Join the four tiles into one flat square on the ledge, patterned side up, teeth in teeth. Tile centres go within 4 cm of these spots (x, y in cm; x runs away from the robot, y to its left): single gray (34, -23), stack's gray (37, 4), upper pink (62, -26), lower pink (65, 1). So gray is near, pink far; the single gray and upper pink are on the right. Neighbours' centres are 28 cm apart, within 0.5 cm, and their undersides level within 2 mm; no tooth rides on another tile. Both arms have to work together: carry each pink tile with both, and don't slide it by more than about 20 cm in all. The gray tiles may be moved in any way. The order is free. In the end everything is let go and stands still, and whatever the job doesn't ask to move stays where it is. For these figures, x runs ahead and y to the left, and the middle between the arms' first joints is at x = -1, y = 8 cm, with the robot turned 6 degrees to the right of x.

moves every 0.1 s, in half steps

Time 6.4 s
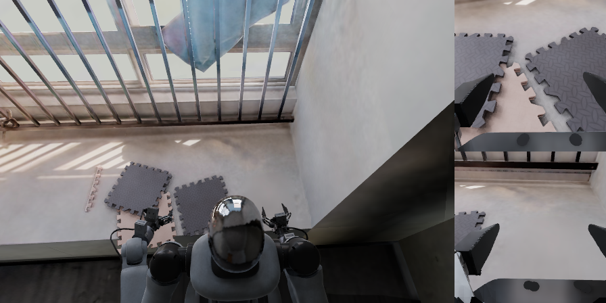C559 R559812360484529594599502516099e585757205 L426812356519556581598498479098e430769208

R503504506498500500460 L502500500498510502460
R506506513498498498460 L506500499495518505460
R507506519498496498460e558514524 L504502497491526507460
R509510519498496498471e564512527 L506502497491532509472e401454526
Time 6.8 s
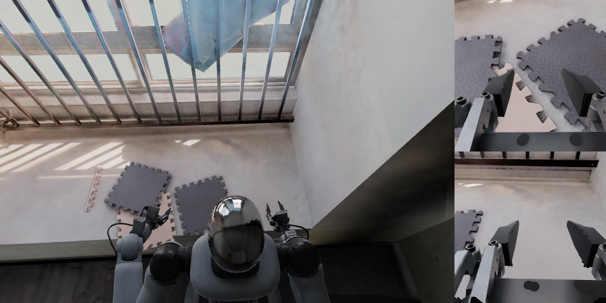C559 R561813362483531594599502517053e590759208 L428812356529560574593500464052e420766211

R505512520498496498483 L502502498491534509484e396446533
R509514523496498499493 L505504495489536510493
R512514527495496497500e530524526 L504506497489534510500
R514512528497496496500e532524528 L504508497489534510500
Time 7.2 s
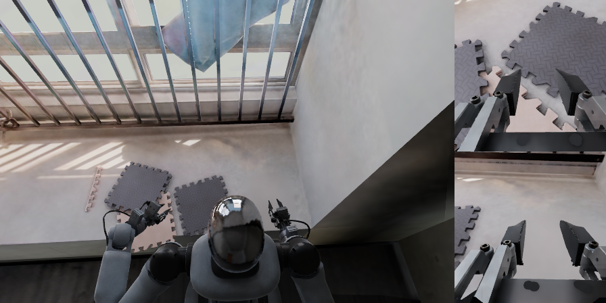C559 R562816367481534592598502519041e596763213 L430812355543568560580502440041e401757220

R516514530497496496500 L502514498490534512500e421454558
R514516530496496499500 L502520500490534512500e426452563
R514516530496496499500 L508534497489536510500
R514514530495496497500 L508546497489536510500
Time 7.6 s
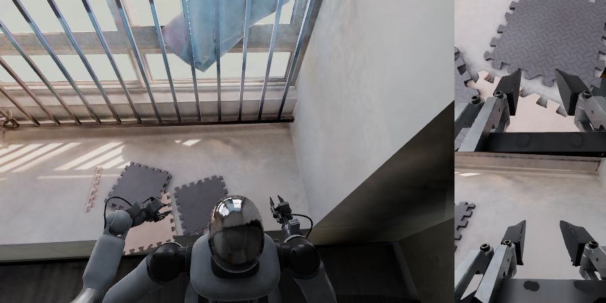C559 R565819373479537590598501522041e600768218 L432817354551575542561503421041e386748234

R514512524495496497500 L507560495491530507500
R511508521 L508570497491526507500
R508508517498498498500 L505564495493520505500
R506508513 L504558499495518505500
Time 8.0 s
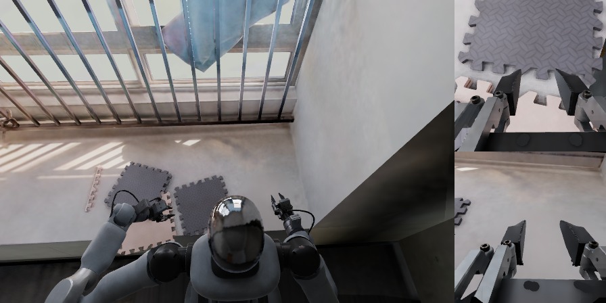C559 R567821376478540589597501524041e603772222 L434830353555579528545501411041e377742249

R506506513500498498500 L506558497495516505500
R505508509 L506550499495514505500
R505504509498498498500 L504542497497510505500
R505502505 L500524498498506502500
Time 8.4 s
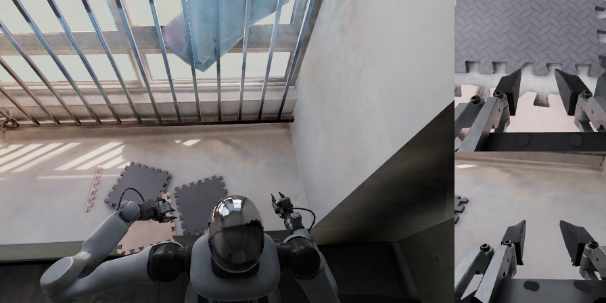C559 R567822378477541588597500525041e604773224 L436839353554581521537499407041e372735263

R505500507 L504520497498504500500
R503502506 L504520501498504502500
R503504506 L504518497
R501504504 L502514498
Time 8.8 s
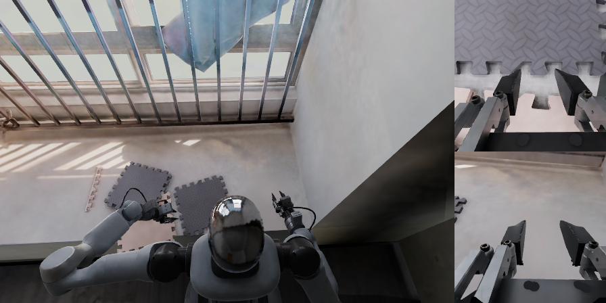C559 R568822379477541588597500525041e605774225 L437843353554582519534499406041e370730270

R501504504498498500500 L502514498498502500500
R501502504 L504514497e496470545
R505500505 L502514498498504500500
R503502504 L503516495
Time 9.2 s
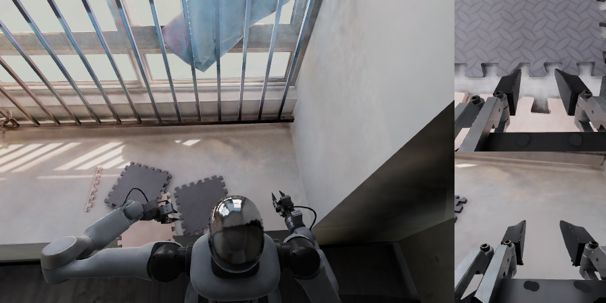C559 R568823380477541588597500526041e605774226 L438845353555582517532498405041e369726277

R503502504 L498512498
L499506496
hold
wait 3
L504512499
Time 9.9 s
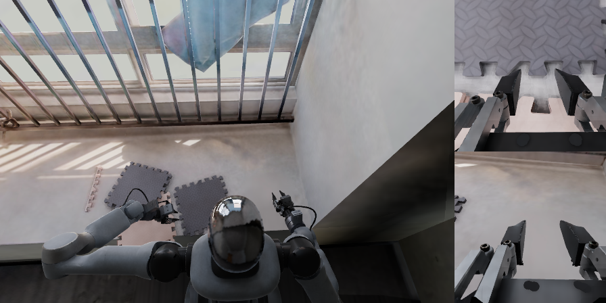C559 R568823380476541588597500526041e606774227 L438846353555582517532498405041e370724281

L506522501
L504522497
L502518498
L502514502
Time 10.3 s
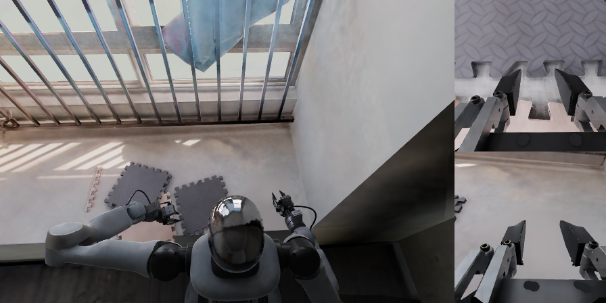C559 R568823380476541588597500526041e606774227 L439850353555582516532498405041e370721289

L500514502
L500510502
L500510502
L501510504
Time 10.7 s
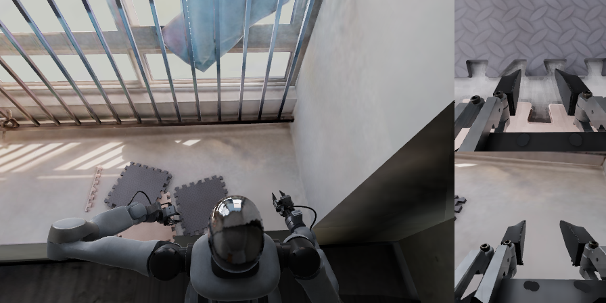C559 R568823380476541588597500526041e606774227 L439853353555582516532497405041e371720293

L501510504
L501506504500500502469
L500502502500500502469
L500498502500502500479
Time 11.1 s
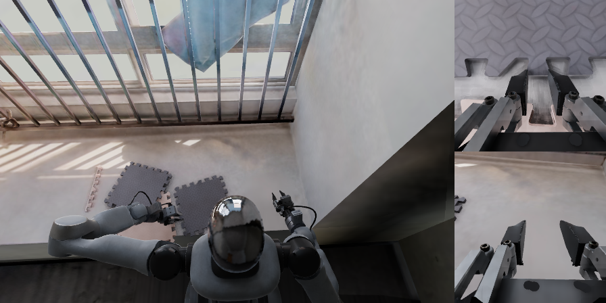C559 R568823380477541588597500526041e606774227 L439854353554583516532498405024e371720295

L500498500500502500486
L500498502500500500486
L500498502500500500486
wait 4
L500486500
L500472500
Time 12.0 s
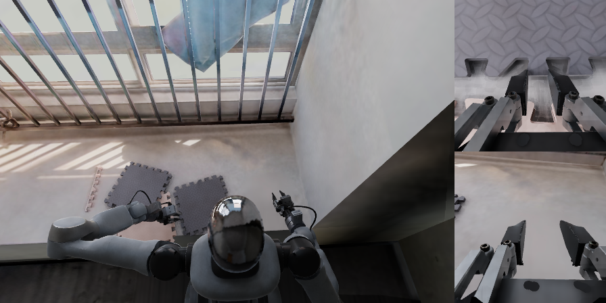C559 R568823380477541588597500526041e606774227 L439852353554583516532498405024e371720293

L512458500
L520448501502502500490
L548460507502506498490
L570480510502508498490
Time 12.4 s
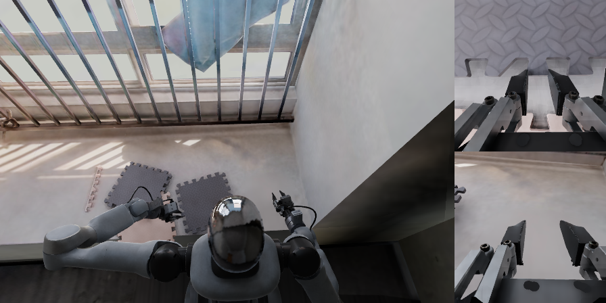C559 R568823380477541588597500526041e606774227 L445844355554582516531498405024e370720288

L561490505500510500490
L561498499498508500490
L568502507500508500490
L567500503500508498490
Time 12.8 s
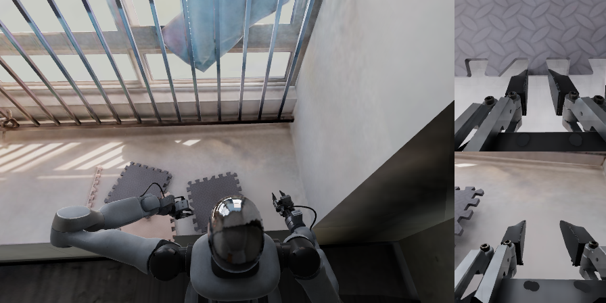C559 R568823380477541588597500526041e606774227 L458843357555582513525498403024e374716304

L563502503500508500490
L568502507500508500490
L565500505500508498490
L563502503500506500490
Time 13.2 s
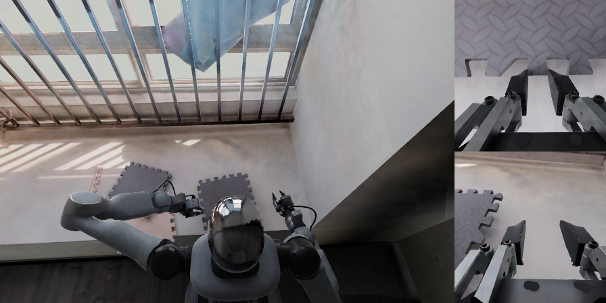C559 R568823380477541588597500526041e606774227 L471843359556582511521498402024e379716317

L568502507500506500490
L565498505500508500490
L561500505500506500490
L570502506500506500490e531520550
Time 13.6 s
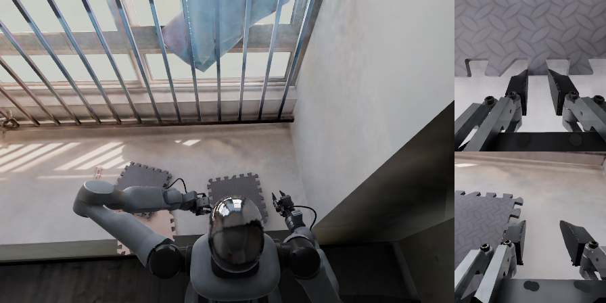C559 R568823380477541588597500526041e606774227 L484843360556583508517499401024e385717329

L563502505500508500490e529520544
L564500507500506498490
L566502511500504500490
L562502507500506500490
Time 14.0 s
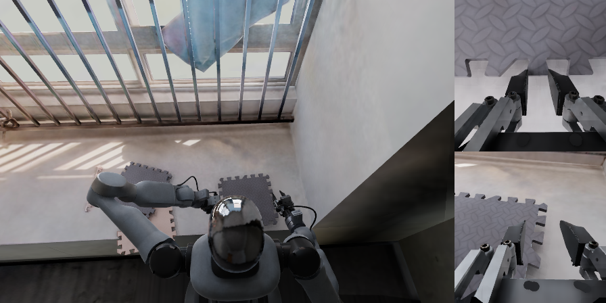C559 R568823380477541588597500526041e606774227 L498843362557582505512498401024e393721339

L562500507500506500490
L564502511500504500490
L564500509502506500490
L560502510
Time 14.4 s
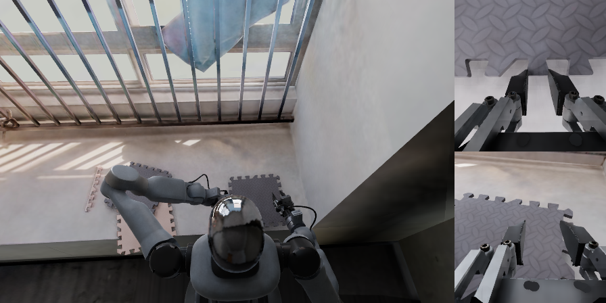C559 R568823380477541588597500526041e606774227 L510843363556582504509498400024e402723347

L568502509500504500490
L564502507
L562502509500504500490
L566504509500504500490
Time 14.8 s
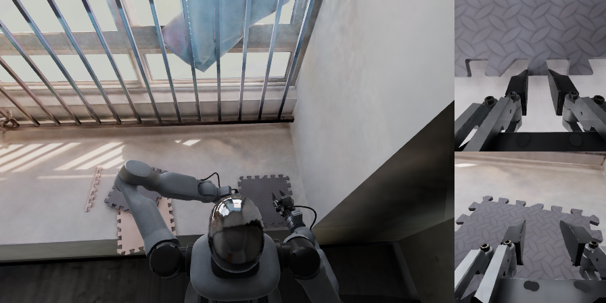C559 R568823380477541588597500526041e606774227 L524843365556583502506498400024e412727354

L562502509
L549520507502502500490
L546538508
L529544502
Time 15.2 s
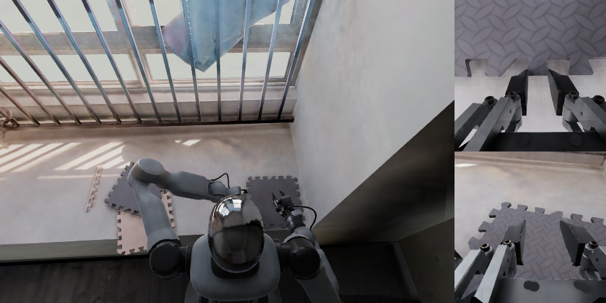C559 R568823380477541588597500526041e606774227 L534848365557582501504498400024e421731359

L511540505
L501534504e523504509
L498530500e524498511
L498516502500502500516
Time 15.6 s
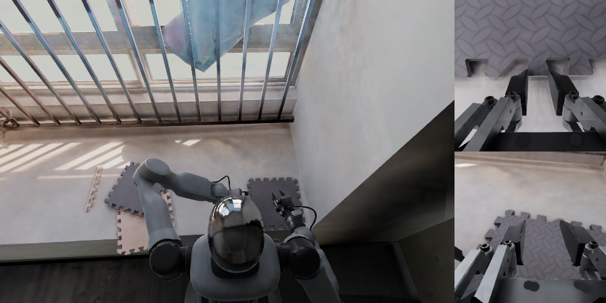C559 R568823380477541588597500526041e606774227 L535853366557582501504498400025e425734361

L498506502500500500516
L498504500500500500513
L500504498
L500504498
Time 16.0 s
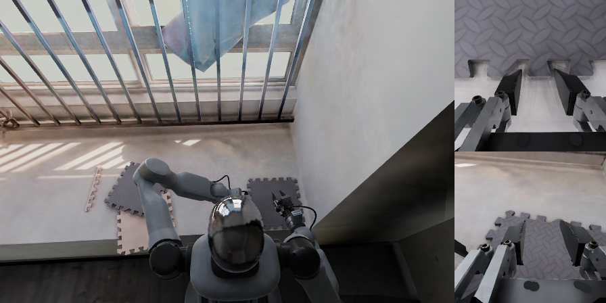C559 R568823380477541588597500526041e606774227 L535854366557582501504498400039e425733361

L500504498
L499502496
L498478498
L498454498
L490430501
L484418498
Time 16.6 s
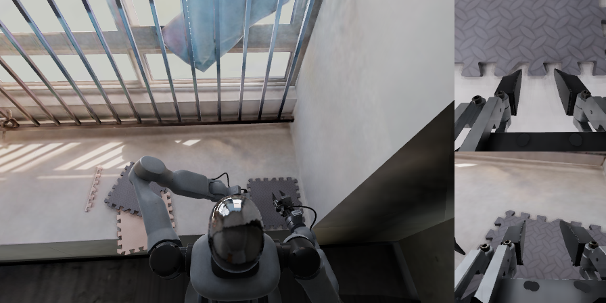C559 R568823380477541588597500526041e606774227 L533844366557582501504498400039e421727359

L476416499
L471418496
L483452496
L498484498
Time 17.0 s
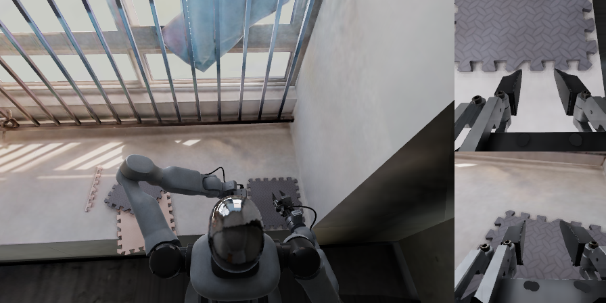C559 R568823380477541588597500526041e606774227 L528832366557582501504498400039e414718355

hold
hold
hold
L472498504500490500500
L445498508500480498500
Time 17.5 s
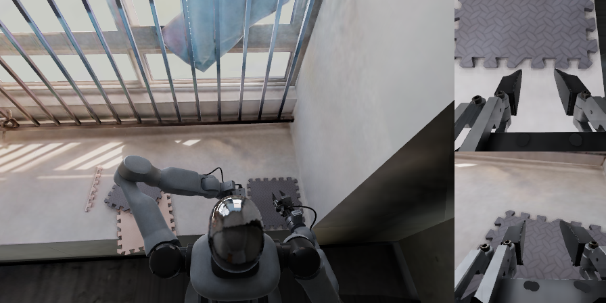C559 R568823380477541588597500526041e606774227 L525832367557582504509499400039e411718353

L428502506500476498500
L432500504500476498500
L436498503502478498500
L434498505502478498500
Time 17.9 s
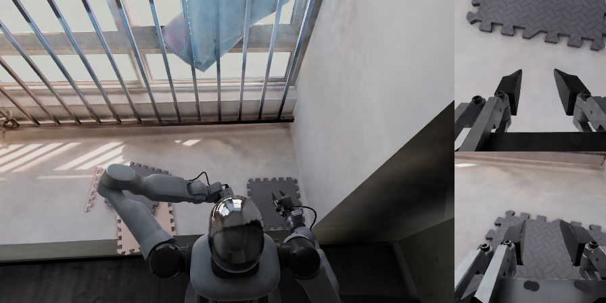C559 R568823380477541588597500526041e606774227 L510832369557581515526499404039e398718343

L432498504500476498500
L430498508501476496500
L432498506501476496500e442512433
L428500506500476498500
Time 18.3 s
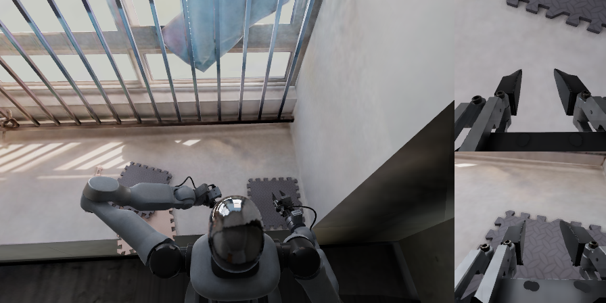C559 R568823380477541588597500526041e606774227 L496832371555580525543499410039e386719330

L432500506500476498500
L430500508502476498500
L430498506502478498500
L430500506502478498500
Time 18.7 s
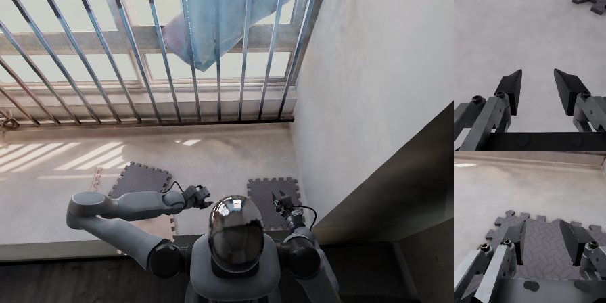C559 R568823380477541588597500526041e606774227 L481832372551579535558498419039e378720316

L432498508502478498500
L430500504500478498500
L430500504502478498500
L430502502502480498500
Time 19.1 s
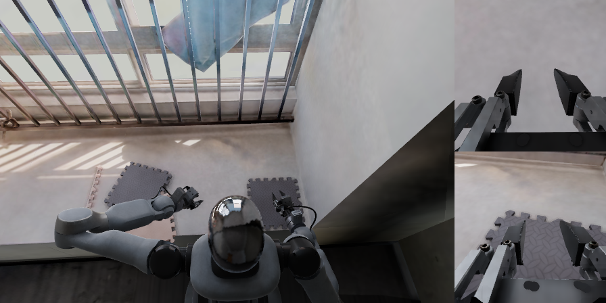C559 R568823380477541588597500526041e606774227 L466832373546578543570498429039e372722300

L429502500500482498500
L428500502500482498500
L425502500502482498500
L425504499502482498500
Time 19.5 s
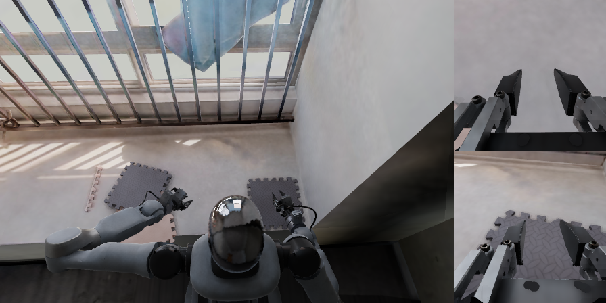C559 R568823380477541588597500526041e606774227 L452832373542577549579497438039e370725283

L427504496500484500500
L427504496500486500500
L427502496502486500500
L423502499502484500500
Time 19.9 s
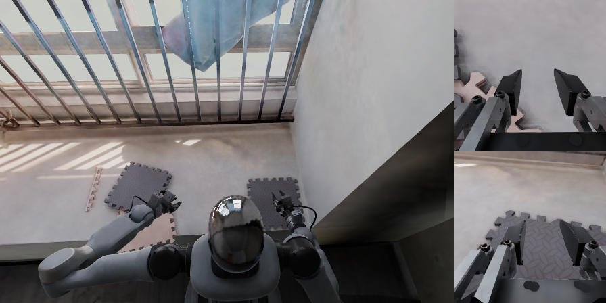C559 R568823380477541588597500526041e606774227 L437834371537576553585496447039e371730267

L425502497502486498500
L425502497502488500500
L423506495500486500500
L424506493500486500500
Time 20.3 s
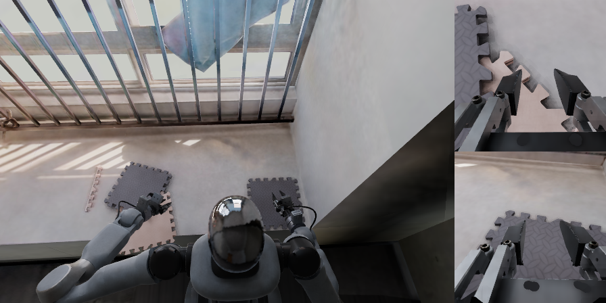C559 R568823380477541588597500526041e606774227 L423834370533576556589495455039e373733255

L422506489500488500500
L424506489500488500500
L422506491502488500500
L424508489502490500500
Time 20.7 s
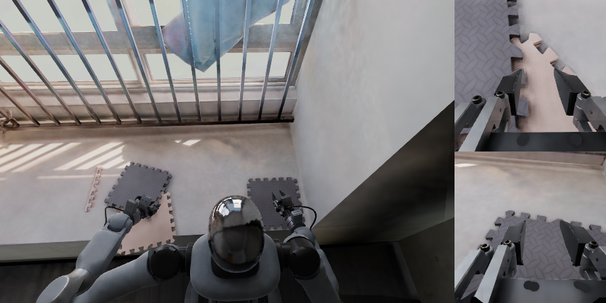C559 R568823380477541588597500526041e606774227 L410835368530575559592494461039e376734247

L421510485500490502500
L423510485500492502500
L425510484500494500500
L423510483500492500500
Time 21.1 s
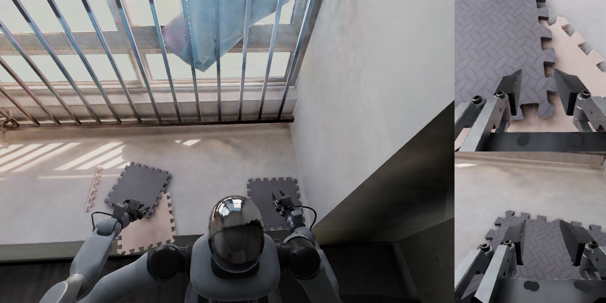C559 R568823380477541588597500526041e606774227 L394837364527575561594494466039e378734243

L423510481500492502500
L432512479
L441510484
L452508487500496500500e505510491
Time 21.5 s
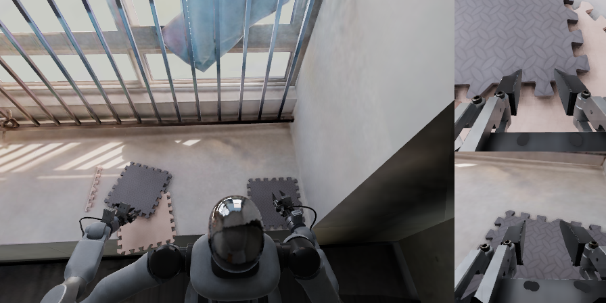C559 R568823380477541588597500526041e606774227 L382839361525575561595494468039e378734242

L469504492e505510491
L477504493
L479504493
L477504493
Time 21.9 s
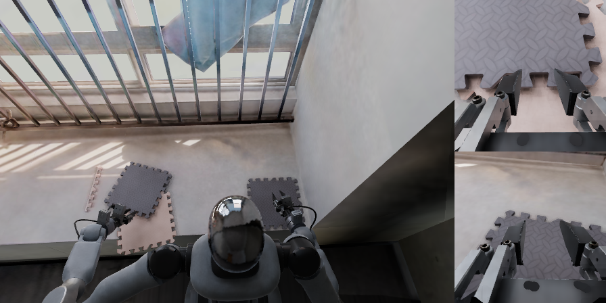C559 R568823380477541588597500526041e606774227 L377840359525575561595494469039e379735241

L481504495
L483502496
L485502496
L486502498
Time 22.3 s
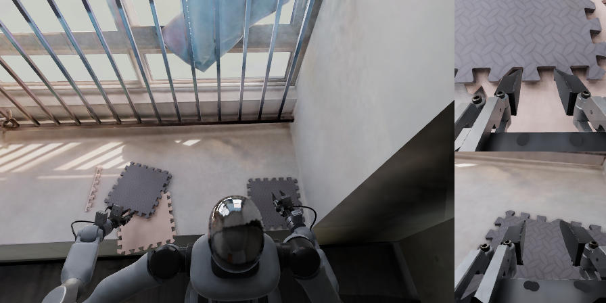C559 R568823380477541588597500526041e606774227 L374840358525575561595494469039e379735241

L486502498500498502500
L490502497
L496502499
hold
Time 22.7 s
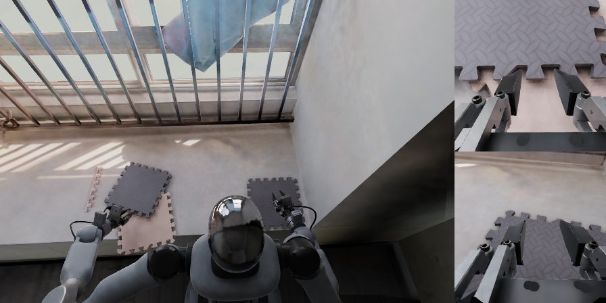C559 R568823380477541588597500526041e606774227 L373841358524575562595494470039e379735241

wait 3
L498512502
L499520504
L499518504
L499514504
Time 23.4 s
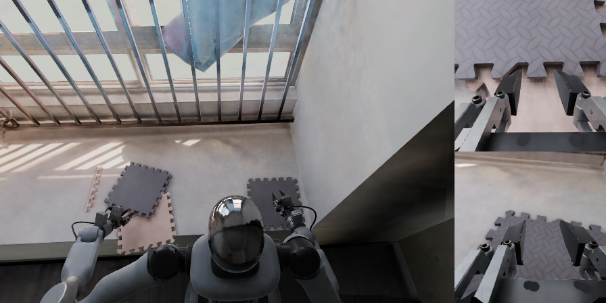C559 R568823380477541588597500526041e606774227 L373844359524575562595495470039e378736243

L499514504
L501514504
L501510504
L500510502
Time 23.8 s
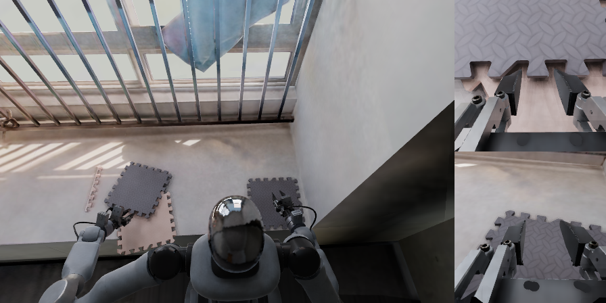C559 R568823380477541588597500526041e606774227 L373847359524575562595495470039e377736246

L500510502
L500510502
L498504502500498500471
L498500502500498500471
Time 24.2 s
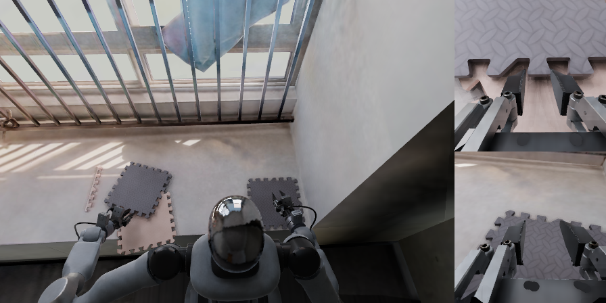C559 R568823380477541588597500526041e606774227 L373848359523575562595495471027e376736247

L500498502500500498480
L502498502502500498487
L500500502500500500487
L500500500500500500487
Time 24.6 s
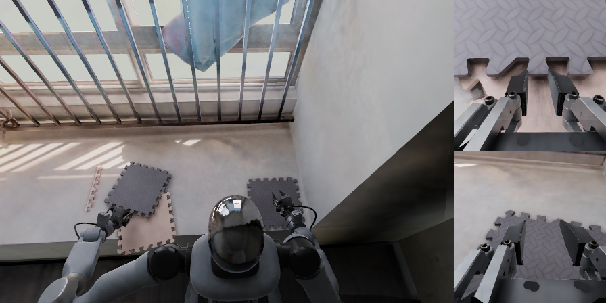C559 R568823380477541588597500526041e606774227 L373848359523575562595495471024e376736247

hold
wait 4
L500484500
L502470500
L518472497502512500490
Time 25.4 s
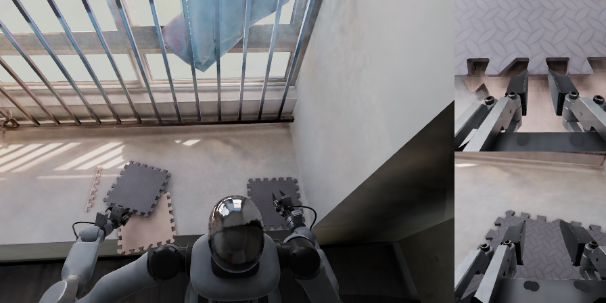C559 R568823380477541588597500526041e606774227 L373844359525575562595494469024e377736245

L533478493502522500490
L541490492502528500490
L552498495502532500490
L558506494502534500490
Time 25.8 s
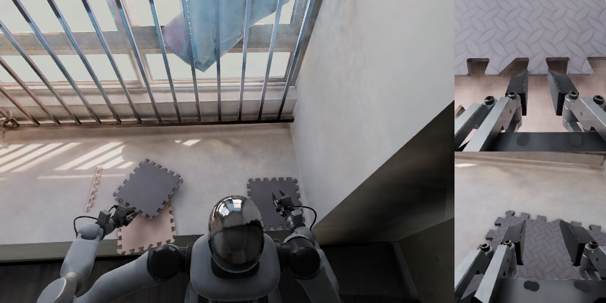C559 R568823380477541588597500526041e606774227 L383842358538573557586495449024e376734247

L562508493502536500490
L562508495500536500490
L564506499502536500490
L569506500502534500490
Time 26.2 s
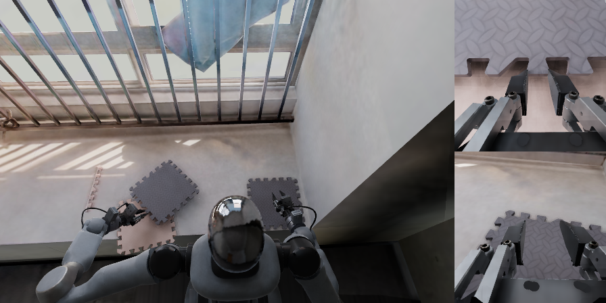C559 R568823380477541588597500526041e606774227 L396843358552572546570496428024e373732256

L571506502500534500490
L549504503500522500490
L547502505502520500490
L561506503502526498490
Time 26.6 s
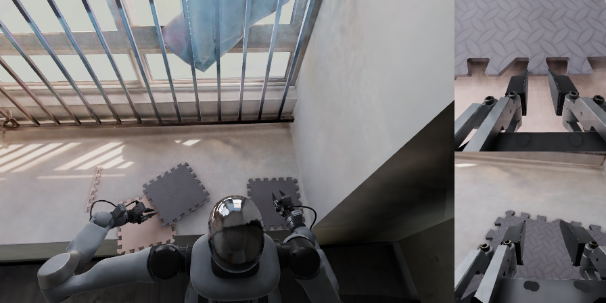C559 R568823380477541588597500526041e606774227 L408843359560571536555496417024e371730266

L557502506502524498490
L555504504500520500490
L565508503500522500490
L567502505502524500490
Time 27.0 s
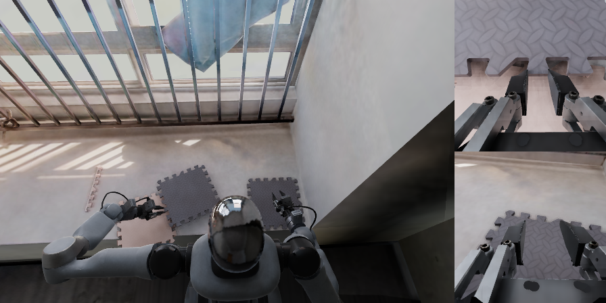C559 R568823380477541588597500526041e606774227 L420844361566570527540497409024e370726279

L565504503500522500490
L569506502500522500490
L567502505500520498490
L565504501500518498490
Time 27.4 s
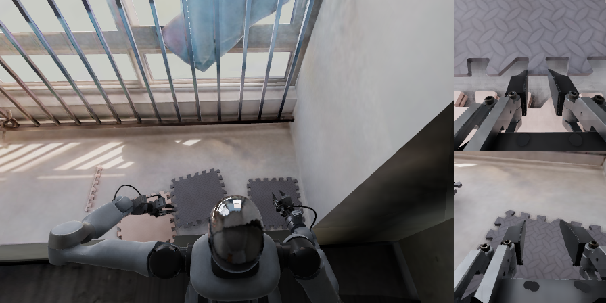C559 R568823380476541588597500526041e606774227 L434844362569570517526497404024e370724292

L567502505502518500490
L565500505502518500490
L565500505500516498490e515492561
L569502502500516498490
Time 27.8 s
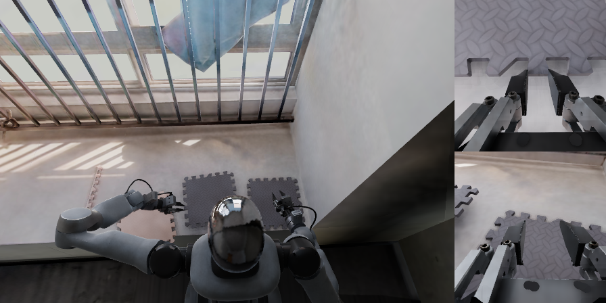C559 R568823380476541588597500526041e606774227 L447844364571570509514498401024e373723304

L564502499500514500490
L556502496500510500490
L548502499500508500490
L540504498500508500490
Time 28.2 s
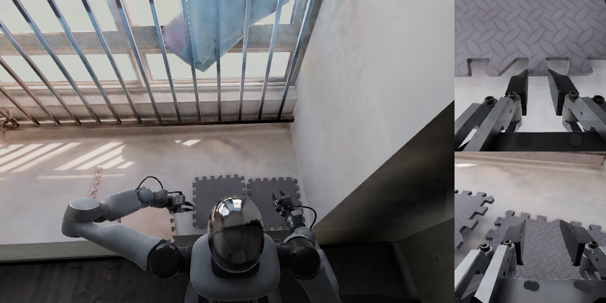C559 R568823380476541588597500526041e606774227 L458845364572569504507498400024e376723312

L532502499
L526502498500504500490
L518508497
L512512498
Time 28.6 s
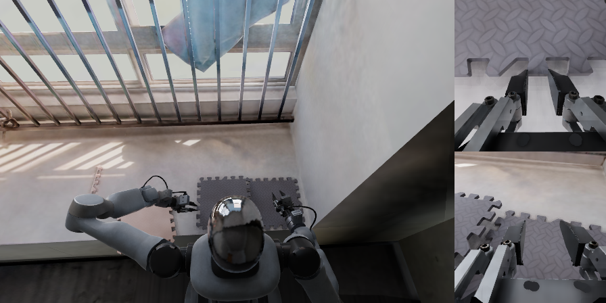C559 R568823380476541588597500526041e606774227 L462846364572569502504498400024e378724316

L506512499
L508510501
L508510501
L508512499
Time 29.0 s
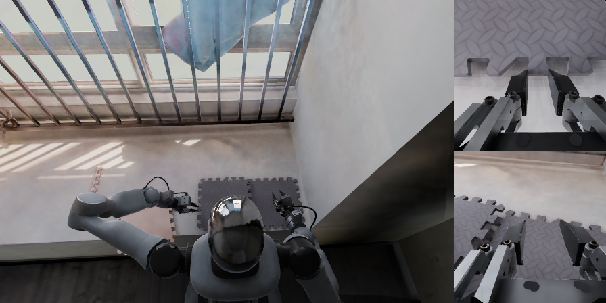C559 R568823380476541588597500526041e606774227 L464848363572569502505498400024e378725318

L504508501
L502504502
hold
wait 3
L500506500
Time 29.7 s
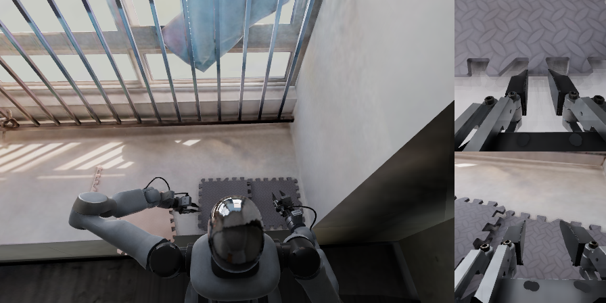C559 R568823380476541588597500526041e606774227 L464849364572569502505498400024e379725319

L500514500502502502490
L498512500
L500508500
L498510500
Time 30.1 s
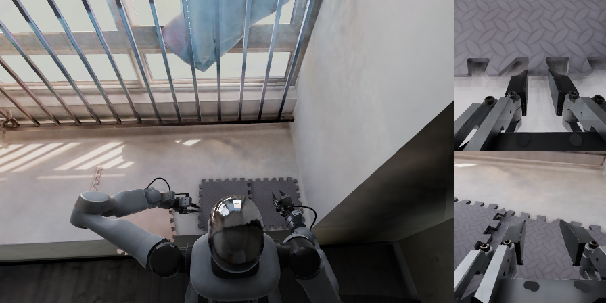C559 R568823380476541588597500526041e606774227 L464851364572570502504499400024e380726320

L500510498
L498512500
L500512500
L498510500
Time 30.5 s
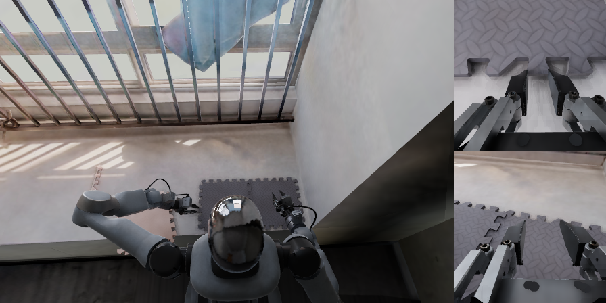C559 R568823380476541588597500526041e606774227 L464853364572570502504499400024e380727322

L500506500
hold
hold
hold
hold
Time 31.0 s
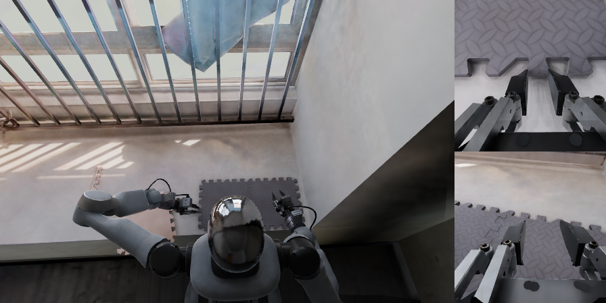C559 R568823380476541588597500526041e606774227 L464854364571570502504499400024e380728322

L498500498500500502518
L498500498500500502518
L500500500498500500513
hold
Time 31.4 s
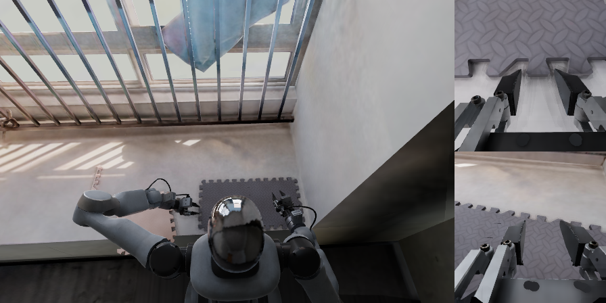C559 R568823380476541588597500526041e606774227 L464854364571570502504499400040e380727322

hold
hold
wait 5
R473506506500490500500 L500474498
R445512512502482500500 L500446498
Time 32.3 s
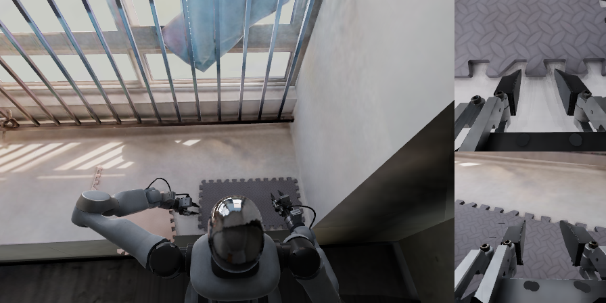C559 R565823381473541587595500530041e607776229 L464851363571571501504498400040e379726319

R432516518502480500500 L493442495502488500500
R430518516502478500500 L488454484502480498500
R432516516502478500500 L486462472500480498500
R432516516502480502500 L487472478500478500500
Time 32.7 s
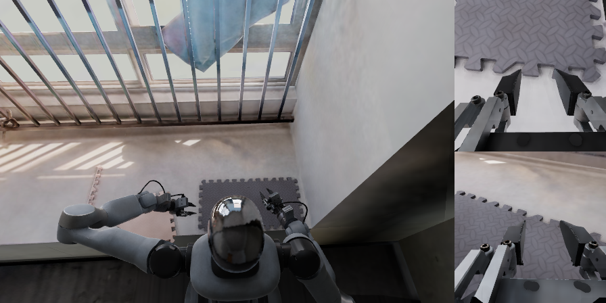C559 R550827384459540582590499545041e610781237 L460842360570571511518499402040e373723304

R430516518502478502500 L487482478502476498500
R430518518502478500500 L484488472500476498500
R461510512502488500500 L492492483500486500500
R457510508500488500500 L494492489502486500500
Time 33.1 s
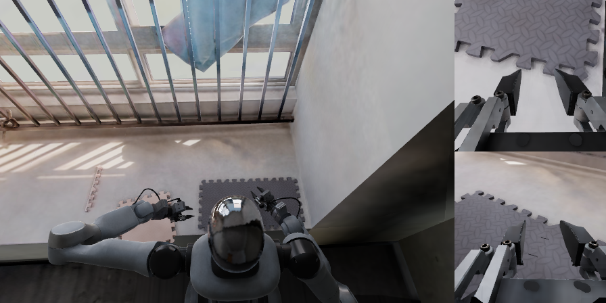C559 R539829387449539577583499555041e611786246 L458840356568571521532499405040e370724289

R441514512500480500500 L484494484502478500500
R430514518502478502500 L482498472500474498500
R462512514502488500500 L494496487500484498500
R456512506502486500500 L492496487500486500500
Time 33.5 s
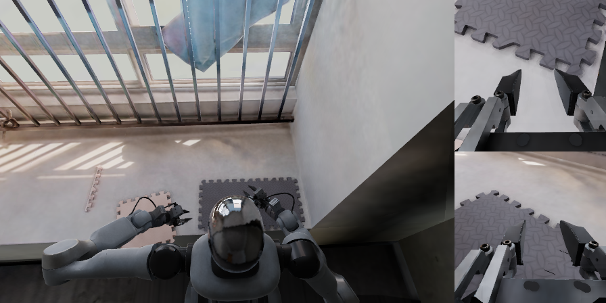C559 R528832389440538570576498565041e612790255 L454840352564571531545498411040e370727274

R438514507502480500500 L482496484500478500500
R428514508502478500500 L481496478500474498500
R456508506500488500500 L492494489502486500500
R454508501500488500500 L490494489502486500500
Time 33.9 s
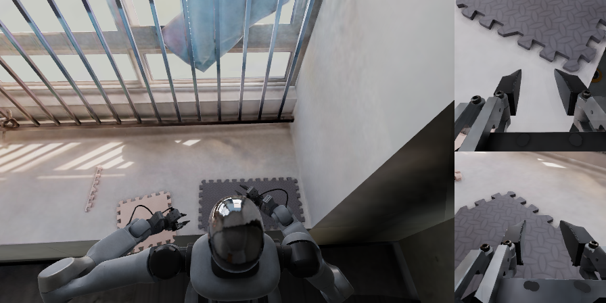C559 R517834390432538563567497574041e610794264 L451840349559570539557498418040e372731259

R437512495500482500500 L482496484502478500500
R424512495500478500500 L480500475500474500500
R455508498500486498500 L490496487500486500500
R457506494500486498500 L490494489500486500500
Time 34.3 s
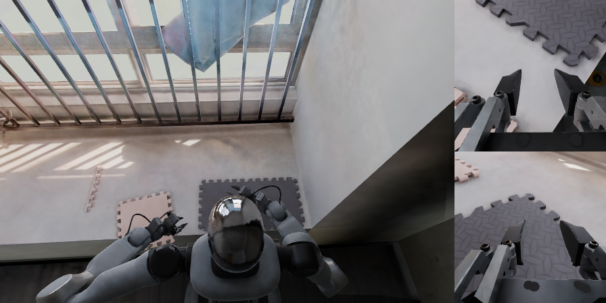C559 R505836389425539554557496582041e608797271 L448839345553571547568498427040e376732247

R439510484500480498500 L480496485502478500500
R427510482500478498500 L480498475500474500500
R454506488500488498500 L490498485500484500500
R457504484500488498500 L492496487500486500500
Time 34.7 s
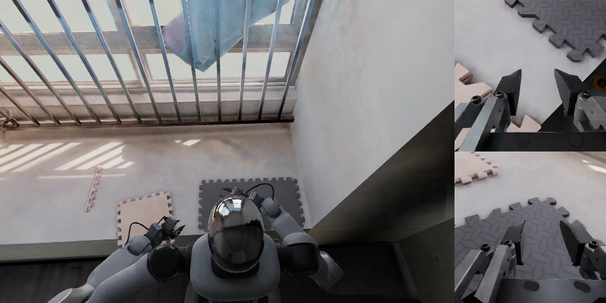C559 R494838386420540544546495588041e606799278 L445839342545571554578498438040e381732237

R444506474497482496500 L481498482500478500500
R429504470497480496500 L480498475500474500500
R455502482500488498500 L490498483500486500500
R458504476500488498500 L492498485500486500500
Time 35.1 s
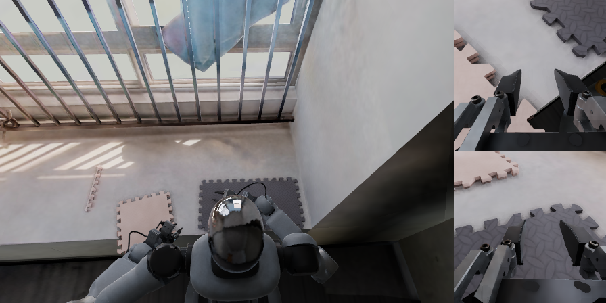C559 R484839380417543535536495593041e603801284 L441839338537571560586498450040e386731229

R449506467499482496500 L481498482502478500500
R434502459497480496500 L480500475500474498500
R458500478500488498500 L488500486500486500500
R458502476500488498500 L490498485500486500500
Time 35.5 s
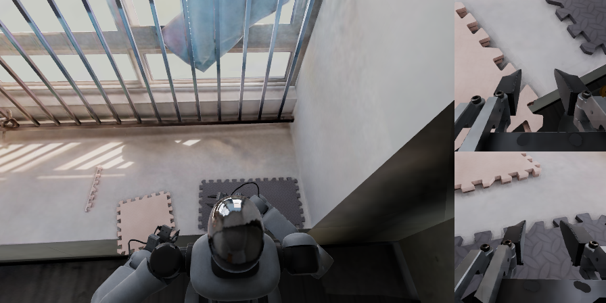C559 R475840374415546525525495597041e600803289 L438839335528571565593498462040e391730222

R447506467497484496500 L481498480500478500500
R433502457497480496500 L482500474500474500500
R460502475500488498500 L490500487500484500500e530502469
R460502477500488498500 L490500485500486498500e532504471
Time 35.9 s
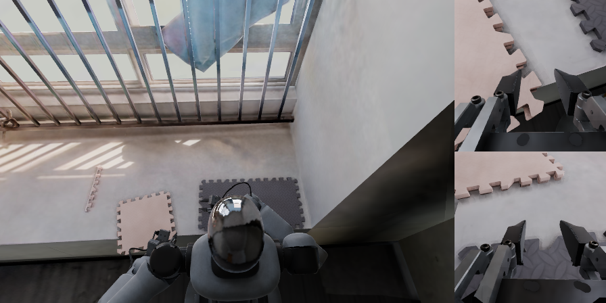C559 R465842368414548515515496599041e595804294 L434839331519571568597497476040e398729215

R447506467497482494500 L481500482502478500500
R432500459497480496500 L478504475500474500500
R458500478500488498500 L490502485500486500500
R462506473499488496500 L488502488500484500500
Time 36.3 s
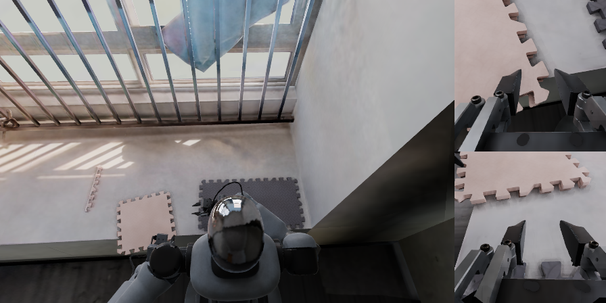C559 R456843361414551505504497600041e589805300 L431840327509571570599498490040e404729210

R449508467499484494500 L481504482500478500500
R433500457497480496500 L481506477500474500500
R460500475500488498500 L488502488502484500500
R462504477500488498500 L490504489502486500500
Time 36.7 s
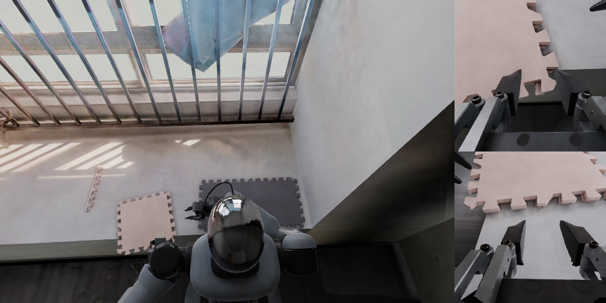C559 R446843355416554495493498600041e583805306 L428841323499571570600498504040e410730206

R455508470497484496500e472494544 L482508484500482500500
R449500469499484496500e469492549 L483510482500480500500
R463504479501488496500 L486506488500484500500
R476502485500494498500 L493504493500492500500
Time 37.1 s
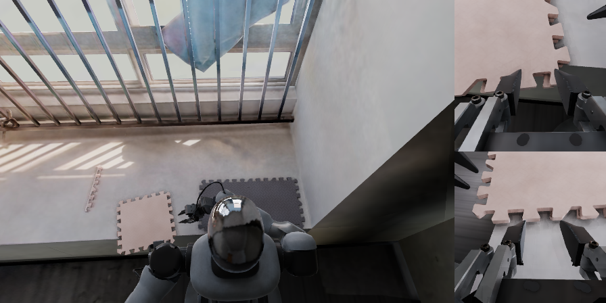C559 R438844350418555487484499599041e578804313 L425842320491571569599497515040e415731203

R480502487498494498500 L493504495500492500500
R480502487500494498500e490490528 L491504493500490500500
R478500489500494498500e492488531 L493504493500492500500
R484502490500494498500 L493504495502494500500
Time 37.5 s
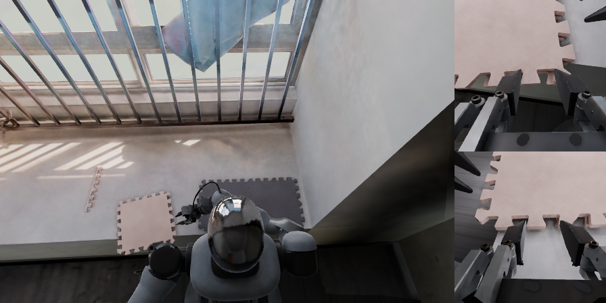C559 R435845347419557484480500598041e576803317 L424843319488571569598497521040e417732202

R487502492 L493504495502494500500
R486500490500496500500 L493504495
R484498490e493490523 L493502497500494502500
R485498492500496500500e494488527 L493502495500494502500e519508491
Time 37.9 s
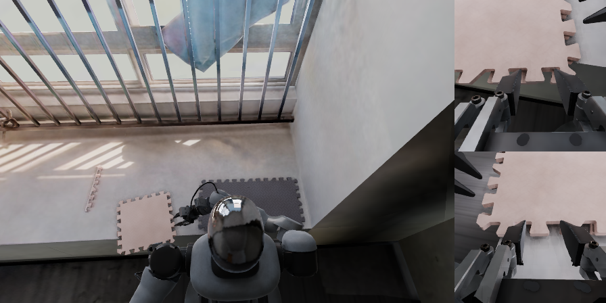C559 R432845346420556482478500598041e574802320 L423844318485571569597498524040e419733201

R493502493 L497502496
R495502497
R493496497
R496496499
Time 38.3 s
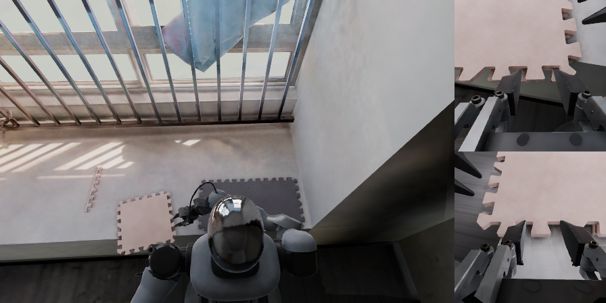C559 R432845345420557481477500597041e574801321 L423844318484571568597498525040e420733200

R496498499
R496498499
hold
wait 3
R500512498500498500500 L498512502
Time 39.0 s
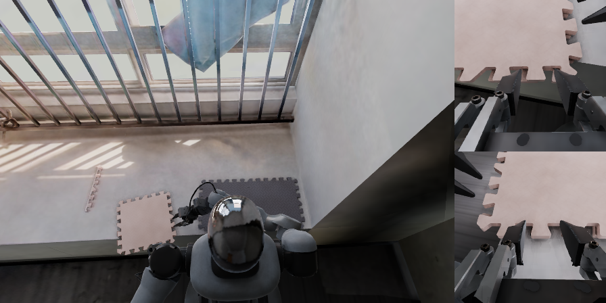C559 R431845345420557481477500597041e574801321 L422844318484571569597498525040e420734200

R497522496 L497522505
R500522498 L498522502
R500518498502500498500 L500518502
R498516498e504492514 L502516500
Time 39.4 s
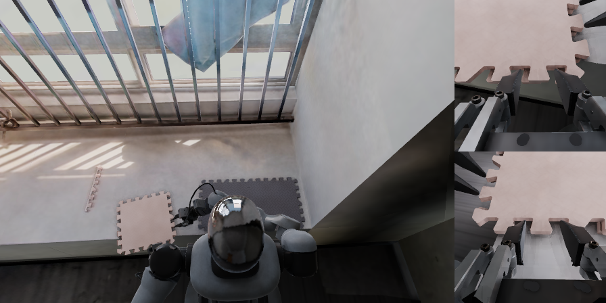C559 R431849345420557481476500597041e573801322 L421848319484571569597498525040e420737201

R497516496e504492516 L504516499
R504516501 L504514499
R506518501 L502512500
R504516501 L502512500
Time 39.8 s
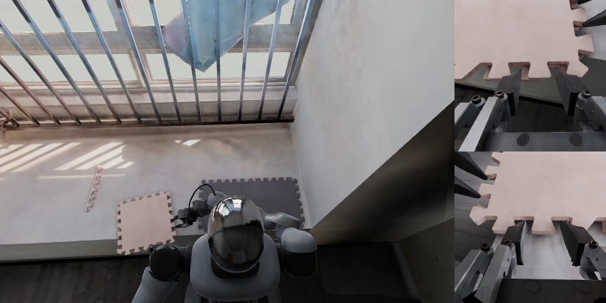C559 R430851345420557481476499597041e573800323 L421850319484571569597498525040e420740201

R502514502 L504512501
R502510500500500500468e505494509 L504506499500498500470
R500504498500500500468e505494509 L502502500500498500470
R504504501502500498479 L502502500500500498480
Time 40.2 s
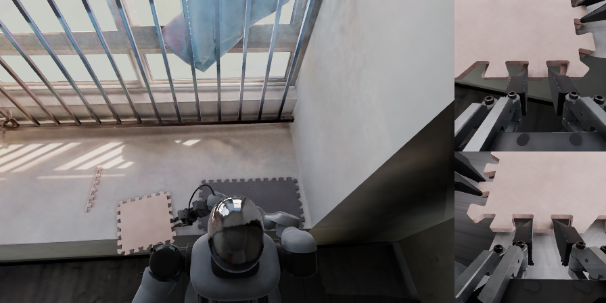C559 R430852344420557480476499597025e573800324 L421851319483571568597498526025e421741201

R506506501500500498485 L504500499500500498486
R506506501500500500485 L502500500500500500486
R506506501500500500485 L502500500500500500486
R504504501
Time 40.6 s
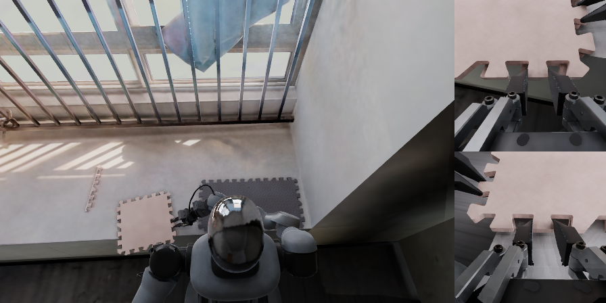C559 R430852344420557480476499597025e573800324 L422851319483571568597498526025e420741201

R504504501
R502504502
R502504502
R502504502
R502504502
R502504502
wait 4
R502502502500500500515
R502502502500500500515
R500500500500500500512
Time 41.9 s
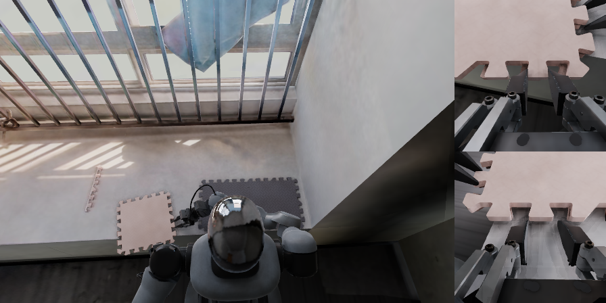C559 R432855346421558481476500597037e574800324 L422851319483571569597498526025e420741201

R489484493
R487484492
R491488493
R495492497
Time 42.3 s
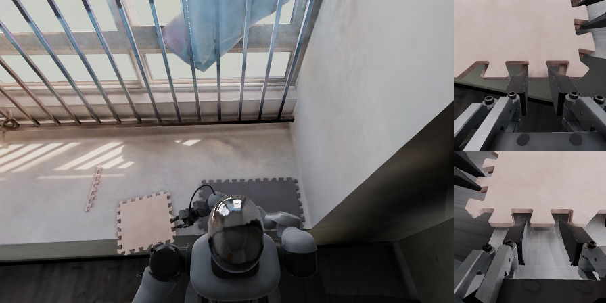C559 R431853345421558481476499597039e574800324 L422851319483571569597498526025e420741201

R500498498500502500500
R502502498
R504502497500502500470
R504504501500502498470
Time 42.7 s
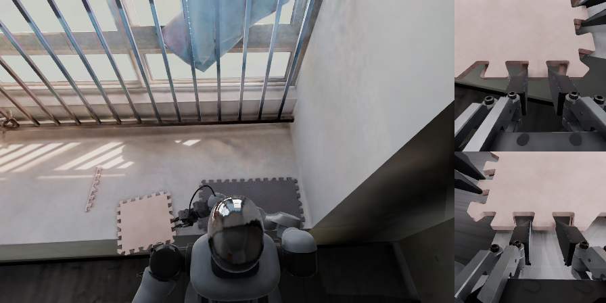C559 R431853344420557482477499597028e574800324 L422851319483571569597498526025e420741201

R504504501500500498480
R504504499500500500485
R504504499500500500485
R504504499500500498485
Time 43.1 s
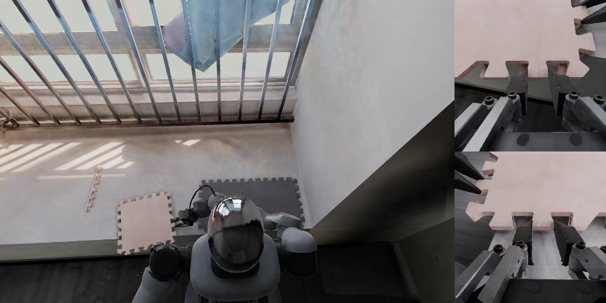C559 R431853344420557482477499597025e574800324 L422851319484571568597498526025e420741201

R502504500
hold
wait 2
R502488500 L500486500
R502472500 L500470500
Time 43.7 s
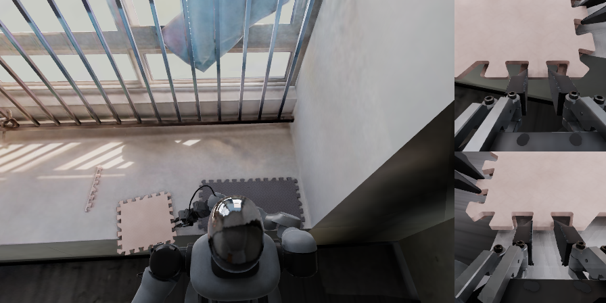C559 R431851344421558481477500597025e575800323 L422850319484571568597498526025e420740201

R518462512500506502490 L512460512502506500490
R535458521500512502490 L524458527502512500490
R555474529500518502490 L539474535500518500490
R563488531502520502490e569494474 L544488542502520502490
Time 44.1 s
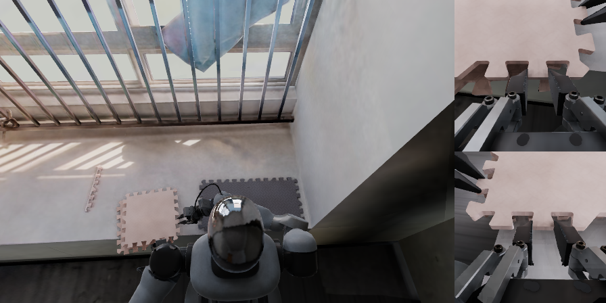C559 R439846348419558488486500599025e583800321 L428844324490571570599498516025e416738203

R559496528502518502490e561494477 L544496536502518500490
R559496528502518500490 L542496539500518500490
R563498531500522500490 L546498542500520500490
R561496530500522502490 L544496542502520500490
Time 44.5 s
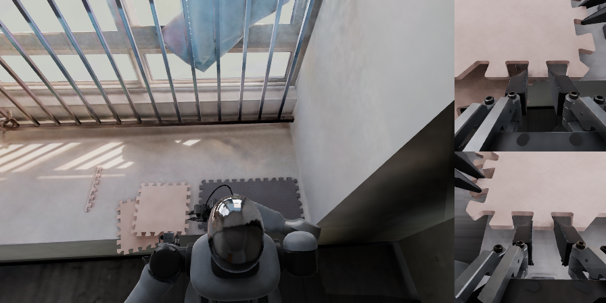C559 R452846353418558500500500600025e595799314 L437845331500571570600498502025e410744208

R561496530500522502490 L544496542502520500490
R563496531500522500490 L547496546502522500490e478544529
R559494530502522500490 L545496544502520500490e482542529
R561496530502522502490 L545496544502520500490
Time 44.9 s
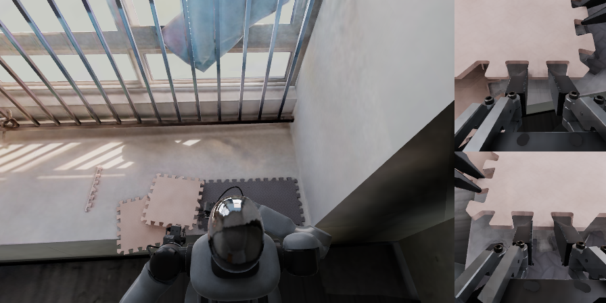C559 R464846359419558513515499599025e604797305 L446844339511571569599498487025e405753214

R565496531500524502490 L549496548500524500490
R561496530500522500490 L547496546502522500490
R561496530500524500490 L547496548502522500490
R565498531500526500490 L550498552500524500490
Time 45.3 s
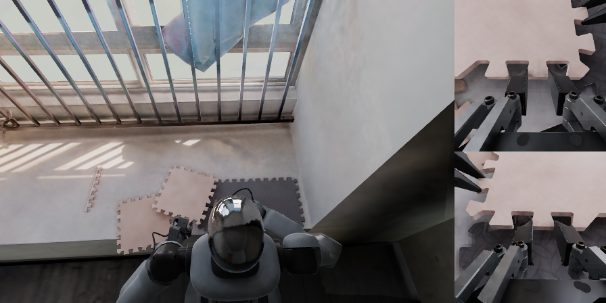C559 R477846365422558526532500595025e611795296 L456844348522572566596498471025e399762225

R559496530502522500490 L547496548502522500490
R557496530502522500490 L547496548502522500490
R561498532500526502490 L550496552502524500490e465538582
R557496530500524502490 L547496550502522500490e465530584
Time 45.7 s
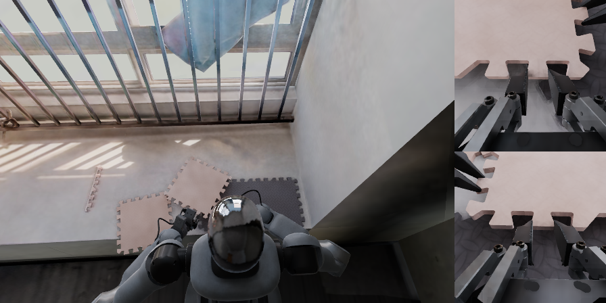C559 R489846371428557539547500588025e616793288 L466844358532571562589498455025e393771239

R557496528500522500490 L547498548500522500490
R559496530502524500490 L550498552500524498490
R553496529502522500490 L545496550502522498490
R550498527500522500490e515488480 L545498548502522500490e486524585
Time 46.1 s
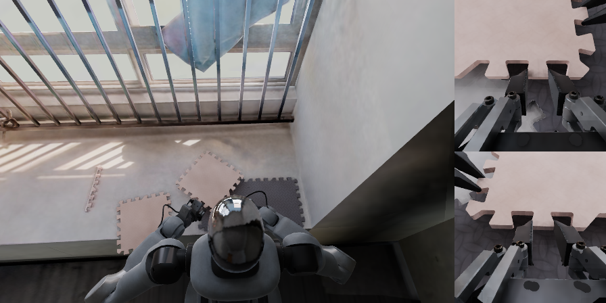C559 R500846377435557550561499579025e619791282 L475844368542571556581498441025e391778254

R555498531500524500490e513488480 L550496552500524500490e487522595
R550496527500522500490 L545496548500522500490
R550496527500522502490 L545498550502522500490
R553498529500524500490 L550498552500522500490
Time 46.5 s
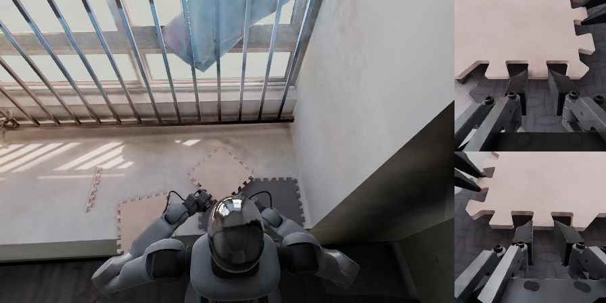C559 R510846382443557558571500570025e620789278 L483844376550571549571498430025e391783270

R548498527502522500490 L545498548500520500490e502510589
R547496530502522500490 L545498550502520498490e503502591
R549498529500524502490 L548498552500522498490
R545498530500522502490e499500492 L545498550500520500490
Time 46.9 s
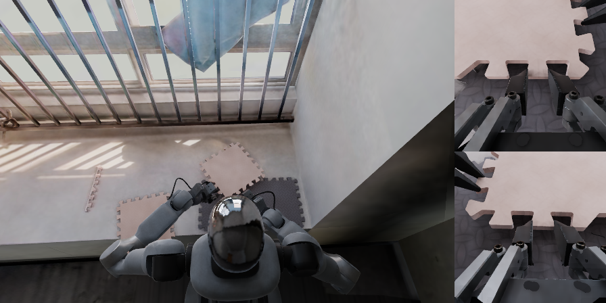C559 R521845388454557568583499556025e619790273 L494844387558571540558498419025e393785289

R545498530500522500490e499500496 L545498550500520500490
R547498530500522500490 L550500552500522500490
R544498528500520500490 L545498548500520500490e520490584
R542500528500520500490 L545500546500518500490e522486584
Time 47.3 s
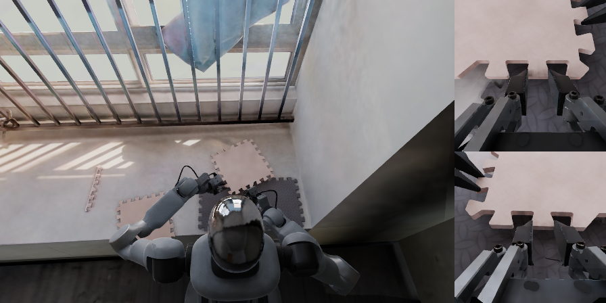C559 R530845394465557574590499544025e618790272 L503844397563571531545498411025e398786306

R545500530500522502490 L547500550500520500490
R542500528500520502490 L547500548500520500490
R542498528500520502490 L547498546500518498490
R544500528500522500490 L549500548500520500490
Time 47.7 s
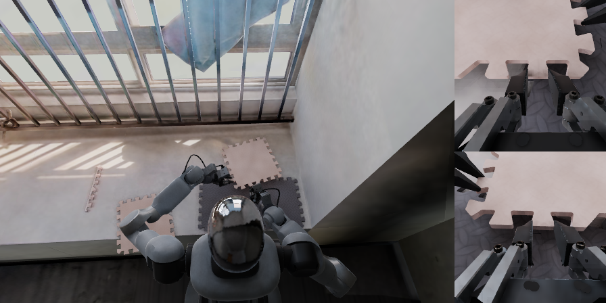C559 R539845400476557579595499530025e615793270 L513844407567571521532498405025e406784321

R540500527500520500490e491508507 L547500546500518500490
R540500529500520502490e496506513 L547500546500518500490
R543500530500520500490 L549500548498520500490
R540498529500520500490 L547500546498518500490
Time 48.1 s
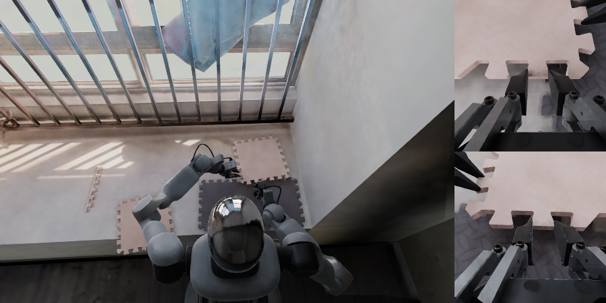C559 R548845406487557581599499516025e613794272 L523844416569571511518498402025e418781335

R534500525500516502490 L540500541500514500490
R529504522500514502490 L535502533500512500490
R525502519500512502490 L530502528500510500490
R518502514500510502490e502502516 L523502523500508500490
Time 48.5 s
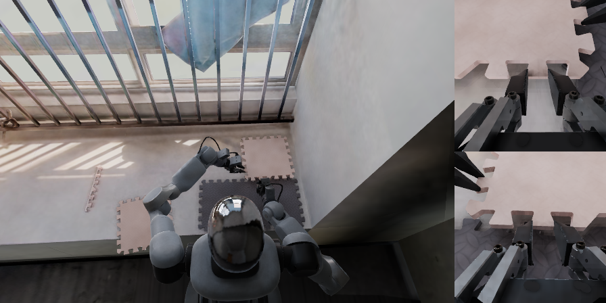C559 R554846410494557582600499507025e610796272 L530844422570571505509498400025e428778344

R514502510500508500490e506498517 L517500518500506500490
R509506509 L510506511498504500490
R505512505500504500490 L507512507
R505514503 L507512503
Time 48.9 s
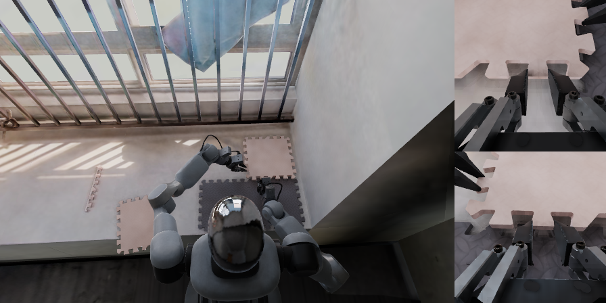C559 R555847411497557582600499504025e610796275 L532846424570572503507498400025e433777347

R505512503e505498507 L505510503500502500490
R507510503e507496509 L507510505
R507512503500502500490 L507510503
R504510501 L504508501500502500490e505490509
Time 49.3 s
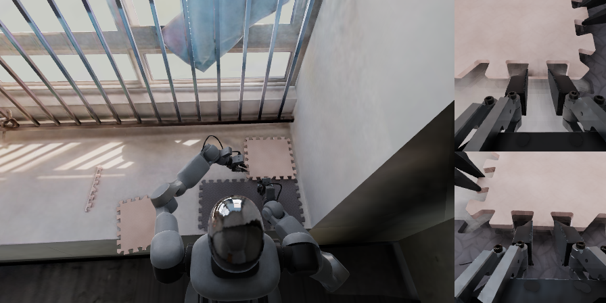C559 R556850412498557582600499504025e611796275 L533848425570571503506498400025e435777348

R502504502 L502502502e501488510
hold
hold
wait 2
R502504500500500498490 L500504500500500498490
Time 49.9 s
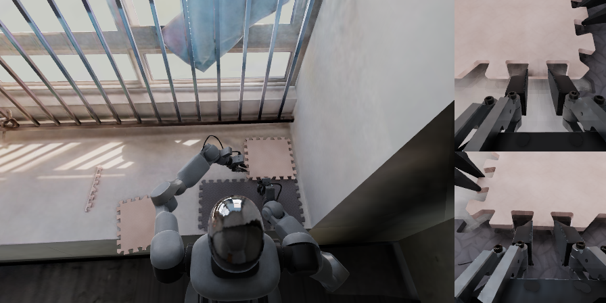C559 R556850412498557582600499503025e611796276 L533849425570571502505498400025e435776348

R502508500501498496490 L500510500501498496490
R500508498499498496515 L498510498
R500504498500500498515 L498504498
R500496502500500500512
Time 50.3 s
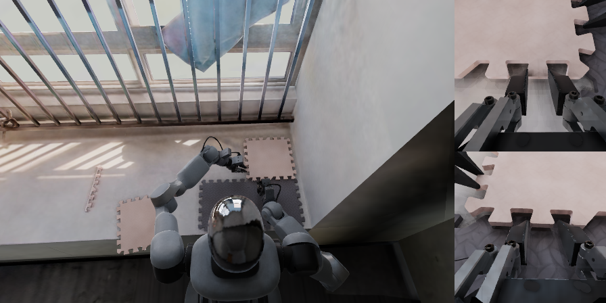C559 R556851411498557582600497504037e611796276 L533850425571570503506498400025e434777348

R498496502
R499494504
R501494504
R500496502
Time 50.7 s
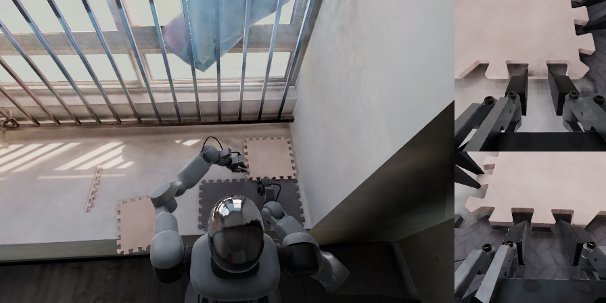C559 R556851411498557582600497504039e611796276 L533850425571570503506499400025e434777348

R502472500
R505450495 L500502500498500502490
R522442481504502501500 L500504500499500504490
R535450465506502501500
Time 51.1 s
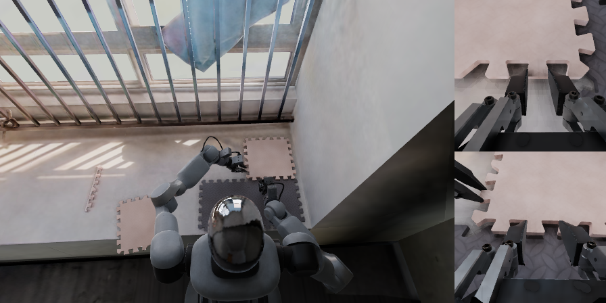C559 R559842409499556583600498503039e615793273 L533850425570571503506498400025e435776348

R533466465e546460471 L500502498501502504490
R535468465504500501500e548454471
R537468464 L502500500
R535478463502500502500 L502502498499500504490
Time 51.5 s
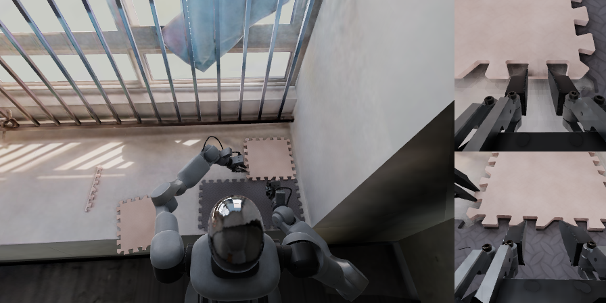C559 R567836402498554584600498503039e623784267 L533850425569572503506498400025e435776348

R523480477 Le499488508
R519488477
R518486481502500500500 L496502503
R516488484 L496502503
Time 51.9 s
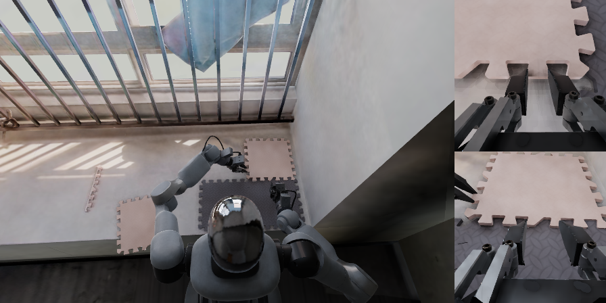C559 R571833398498552585600499503039e628779262 L533850425569573502506498400025e435775349

R512492484502500502500
R510492488
R510496488
R509492491
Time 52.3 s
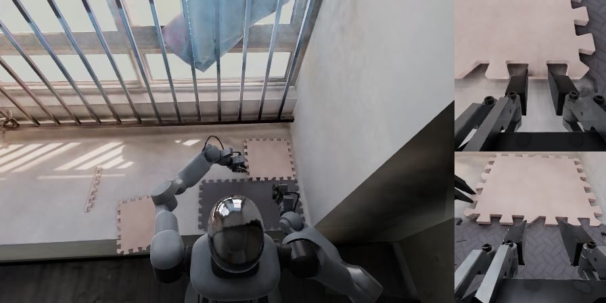C559 R573831396498551586600500502039e630775260 L533850425568573502506498400025e435775349

R509494491
R507494491
R505496493
R501498496
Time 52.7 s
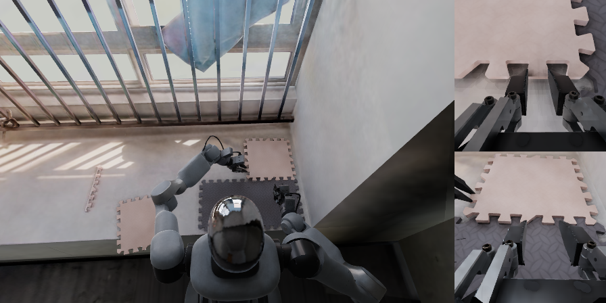C559 R575830395498551586600500502039e631773259 L533850425568573503506498400025e435775349

hold
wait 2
L500506500502500498490
L498510500501500494490
L498510498
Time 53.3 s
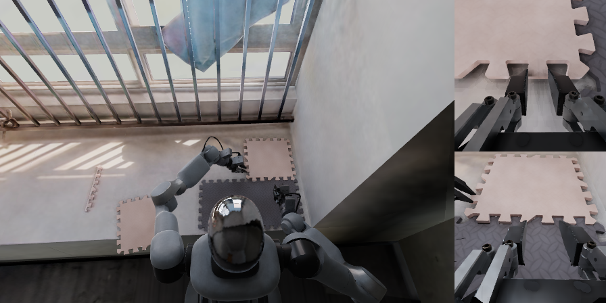C559 R575830394498551586600500503039e631773259 L533852425570571503506498400025e435775349

L500508500
L504508499501500496490
L506508497
L504504497499500496517
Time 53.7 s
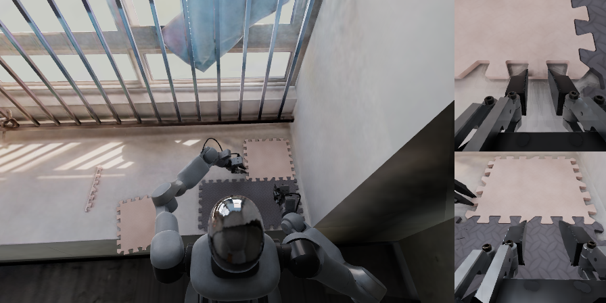C559 R575830394498552586600500503039e631773259 L532853425571570504506499400026e435776348

L504498499500502498517
L506498497500502498513
L506498497
L504498497
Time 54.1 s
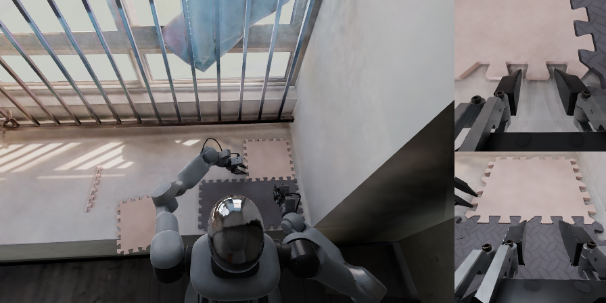C559 R575830394498552586600500503039e631773259 L532853425572570503506499400040e435776348

L504498499
hold
hold
hold
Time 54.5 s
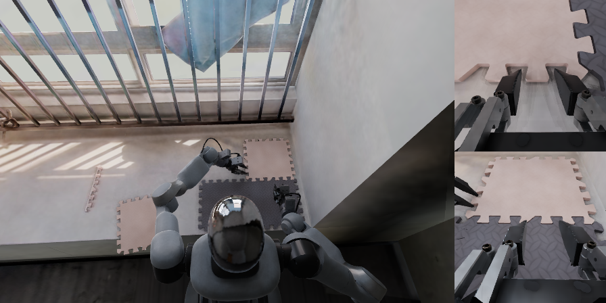C559 R575830394498552586600500503039e631773259 L533853425572569503505499400040e436776348

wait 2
L496502501499502504500
L490504501499504506500
L493502505499502504470
L494502503500500502470
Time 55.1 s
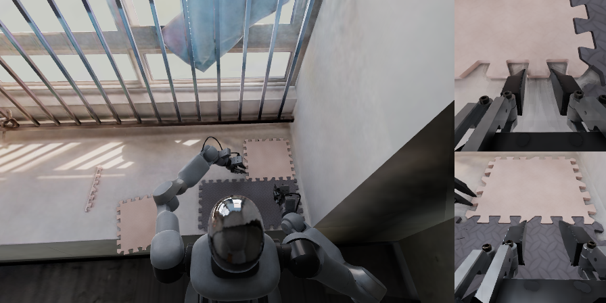C559 R575830394498552586600500503039e631773259 L532853425570571501504498400028e437775349

L500502500500500500480
L500500500500500500486
L500500500500500500486
L500500500500500500486
L499500496
L499500494
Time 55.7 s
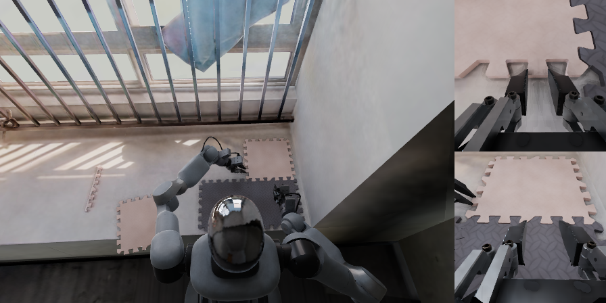C559 R575830394498552586600500503039e631773259 L532853425570571501504498400025e436775349

L499502492
L501502492
L499500496500500500517
L500500498500500500517
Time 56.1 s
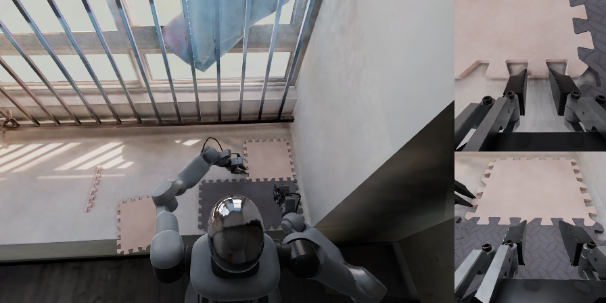C559 R575830394498552586600500503039e631773259 L532853424570571501504498400032e435776349

L498500500500500500513
L498502500
hold
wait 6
R476502499502492500500 L500474498
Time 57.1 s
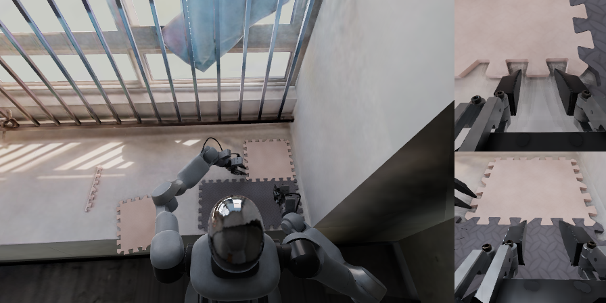C559 R574830394497551586600500504039e631773259 L531853424570571501504498400040e434776348

R452506501502484500500 L498446498
R437510501502480500500 L486438484502492500500
R436510503502478498500 L473446467502484498500
R444510502500482498500 L471462456500486498500
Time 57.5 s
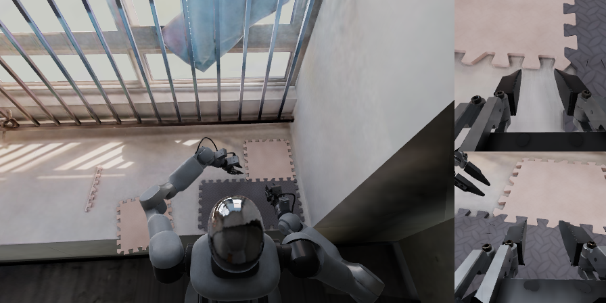C559 R561831394485550585598499518039e631774263 L525845420569572507513497401040e422776343

R444510502502482500500 L475470451502486498500
R436510501502480500500 L469474450502482498500
R437512501500480500500 L462486445500482498500
R436508503502478500500 L466484446502482498500
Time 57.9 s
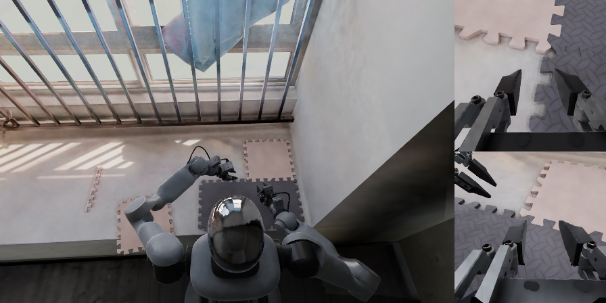C559 R548832395472549583594499533039e630777267 L516842411567572517528497404040e408779330

R436510503502478498500e485524520 L462486445502480498500
R436512501500480498500e480528519 L462490445502480498500
R436508503500482500500 L462490447502480500500
R434508503502480500500 L460490447500480500500
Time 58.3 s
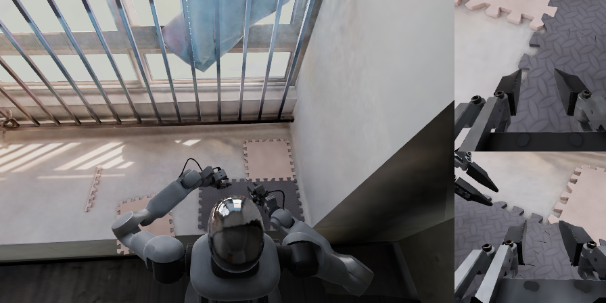C559 R534834395460548578588497547039e628781272 L506842401563572529543498410040e397780314

R436510503502480500500 L460490449500482498500e453484438
R437512499500480498500 L460492449502480498500e453476440
R435510499500478498500 L456494448502480500500
R435508499502478500500 L462494445500482500500
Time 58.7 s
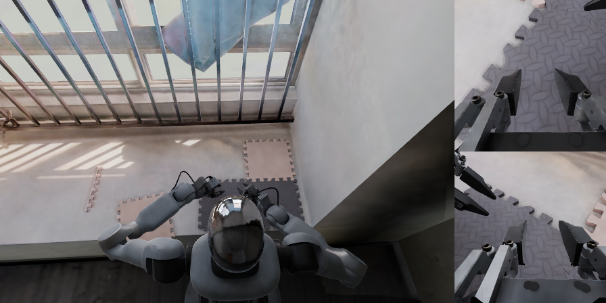C559 R520835394448548571579496561039e625785279 L496842390558572538557498418040e388776301

R437510499502480498500 L459490451502480500500
R433512495500480498500 L458492449502480498500
R435508495500480498500 L460494449500480498500e464456448
R436510493499480496500 L457494452500480500500e466450456
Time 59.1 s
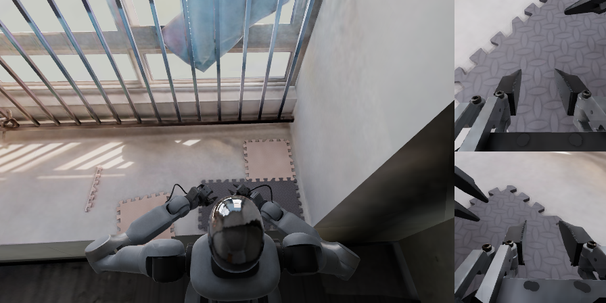C559 R507837393439549562569495572039e621788286 L486841381551571548570498428040e381769288

R434510491497478496500 L456494448500480500500
R434508491498480498500 L460496447500480498500
R438508491499480496500e471518536 L459494451502480500500
R433512485499478496500 L456496450500480500500
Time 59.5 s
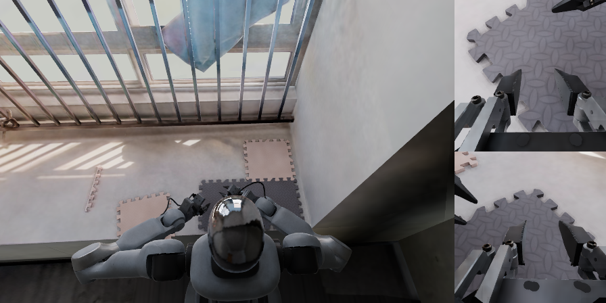C559 R494838390431551551557494582039e617792294 L475841371543571555580498440040e376759279

R436510489499480496500 L458494449500480498500
R438510487497480494500 L457494452500480500500
R435510483497480494500 L456496448500480500500
R437508485497480496500 L458498449500480498500
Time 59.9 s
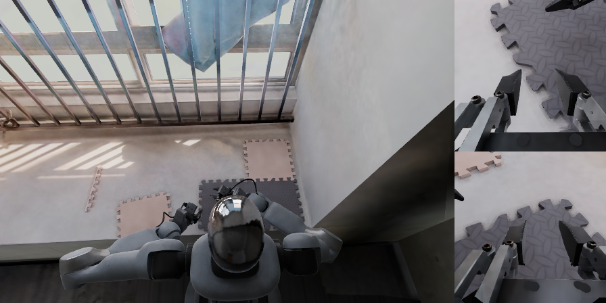C559 R480840386426554539543494590039e610794303 L465841361534571562589498454040e372747274

R437510481497480494500 L458502447498480498500
R437512483499480494500 L456500448498480500500
R437508481499480494500 L456500448498480500500
R439512482497480494500 L456502448500480500500
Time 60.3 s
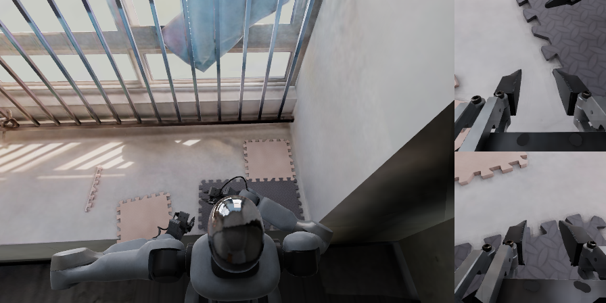C559 R468842381423557527529494595039e603795313 L455841351523571566595498469040e370737273

R435508483497480494500 L454502448500478500500
R439510484497480494500 L456504448498480500500
R439510482499480494500e456490559 L458504449498480500500
R439512484499480494500e452488561 L455504450500478500500
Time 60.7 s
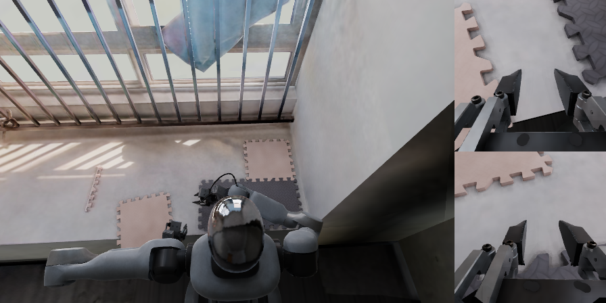C559 R455843377422561514515495599039e594795323 L445841341512571569599498485040e370731274

R437512481497480494500 L456504450500480498500
R437512483497480494500 L455508450498480498500
R439512482499480492500 L451510450498480500500
R441512484499480492500 L453510450500480502500
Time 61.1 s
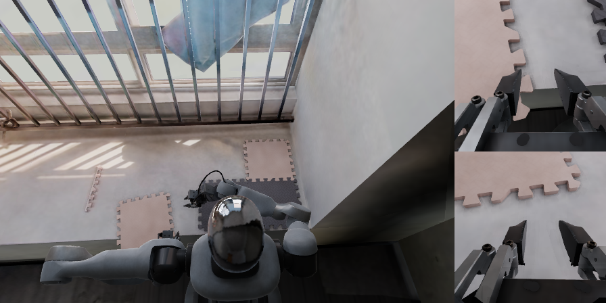C559 R442845372423564501499497600039e583792333 L434843331501571570600497501040e370728275

R441512484499480494500 L453512452500480502500
R448512489499484494500 L462512457498482500500
R458510492499486494500e453474541 L467510464500486500500
R467508493499488496500e463472538 L474508473500488500500
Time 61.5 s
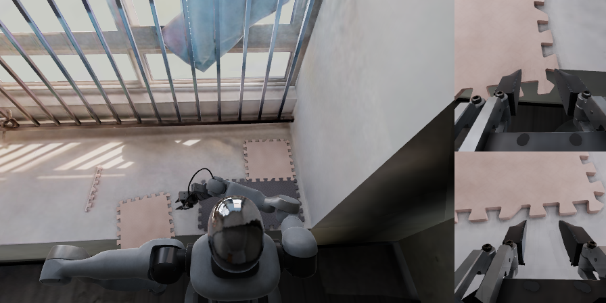C559 R432846369425566491487499599039e572789341 L426845323492571570599498513040e370728274

R482508499500494498500 L485506482498492500500
R483508496500496498500 L490504487500494498500
R483506496499494496500 L488504486500494500500
R479500495500494498500e477480521 L486504486500494500500
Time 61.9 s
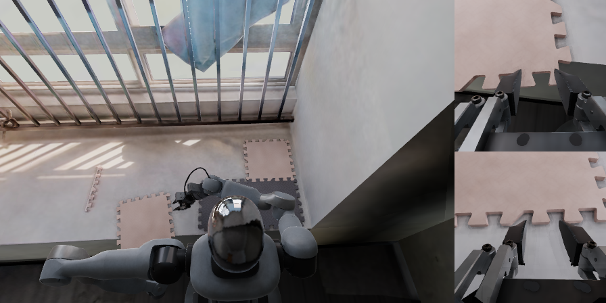C559 R428847367427567488483500599039e568786344 L423845320489572569598498518040e370728274

R484502500502496498500e483480521 L493502491
R490506499502496498500 L493504491500496500500
R488502498500496498500 L491502491
R488504498500496498500 L493502493500496500500
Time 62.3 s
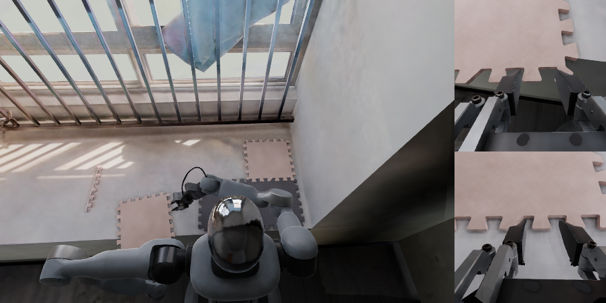C559 R426847367428567486480500598039e565784346 L421846318487572569598498521040e370728274

R486502498500496498500 L493502491
R492502499e490484516 L497502494
R496500503e498486512
R501504504
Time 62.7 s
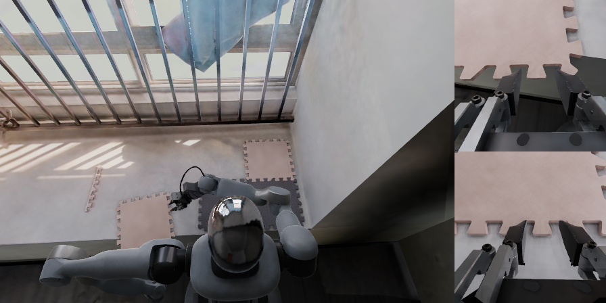C559 R425847366428568484479501598039e563782348 L420846317486572568597498522040e370728274

R500504502
hold
hold
hold
hold
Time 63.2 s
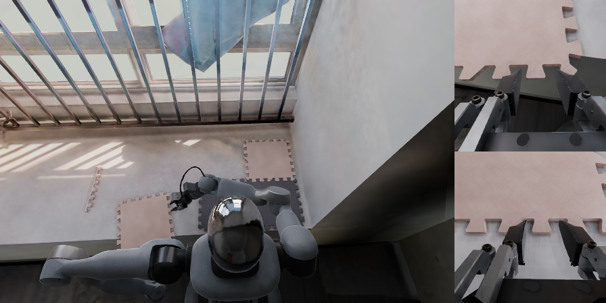C559 R425848367428568484479500598039e563782348 L420846317486572568598498522040e370728274

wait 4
R498510500 L499510504502498500500
R496520499502500500500 L497520507
R497522496 L493518509
R499520494 L495516507
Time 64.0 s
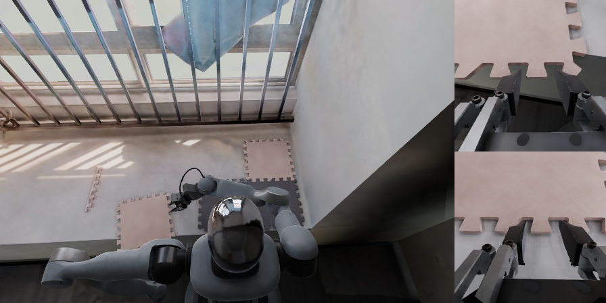C559 R424851367428568485479499598039e562783348 L420850318486571569597497523040e370731273

R500516498 L497514507
R500516498 L499514504
R499512496500500500500 L499510504
R499512496e499494506 L499510504
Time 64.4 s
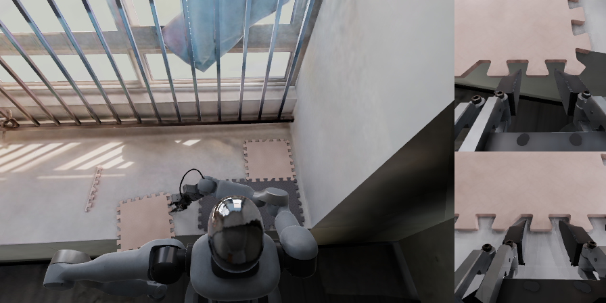C559 R424853367428568485479499598039e561783347 L420852318486571569597497523040e370733272

R499514496e499492506 L499512504
R502514500 L499510504
R500506500500500500471 L499504504500500502470
R500502500500500500471 L499500504500500502470
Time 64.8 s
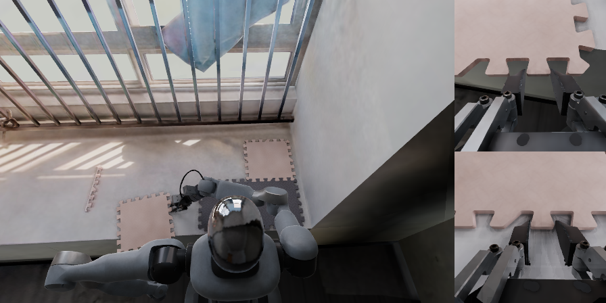C559 R424855367428568485479499598027e561782348 L419854318485571569597498523028e370735271

R500500498500500500480 L501500504500500500480
R500500498500500500487 L500500502500500500486
R500500498500500500487 L500500502500500500486
R500500498500500500487 L500500502502500500486
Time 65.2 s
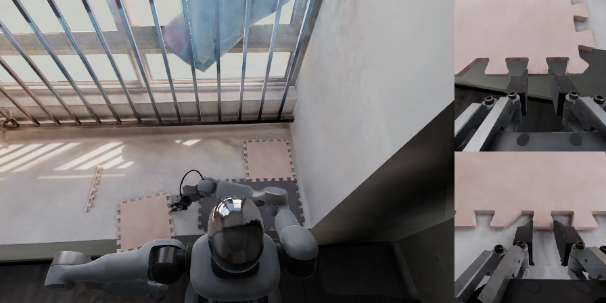C559 R424855367428568486479499598025e561782348 L419854318485571569597498523025e370735271

hold
hold
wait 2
R500486498 L500484502
R500470498 L500468502
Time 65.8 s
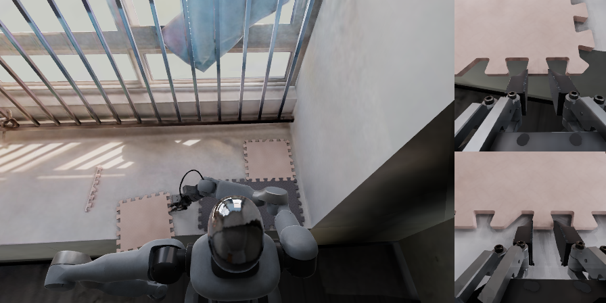C559 R424853367429568486479499598025e562782348 L419852318485571569597498523025e370733272

R512456502500506502490 L501456506500508500490
R527452502500514502490 L503452510500516500490
R543468504500524500490 L503468518500526500490
R553484505500532500490 L503484522500534498490
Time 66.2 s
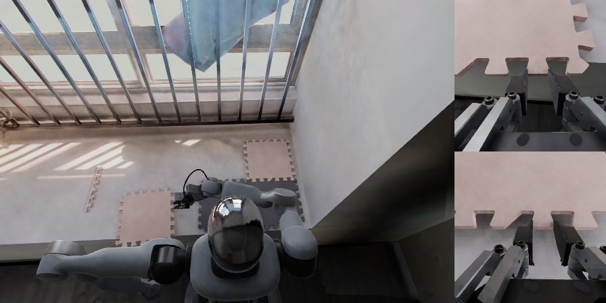C559 R430846368428569496493499600025e571784346 L419845321495571570600498509025e370721278

R557492506500536502490 L500494530500538500490
R555494506500536502490e567524456 L497496535500538502490
R551494507498536502490e557520460 L495498539500538502490
R549494505500536502490 L494498541500536500490
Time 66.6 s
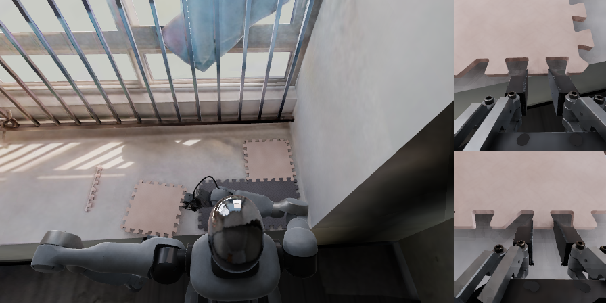C559 R442846371429569516521499598025e584790336 L419844328515571569598497481025e371711282

R547494505500536502490 L493498548500536500490
R545494506500536502490e532522453 L493498551502538502490
R542494508500536502490e525514464 L492498560502538502490
R539496507500536502490 L492500560500536502490
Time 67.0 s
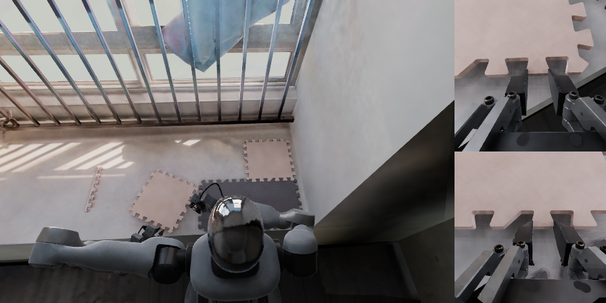C559 R452846373436568536547498588025e590795325 L419844338533571562589497455025e372706284

R538496509500536502490 L495498565502536502490
R538496511498536502490e502520459 L498498569502536502490
R534496513498534502490e497516468 L499498575502536502490
R531494516500534502490 L501496577502534500490
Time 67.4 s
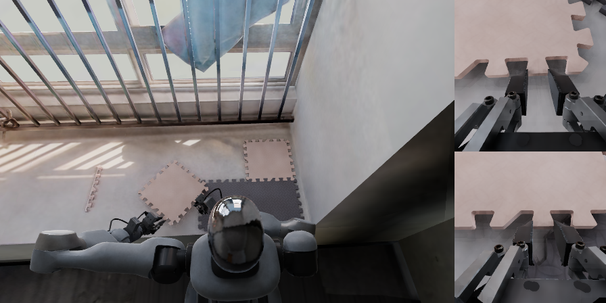C559 R461846377448568551569498573025e590799317 L420845351549571550574497432025e371709281

R515494508500522502490 L498496555502520500490
R516496510499520504490e496500501 L500498555502518502490
R522498515498526502490e495498507 L508498568502526502490
R518494516502520502490 L505494564502522500490
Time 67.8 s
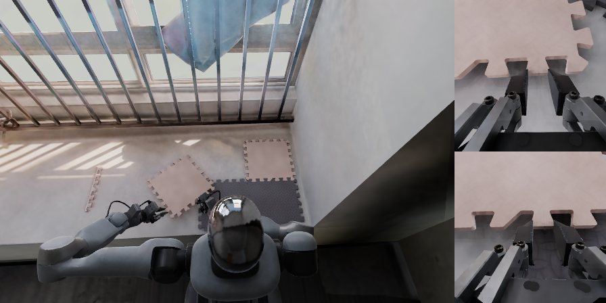C559 R467846380458568560581498559025e588801314 L421845362557571541560497420025e370722277

R514496514500520502490 L505496562502518500490
R521500517498524502490e487502506 L512498569502522500490
R519498520498522502490e489496520 L512494573502520500490
R520494525502520500490 L517492574502518500490
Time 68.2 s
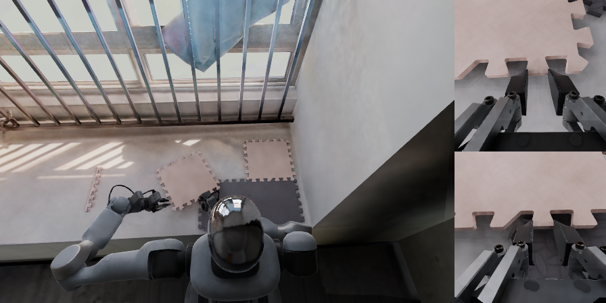C559 R472845384468568566589499545025e586802315 L424845374563572530546497411025e372746275

R521498523500522500490 L519492574502520500490
R521500521498520502490e490498512 L520494570502518498490
R523502523498518502490e495494521 L524496567502516498490
R526500527502516500490 L528496569502516498490
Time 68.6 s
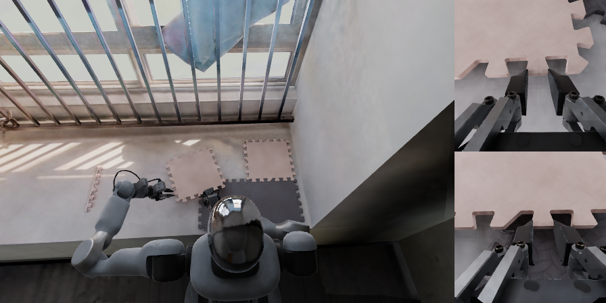C559 R478845389478567570595499531025e584802316 L429844387567572520531498405025e378764285

R523502523500516500490 L527496563502514500490
R526502525498516500490 L531496562502514500490
R530502526498516500490 L537496563500514498490
R530502526500516500490 L537498561500512498490
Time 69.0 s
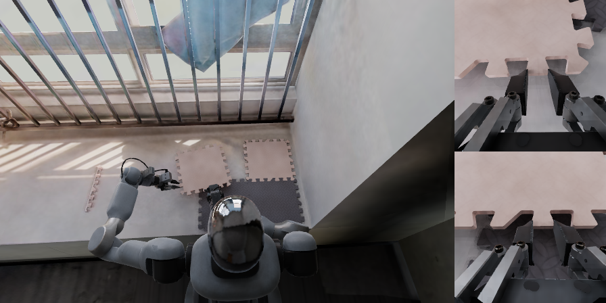C559 R485845395487567573598499519025e583802315 L436844399569572513520498402025e386772301

R530504526498514502490 L538498557500512500490
R534504527498512502490e507496505 L542498557500512500490
R536502527500512500490 L544496554502510498490
R538500529500510500490 L547496550500508498490
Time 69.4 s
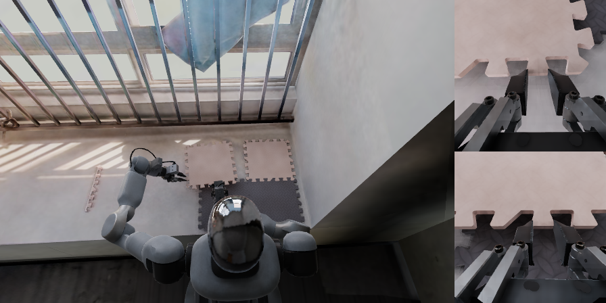C559 R493845401494567574600499509025e584802316 L444844409569572506511498401025e393775315

R545502530498508500490 L551498549500508498490e534490568
R545502530500508500490 L551496549502508498490e531484564
R540502525 L546498538
R537504521500504500490 L540500529500502500490
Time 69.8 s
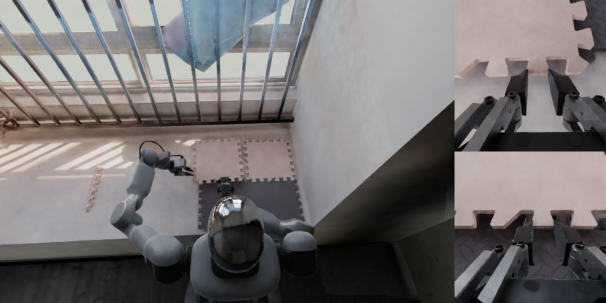C559 R502845406497567574600499504025e588801316 L454845417570572503506498400025e400773326

R533504518 L538500525
R526502514 L529498522
R520502511 L525498517500500498490e509486523
R511508507e505502491 L516504512e505484520
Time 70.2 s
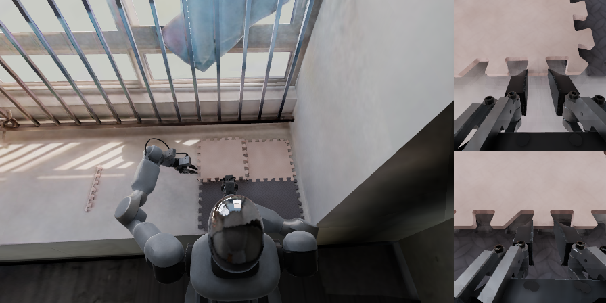C559 R507846409498567574600499503025e592799316 L459845421570572502505498400025e403773331

R505512503e501504490 L509508507
R504518499 L508512503
R504516501 L509510505
R506516501 L511512505
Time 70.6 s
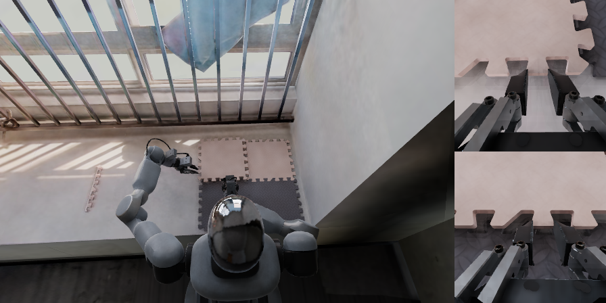C559 R508848410498567574600499503025e592800315 L460847421570572502505498400025e404772332

R506516501 L511512505e506492511
R504514501 L508510503e502488512
R500508500 L502502502
hold
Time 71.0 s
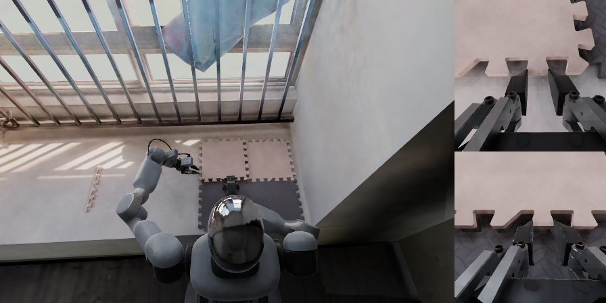C559 R509850410498567574600499503025e592800314 L461849422570572502505498400025e404771333

hold
hold
hold
L502498502
L502498502
L502498502
L504498501
L502498502
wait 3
R500506498500502500490 L502504502
R501512496 L500508502502502500490
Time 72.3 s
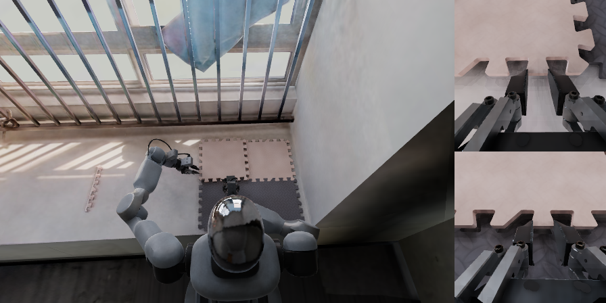C559 R509850410499567574600499503025e592800314 L461849422570571503505499400025e404771333

R499510496500502500517 L500506500
R497506496500500500517 L498504498
R498498500502500502514 L496504499
R503494506 L492506497
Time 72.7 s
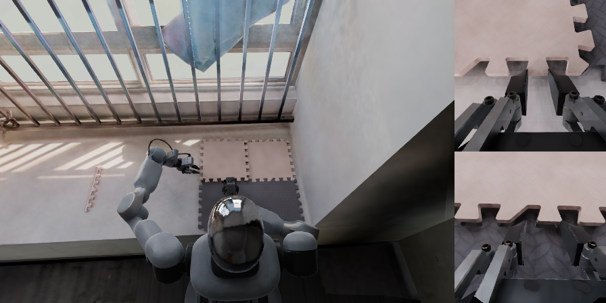C559 R508852409498567574600500504040e592800314 L462849422571571503504499400025e405771334

R507496505 L492506497
R507496505 L493506497
R507496505 L493504497
R505496503 L493504497
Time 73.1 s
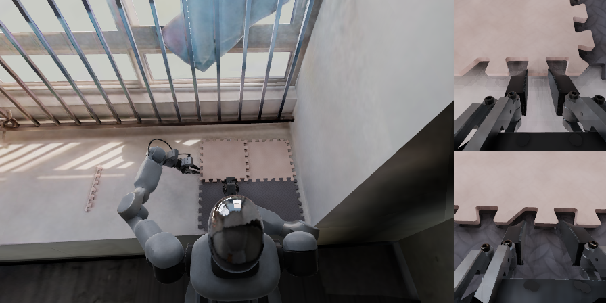C559 R508852409498567574600499503041e592800314 L462849422570571503504499400025e405771334

R502478500 L495504497499500504490
R500458498 L498504498
R491444481506500501500 L500502500501502504490
R487438465512500502500 L500504500501500506490
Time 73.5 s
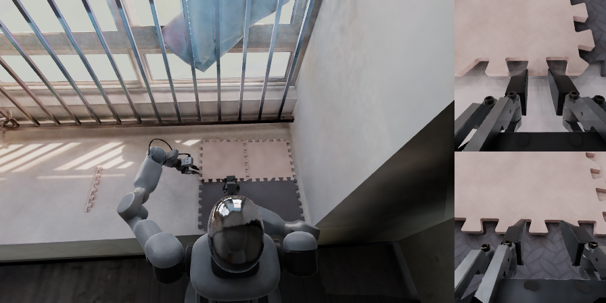C559 R509843407499564577600499502041e593800313 L461850422569573502504499400025e405771334

R485466468508498503500e496512468 Le493486505
R487476465508498501500e494516460 Le493484505
R488472459510500501500
R480472456510498503500
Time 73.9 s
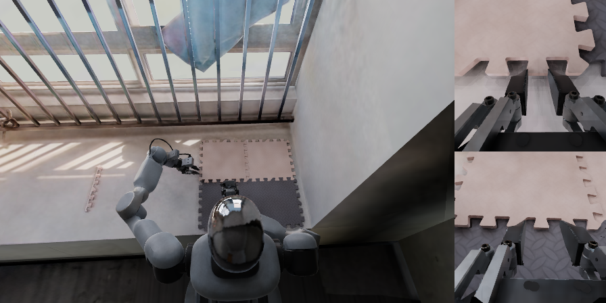C559 R507837400499558582600499502041e593802306 L461850422568574502504499400025e404769334

R484482470507498503500 L500500502498500502490
R490486475504500501500e491512463
R495484478506500501500e488514455
R489490477
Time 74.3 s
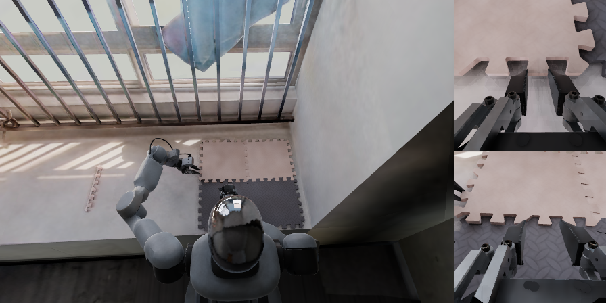C559 R506834395499554584600499502041e592804300 L461850422567574502504499400025e404769335

R492490485502500502500
R492488489504500501500 Le492488503
R490492485e490508469 Le492486503
R492492487502498502500e489510463 L496500499
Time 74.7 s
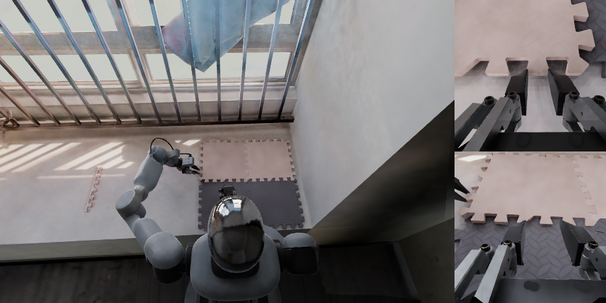C559 R505832393498552585600499502041e591805297 L462850422567574502504499400025e403767335

R495496491e499502492 Le496496499
R497498496e507494521 Le496496499
R497494496504500499500
R495494497e502498512 Le496496499
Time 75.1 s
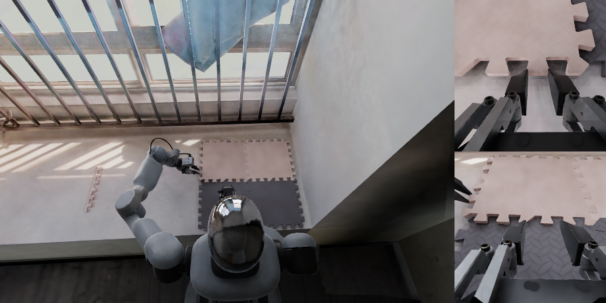C559 R505831392498551586600500502041e592805297 L461850422567574502504499400025e403767335

R495498495
hold
hold
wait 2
L498506500502500498490
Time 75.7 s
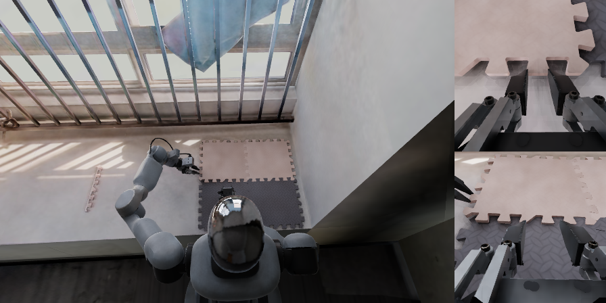C559 R504831392498551586600500502041e592805298 L461850422567574502504499400025e403767335

L498510502501498496490
L498512500
L502510502499500496490
L502512502501500494490
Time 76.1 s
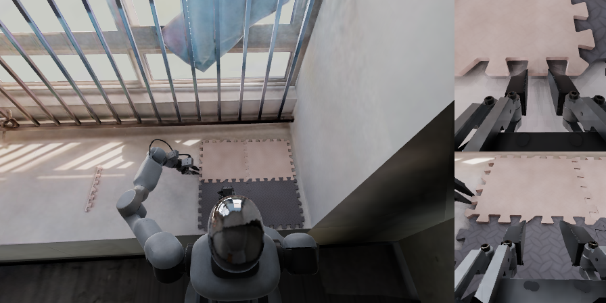C559 R504831392498551586600500502041e592805298 L461852422569572503504500400025e404768336

L500512500
L498506500498498498517
L502500502500500498517
L502498502500500500514
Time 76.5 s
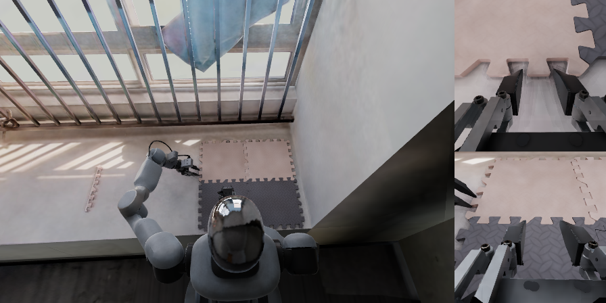C559 R504831392498551586600500502041e592805298 L461853422570571503505499400038e405769336

hold
hold
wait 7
L500502500
L500502500498502498500
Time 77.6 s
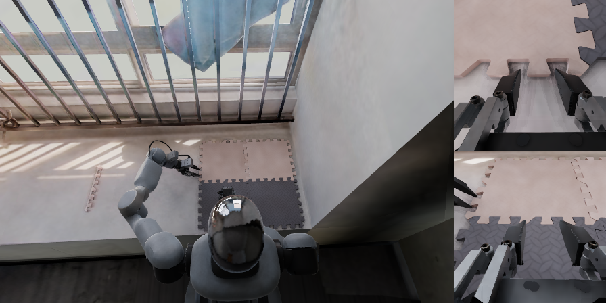C559 R504831392498551586600500502041e592805298 L461853422570571502504499400041e405769336

L502502500498502498469
L500500502498500500469
L500500500500500500479
L500500498500500500486
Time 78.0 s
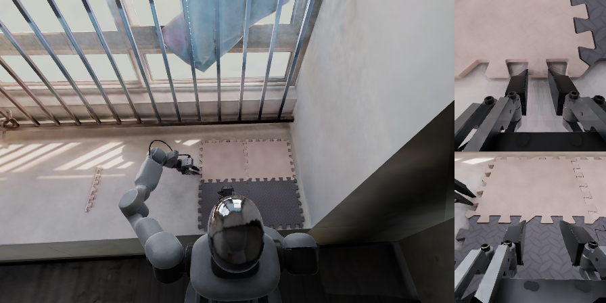C559 R504831392498551586600500502041e592805298 L461853423570571502504498400025e406769337

L499502496498502500486
L500502498498502500486
L504502499
L508502497
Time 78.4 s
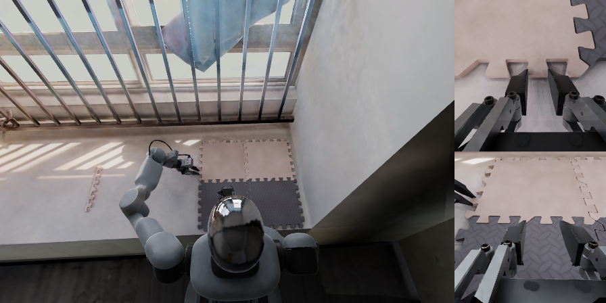C559 R504831392498551586600500502041e592805298 L461853422570571501504498400025e406769337

L510502497
L510500497
L506500497500500500517
L502502498500500500517
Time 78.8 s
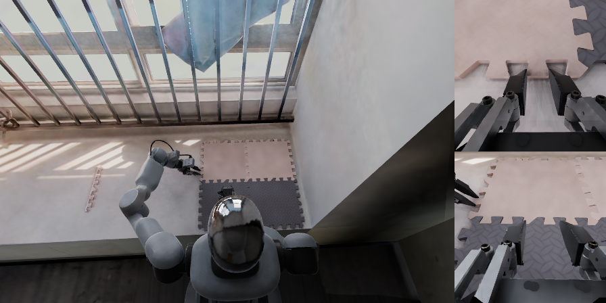C559 R504831392498551586600500502041e592805298 L463853422570571501504498400032e406769337

L498502498500500500514
hold
hold
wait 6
L500478500
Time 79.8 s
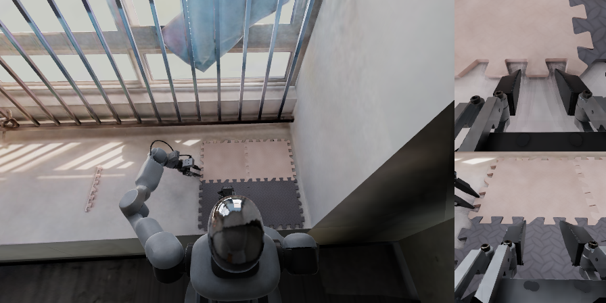C559 R504831392498551586600500502041e592805298 L463853422570571501504498400041e405768336

L498458500
L488434504
L482422503
L470422502
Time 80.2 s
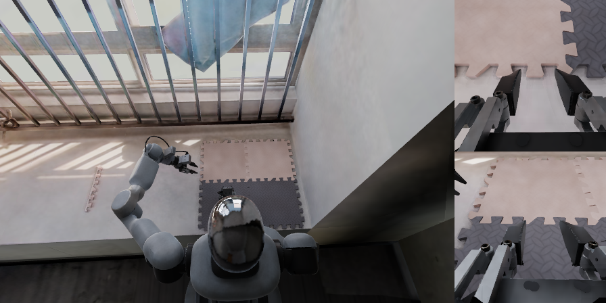C559 R504831392498551586600500502041e592805298 L458841421570571501504497400041e400764334

L468426501
L482456501
L498484502
L508498499
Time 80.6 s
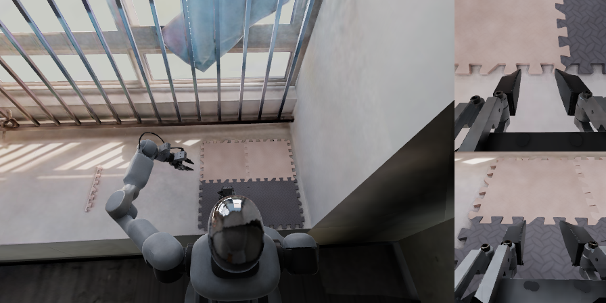C559 R504831392498551586600500502041e592805298 L455834422570571501504498400041e397761333

L506500499
L506500499
hold
hold
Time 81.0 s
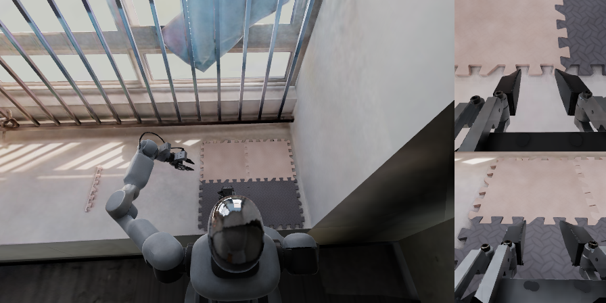C559 R504831392498551586600500502041e592805298 L455834422570571501504498400041e397761333

hold
hold
hold
hold
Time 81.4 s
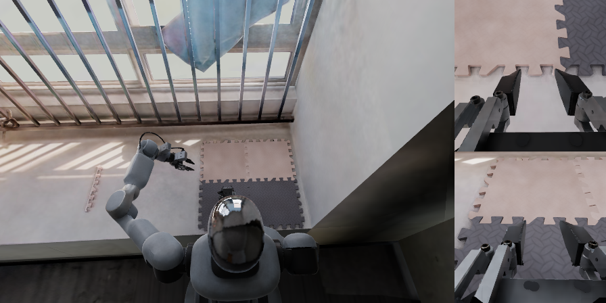C559 R504831392498551586600500502041e592805298 L455834422570571501504498400041e397761333

hold
hold
hold
hold
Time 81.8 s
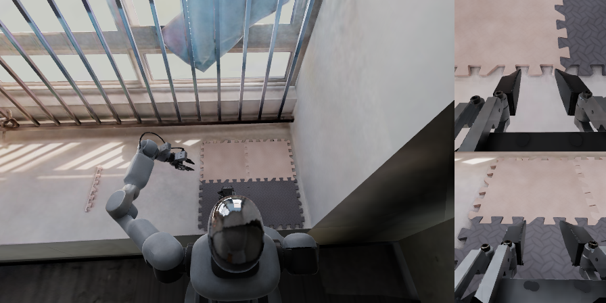C559 R504831392498551586600500502041e592805298 L455834422570571501504498400041e397761333

hold
hold
hold
hold
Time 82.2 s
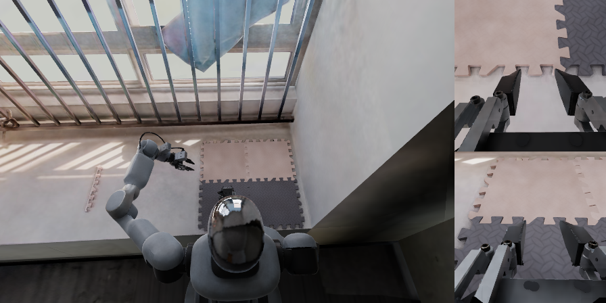C559 R504831392498551586600500502041e592805298 L455834422570571501504498400041e397761333

done
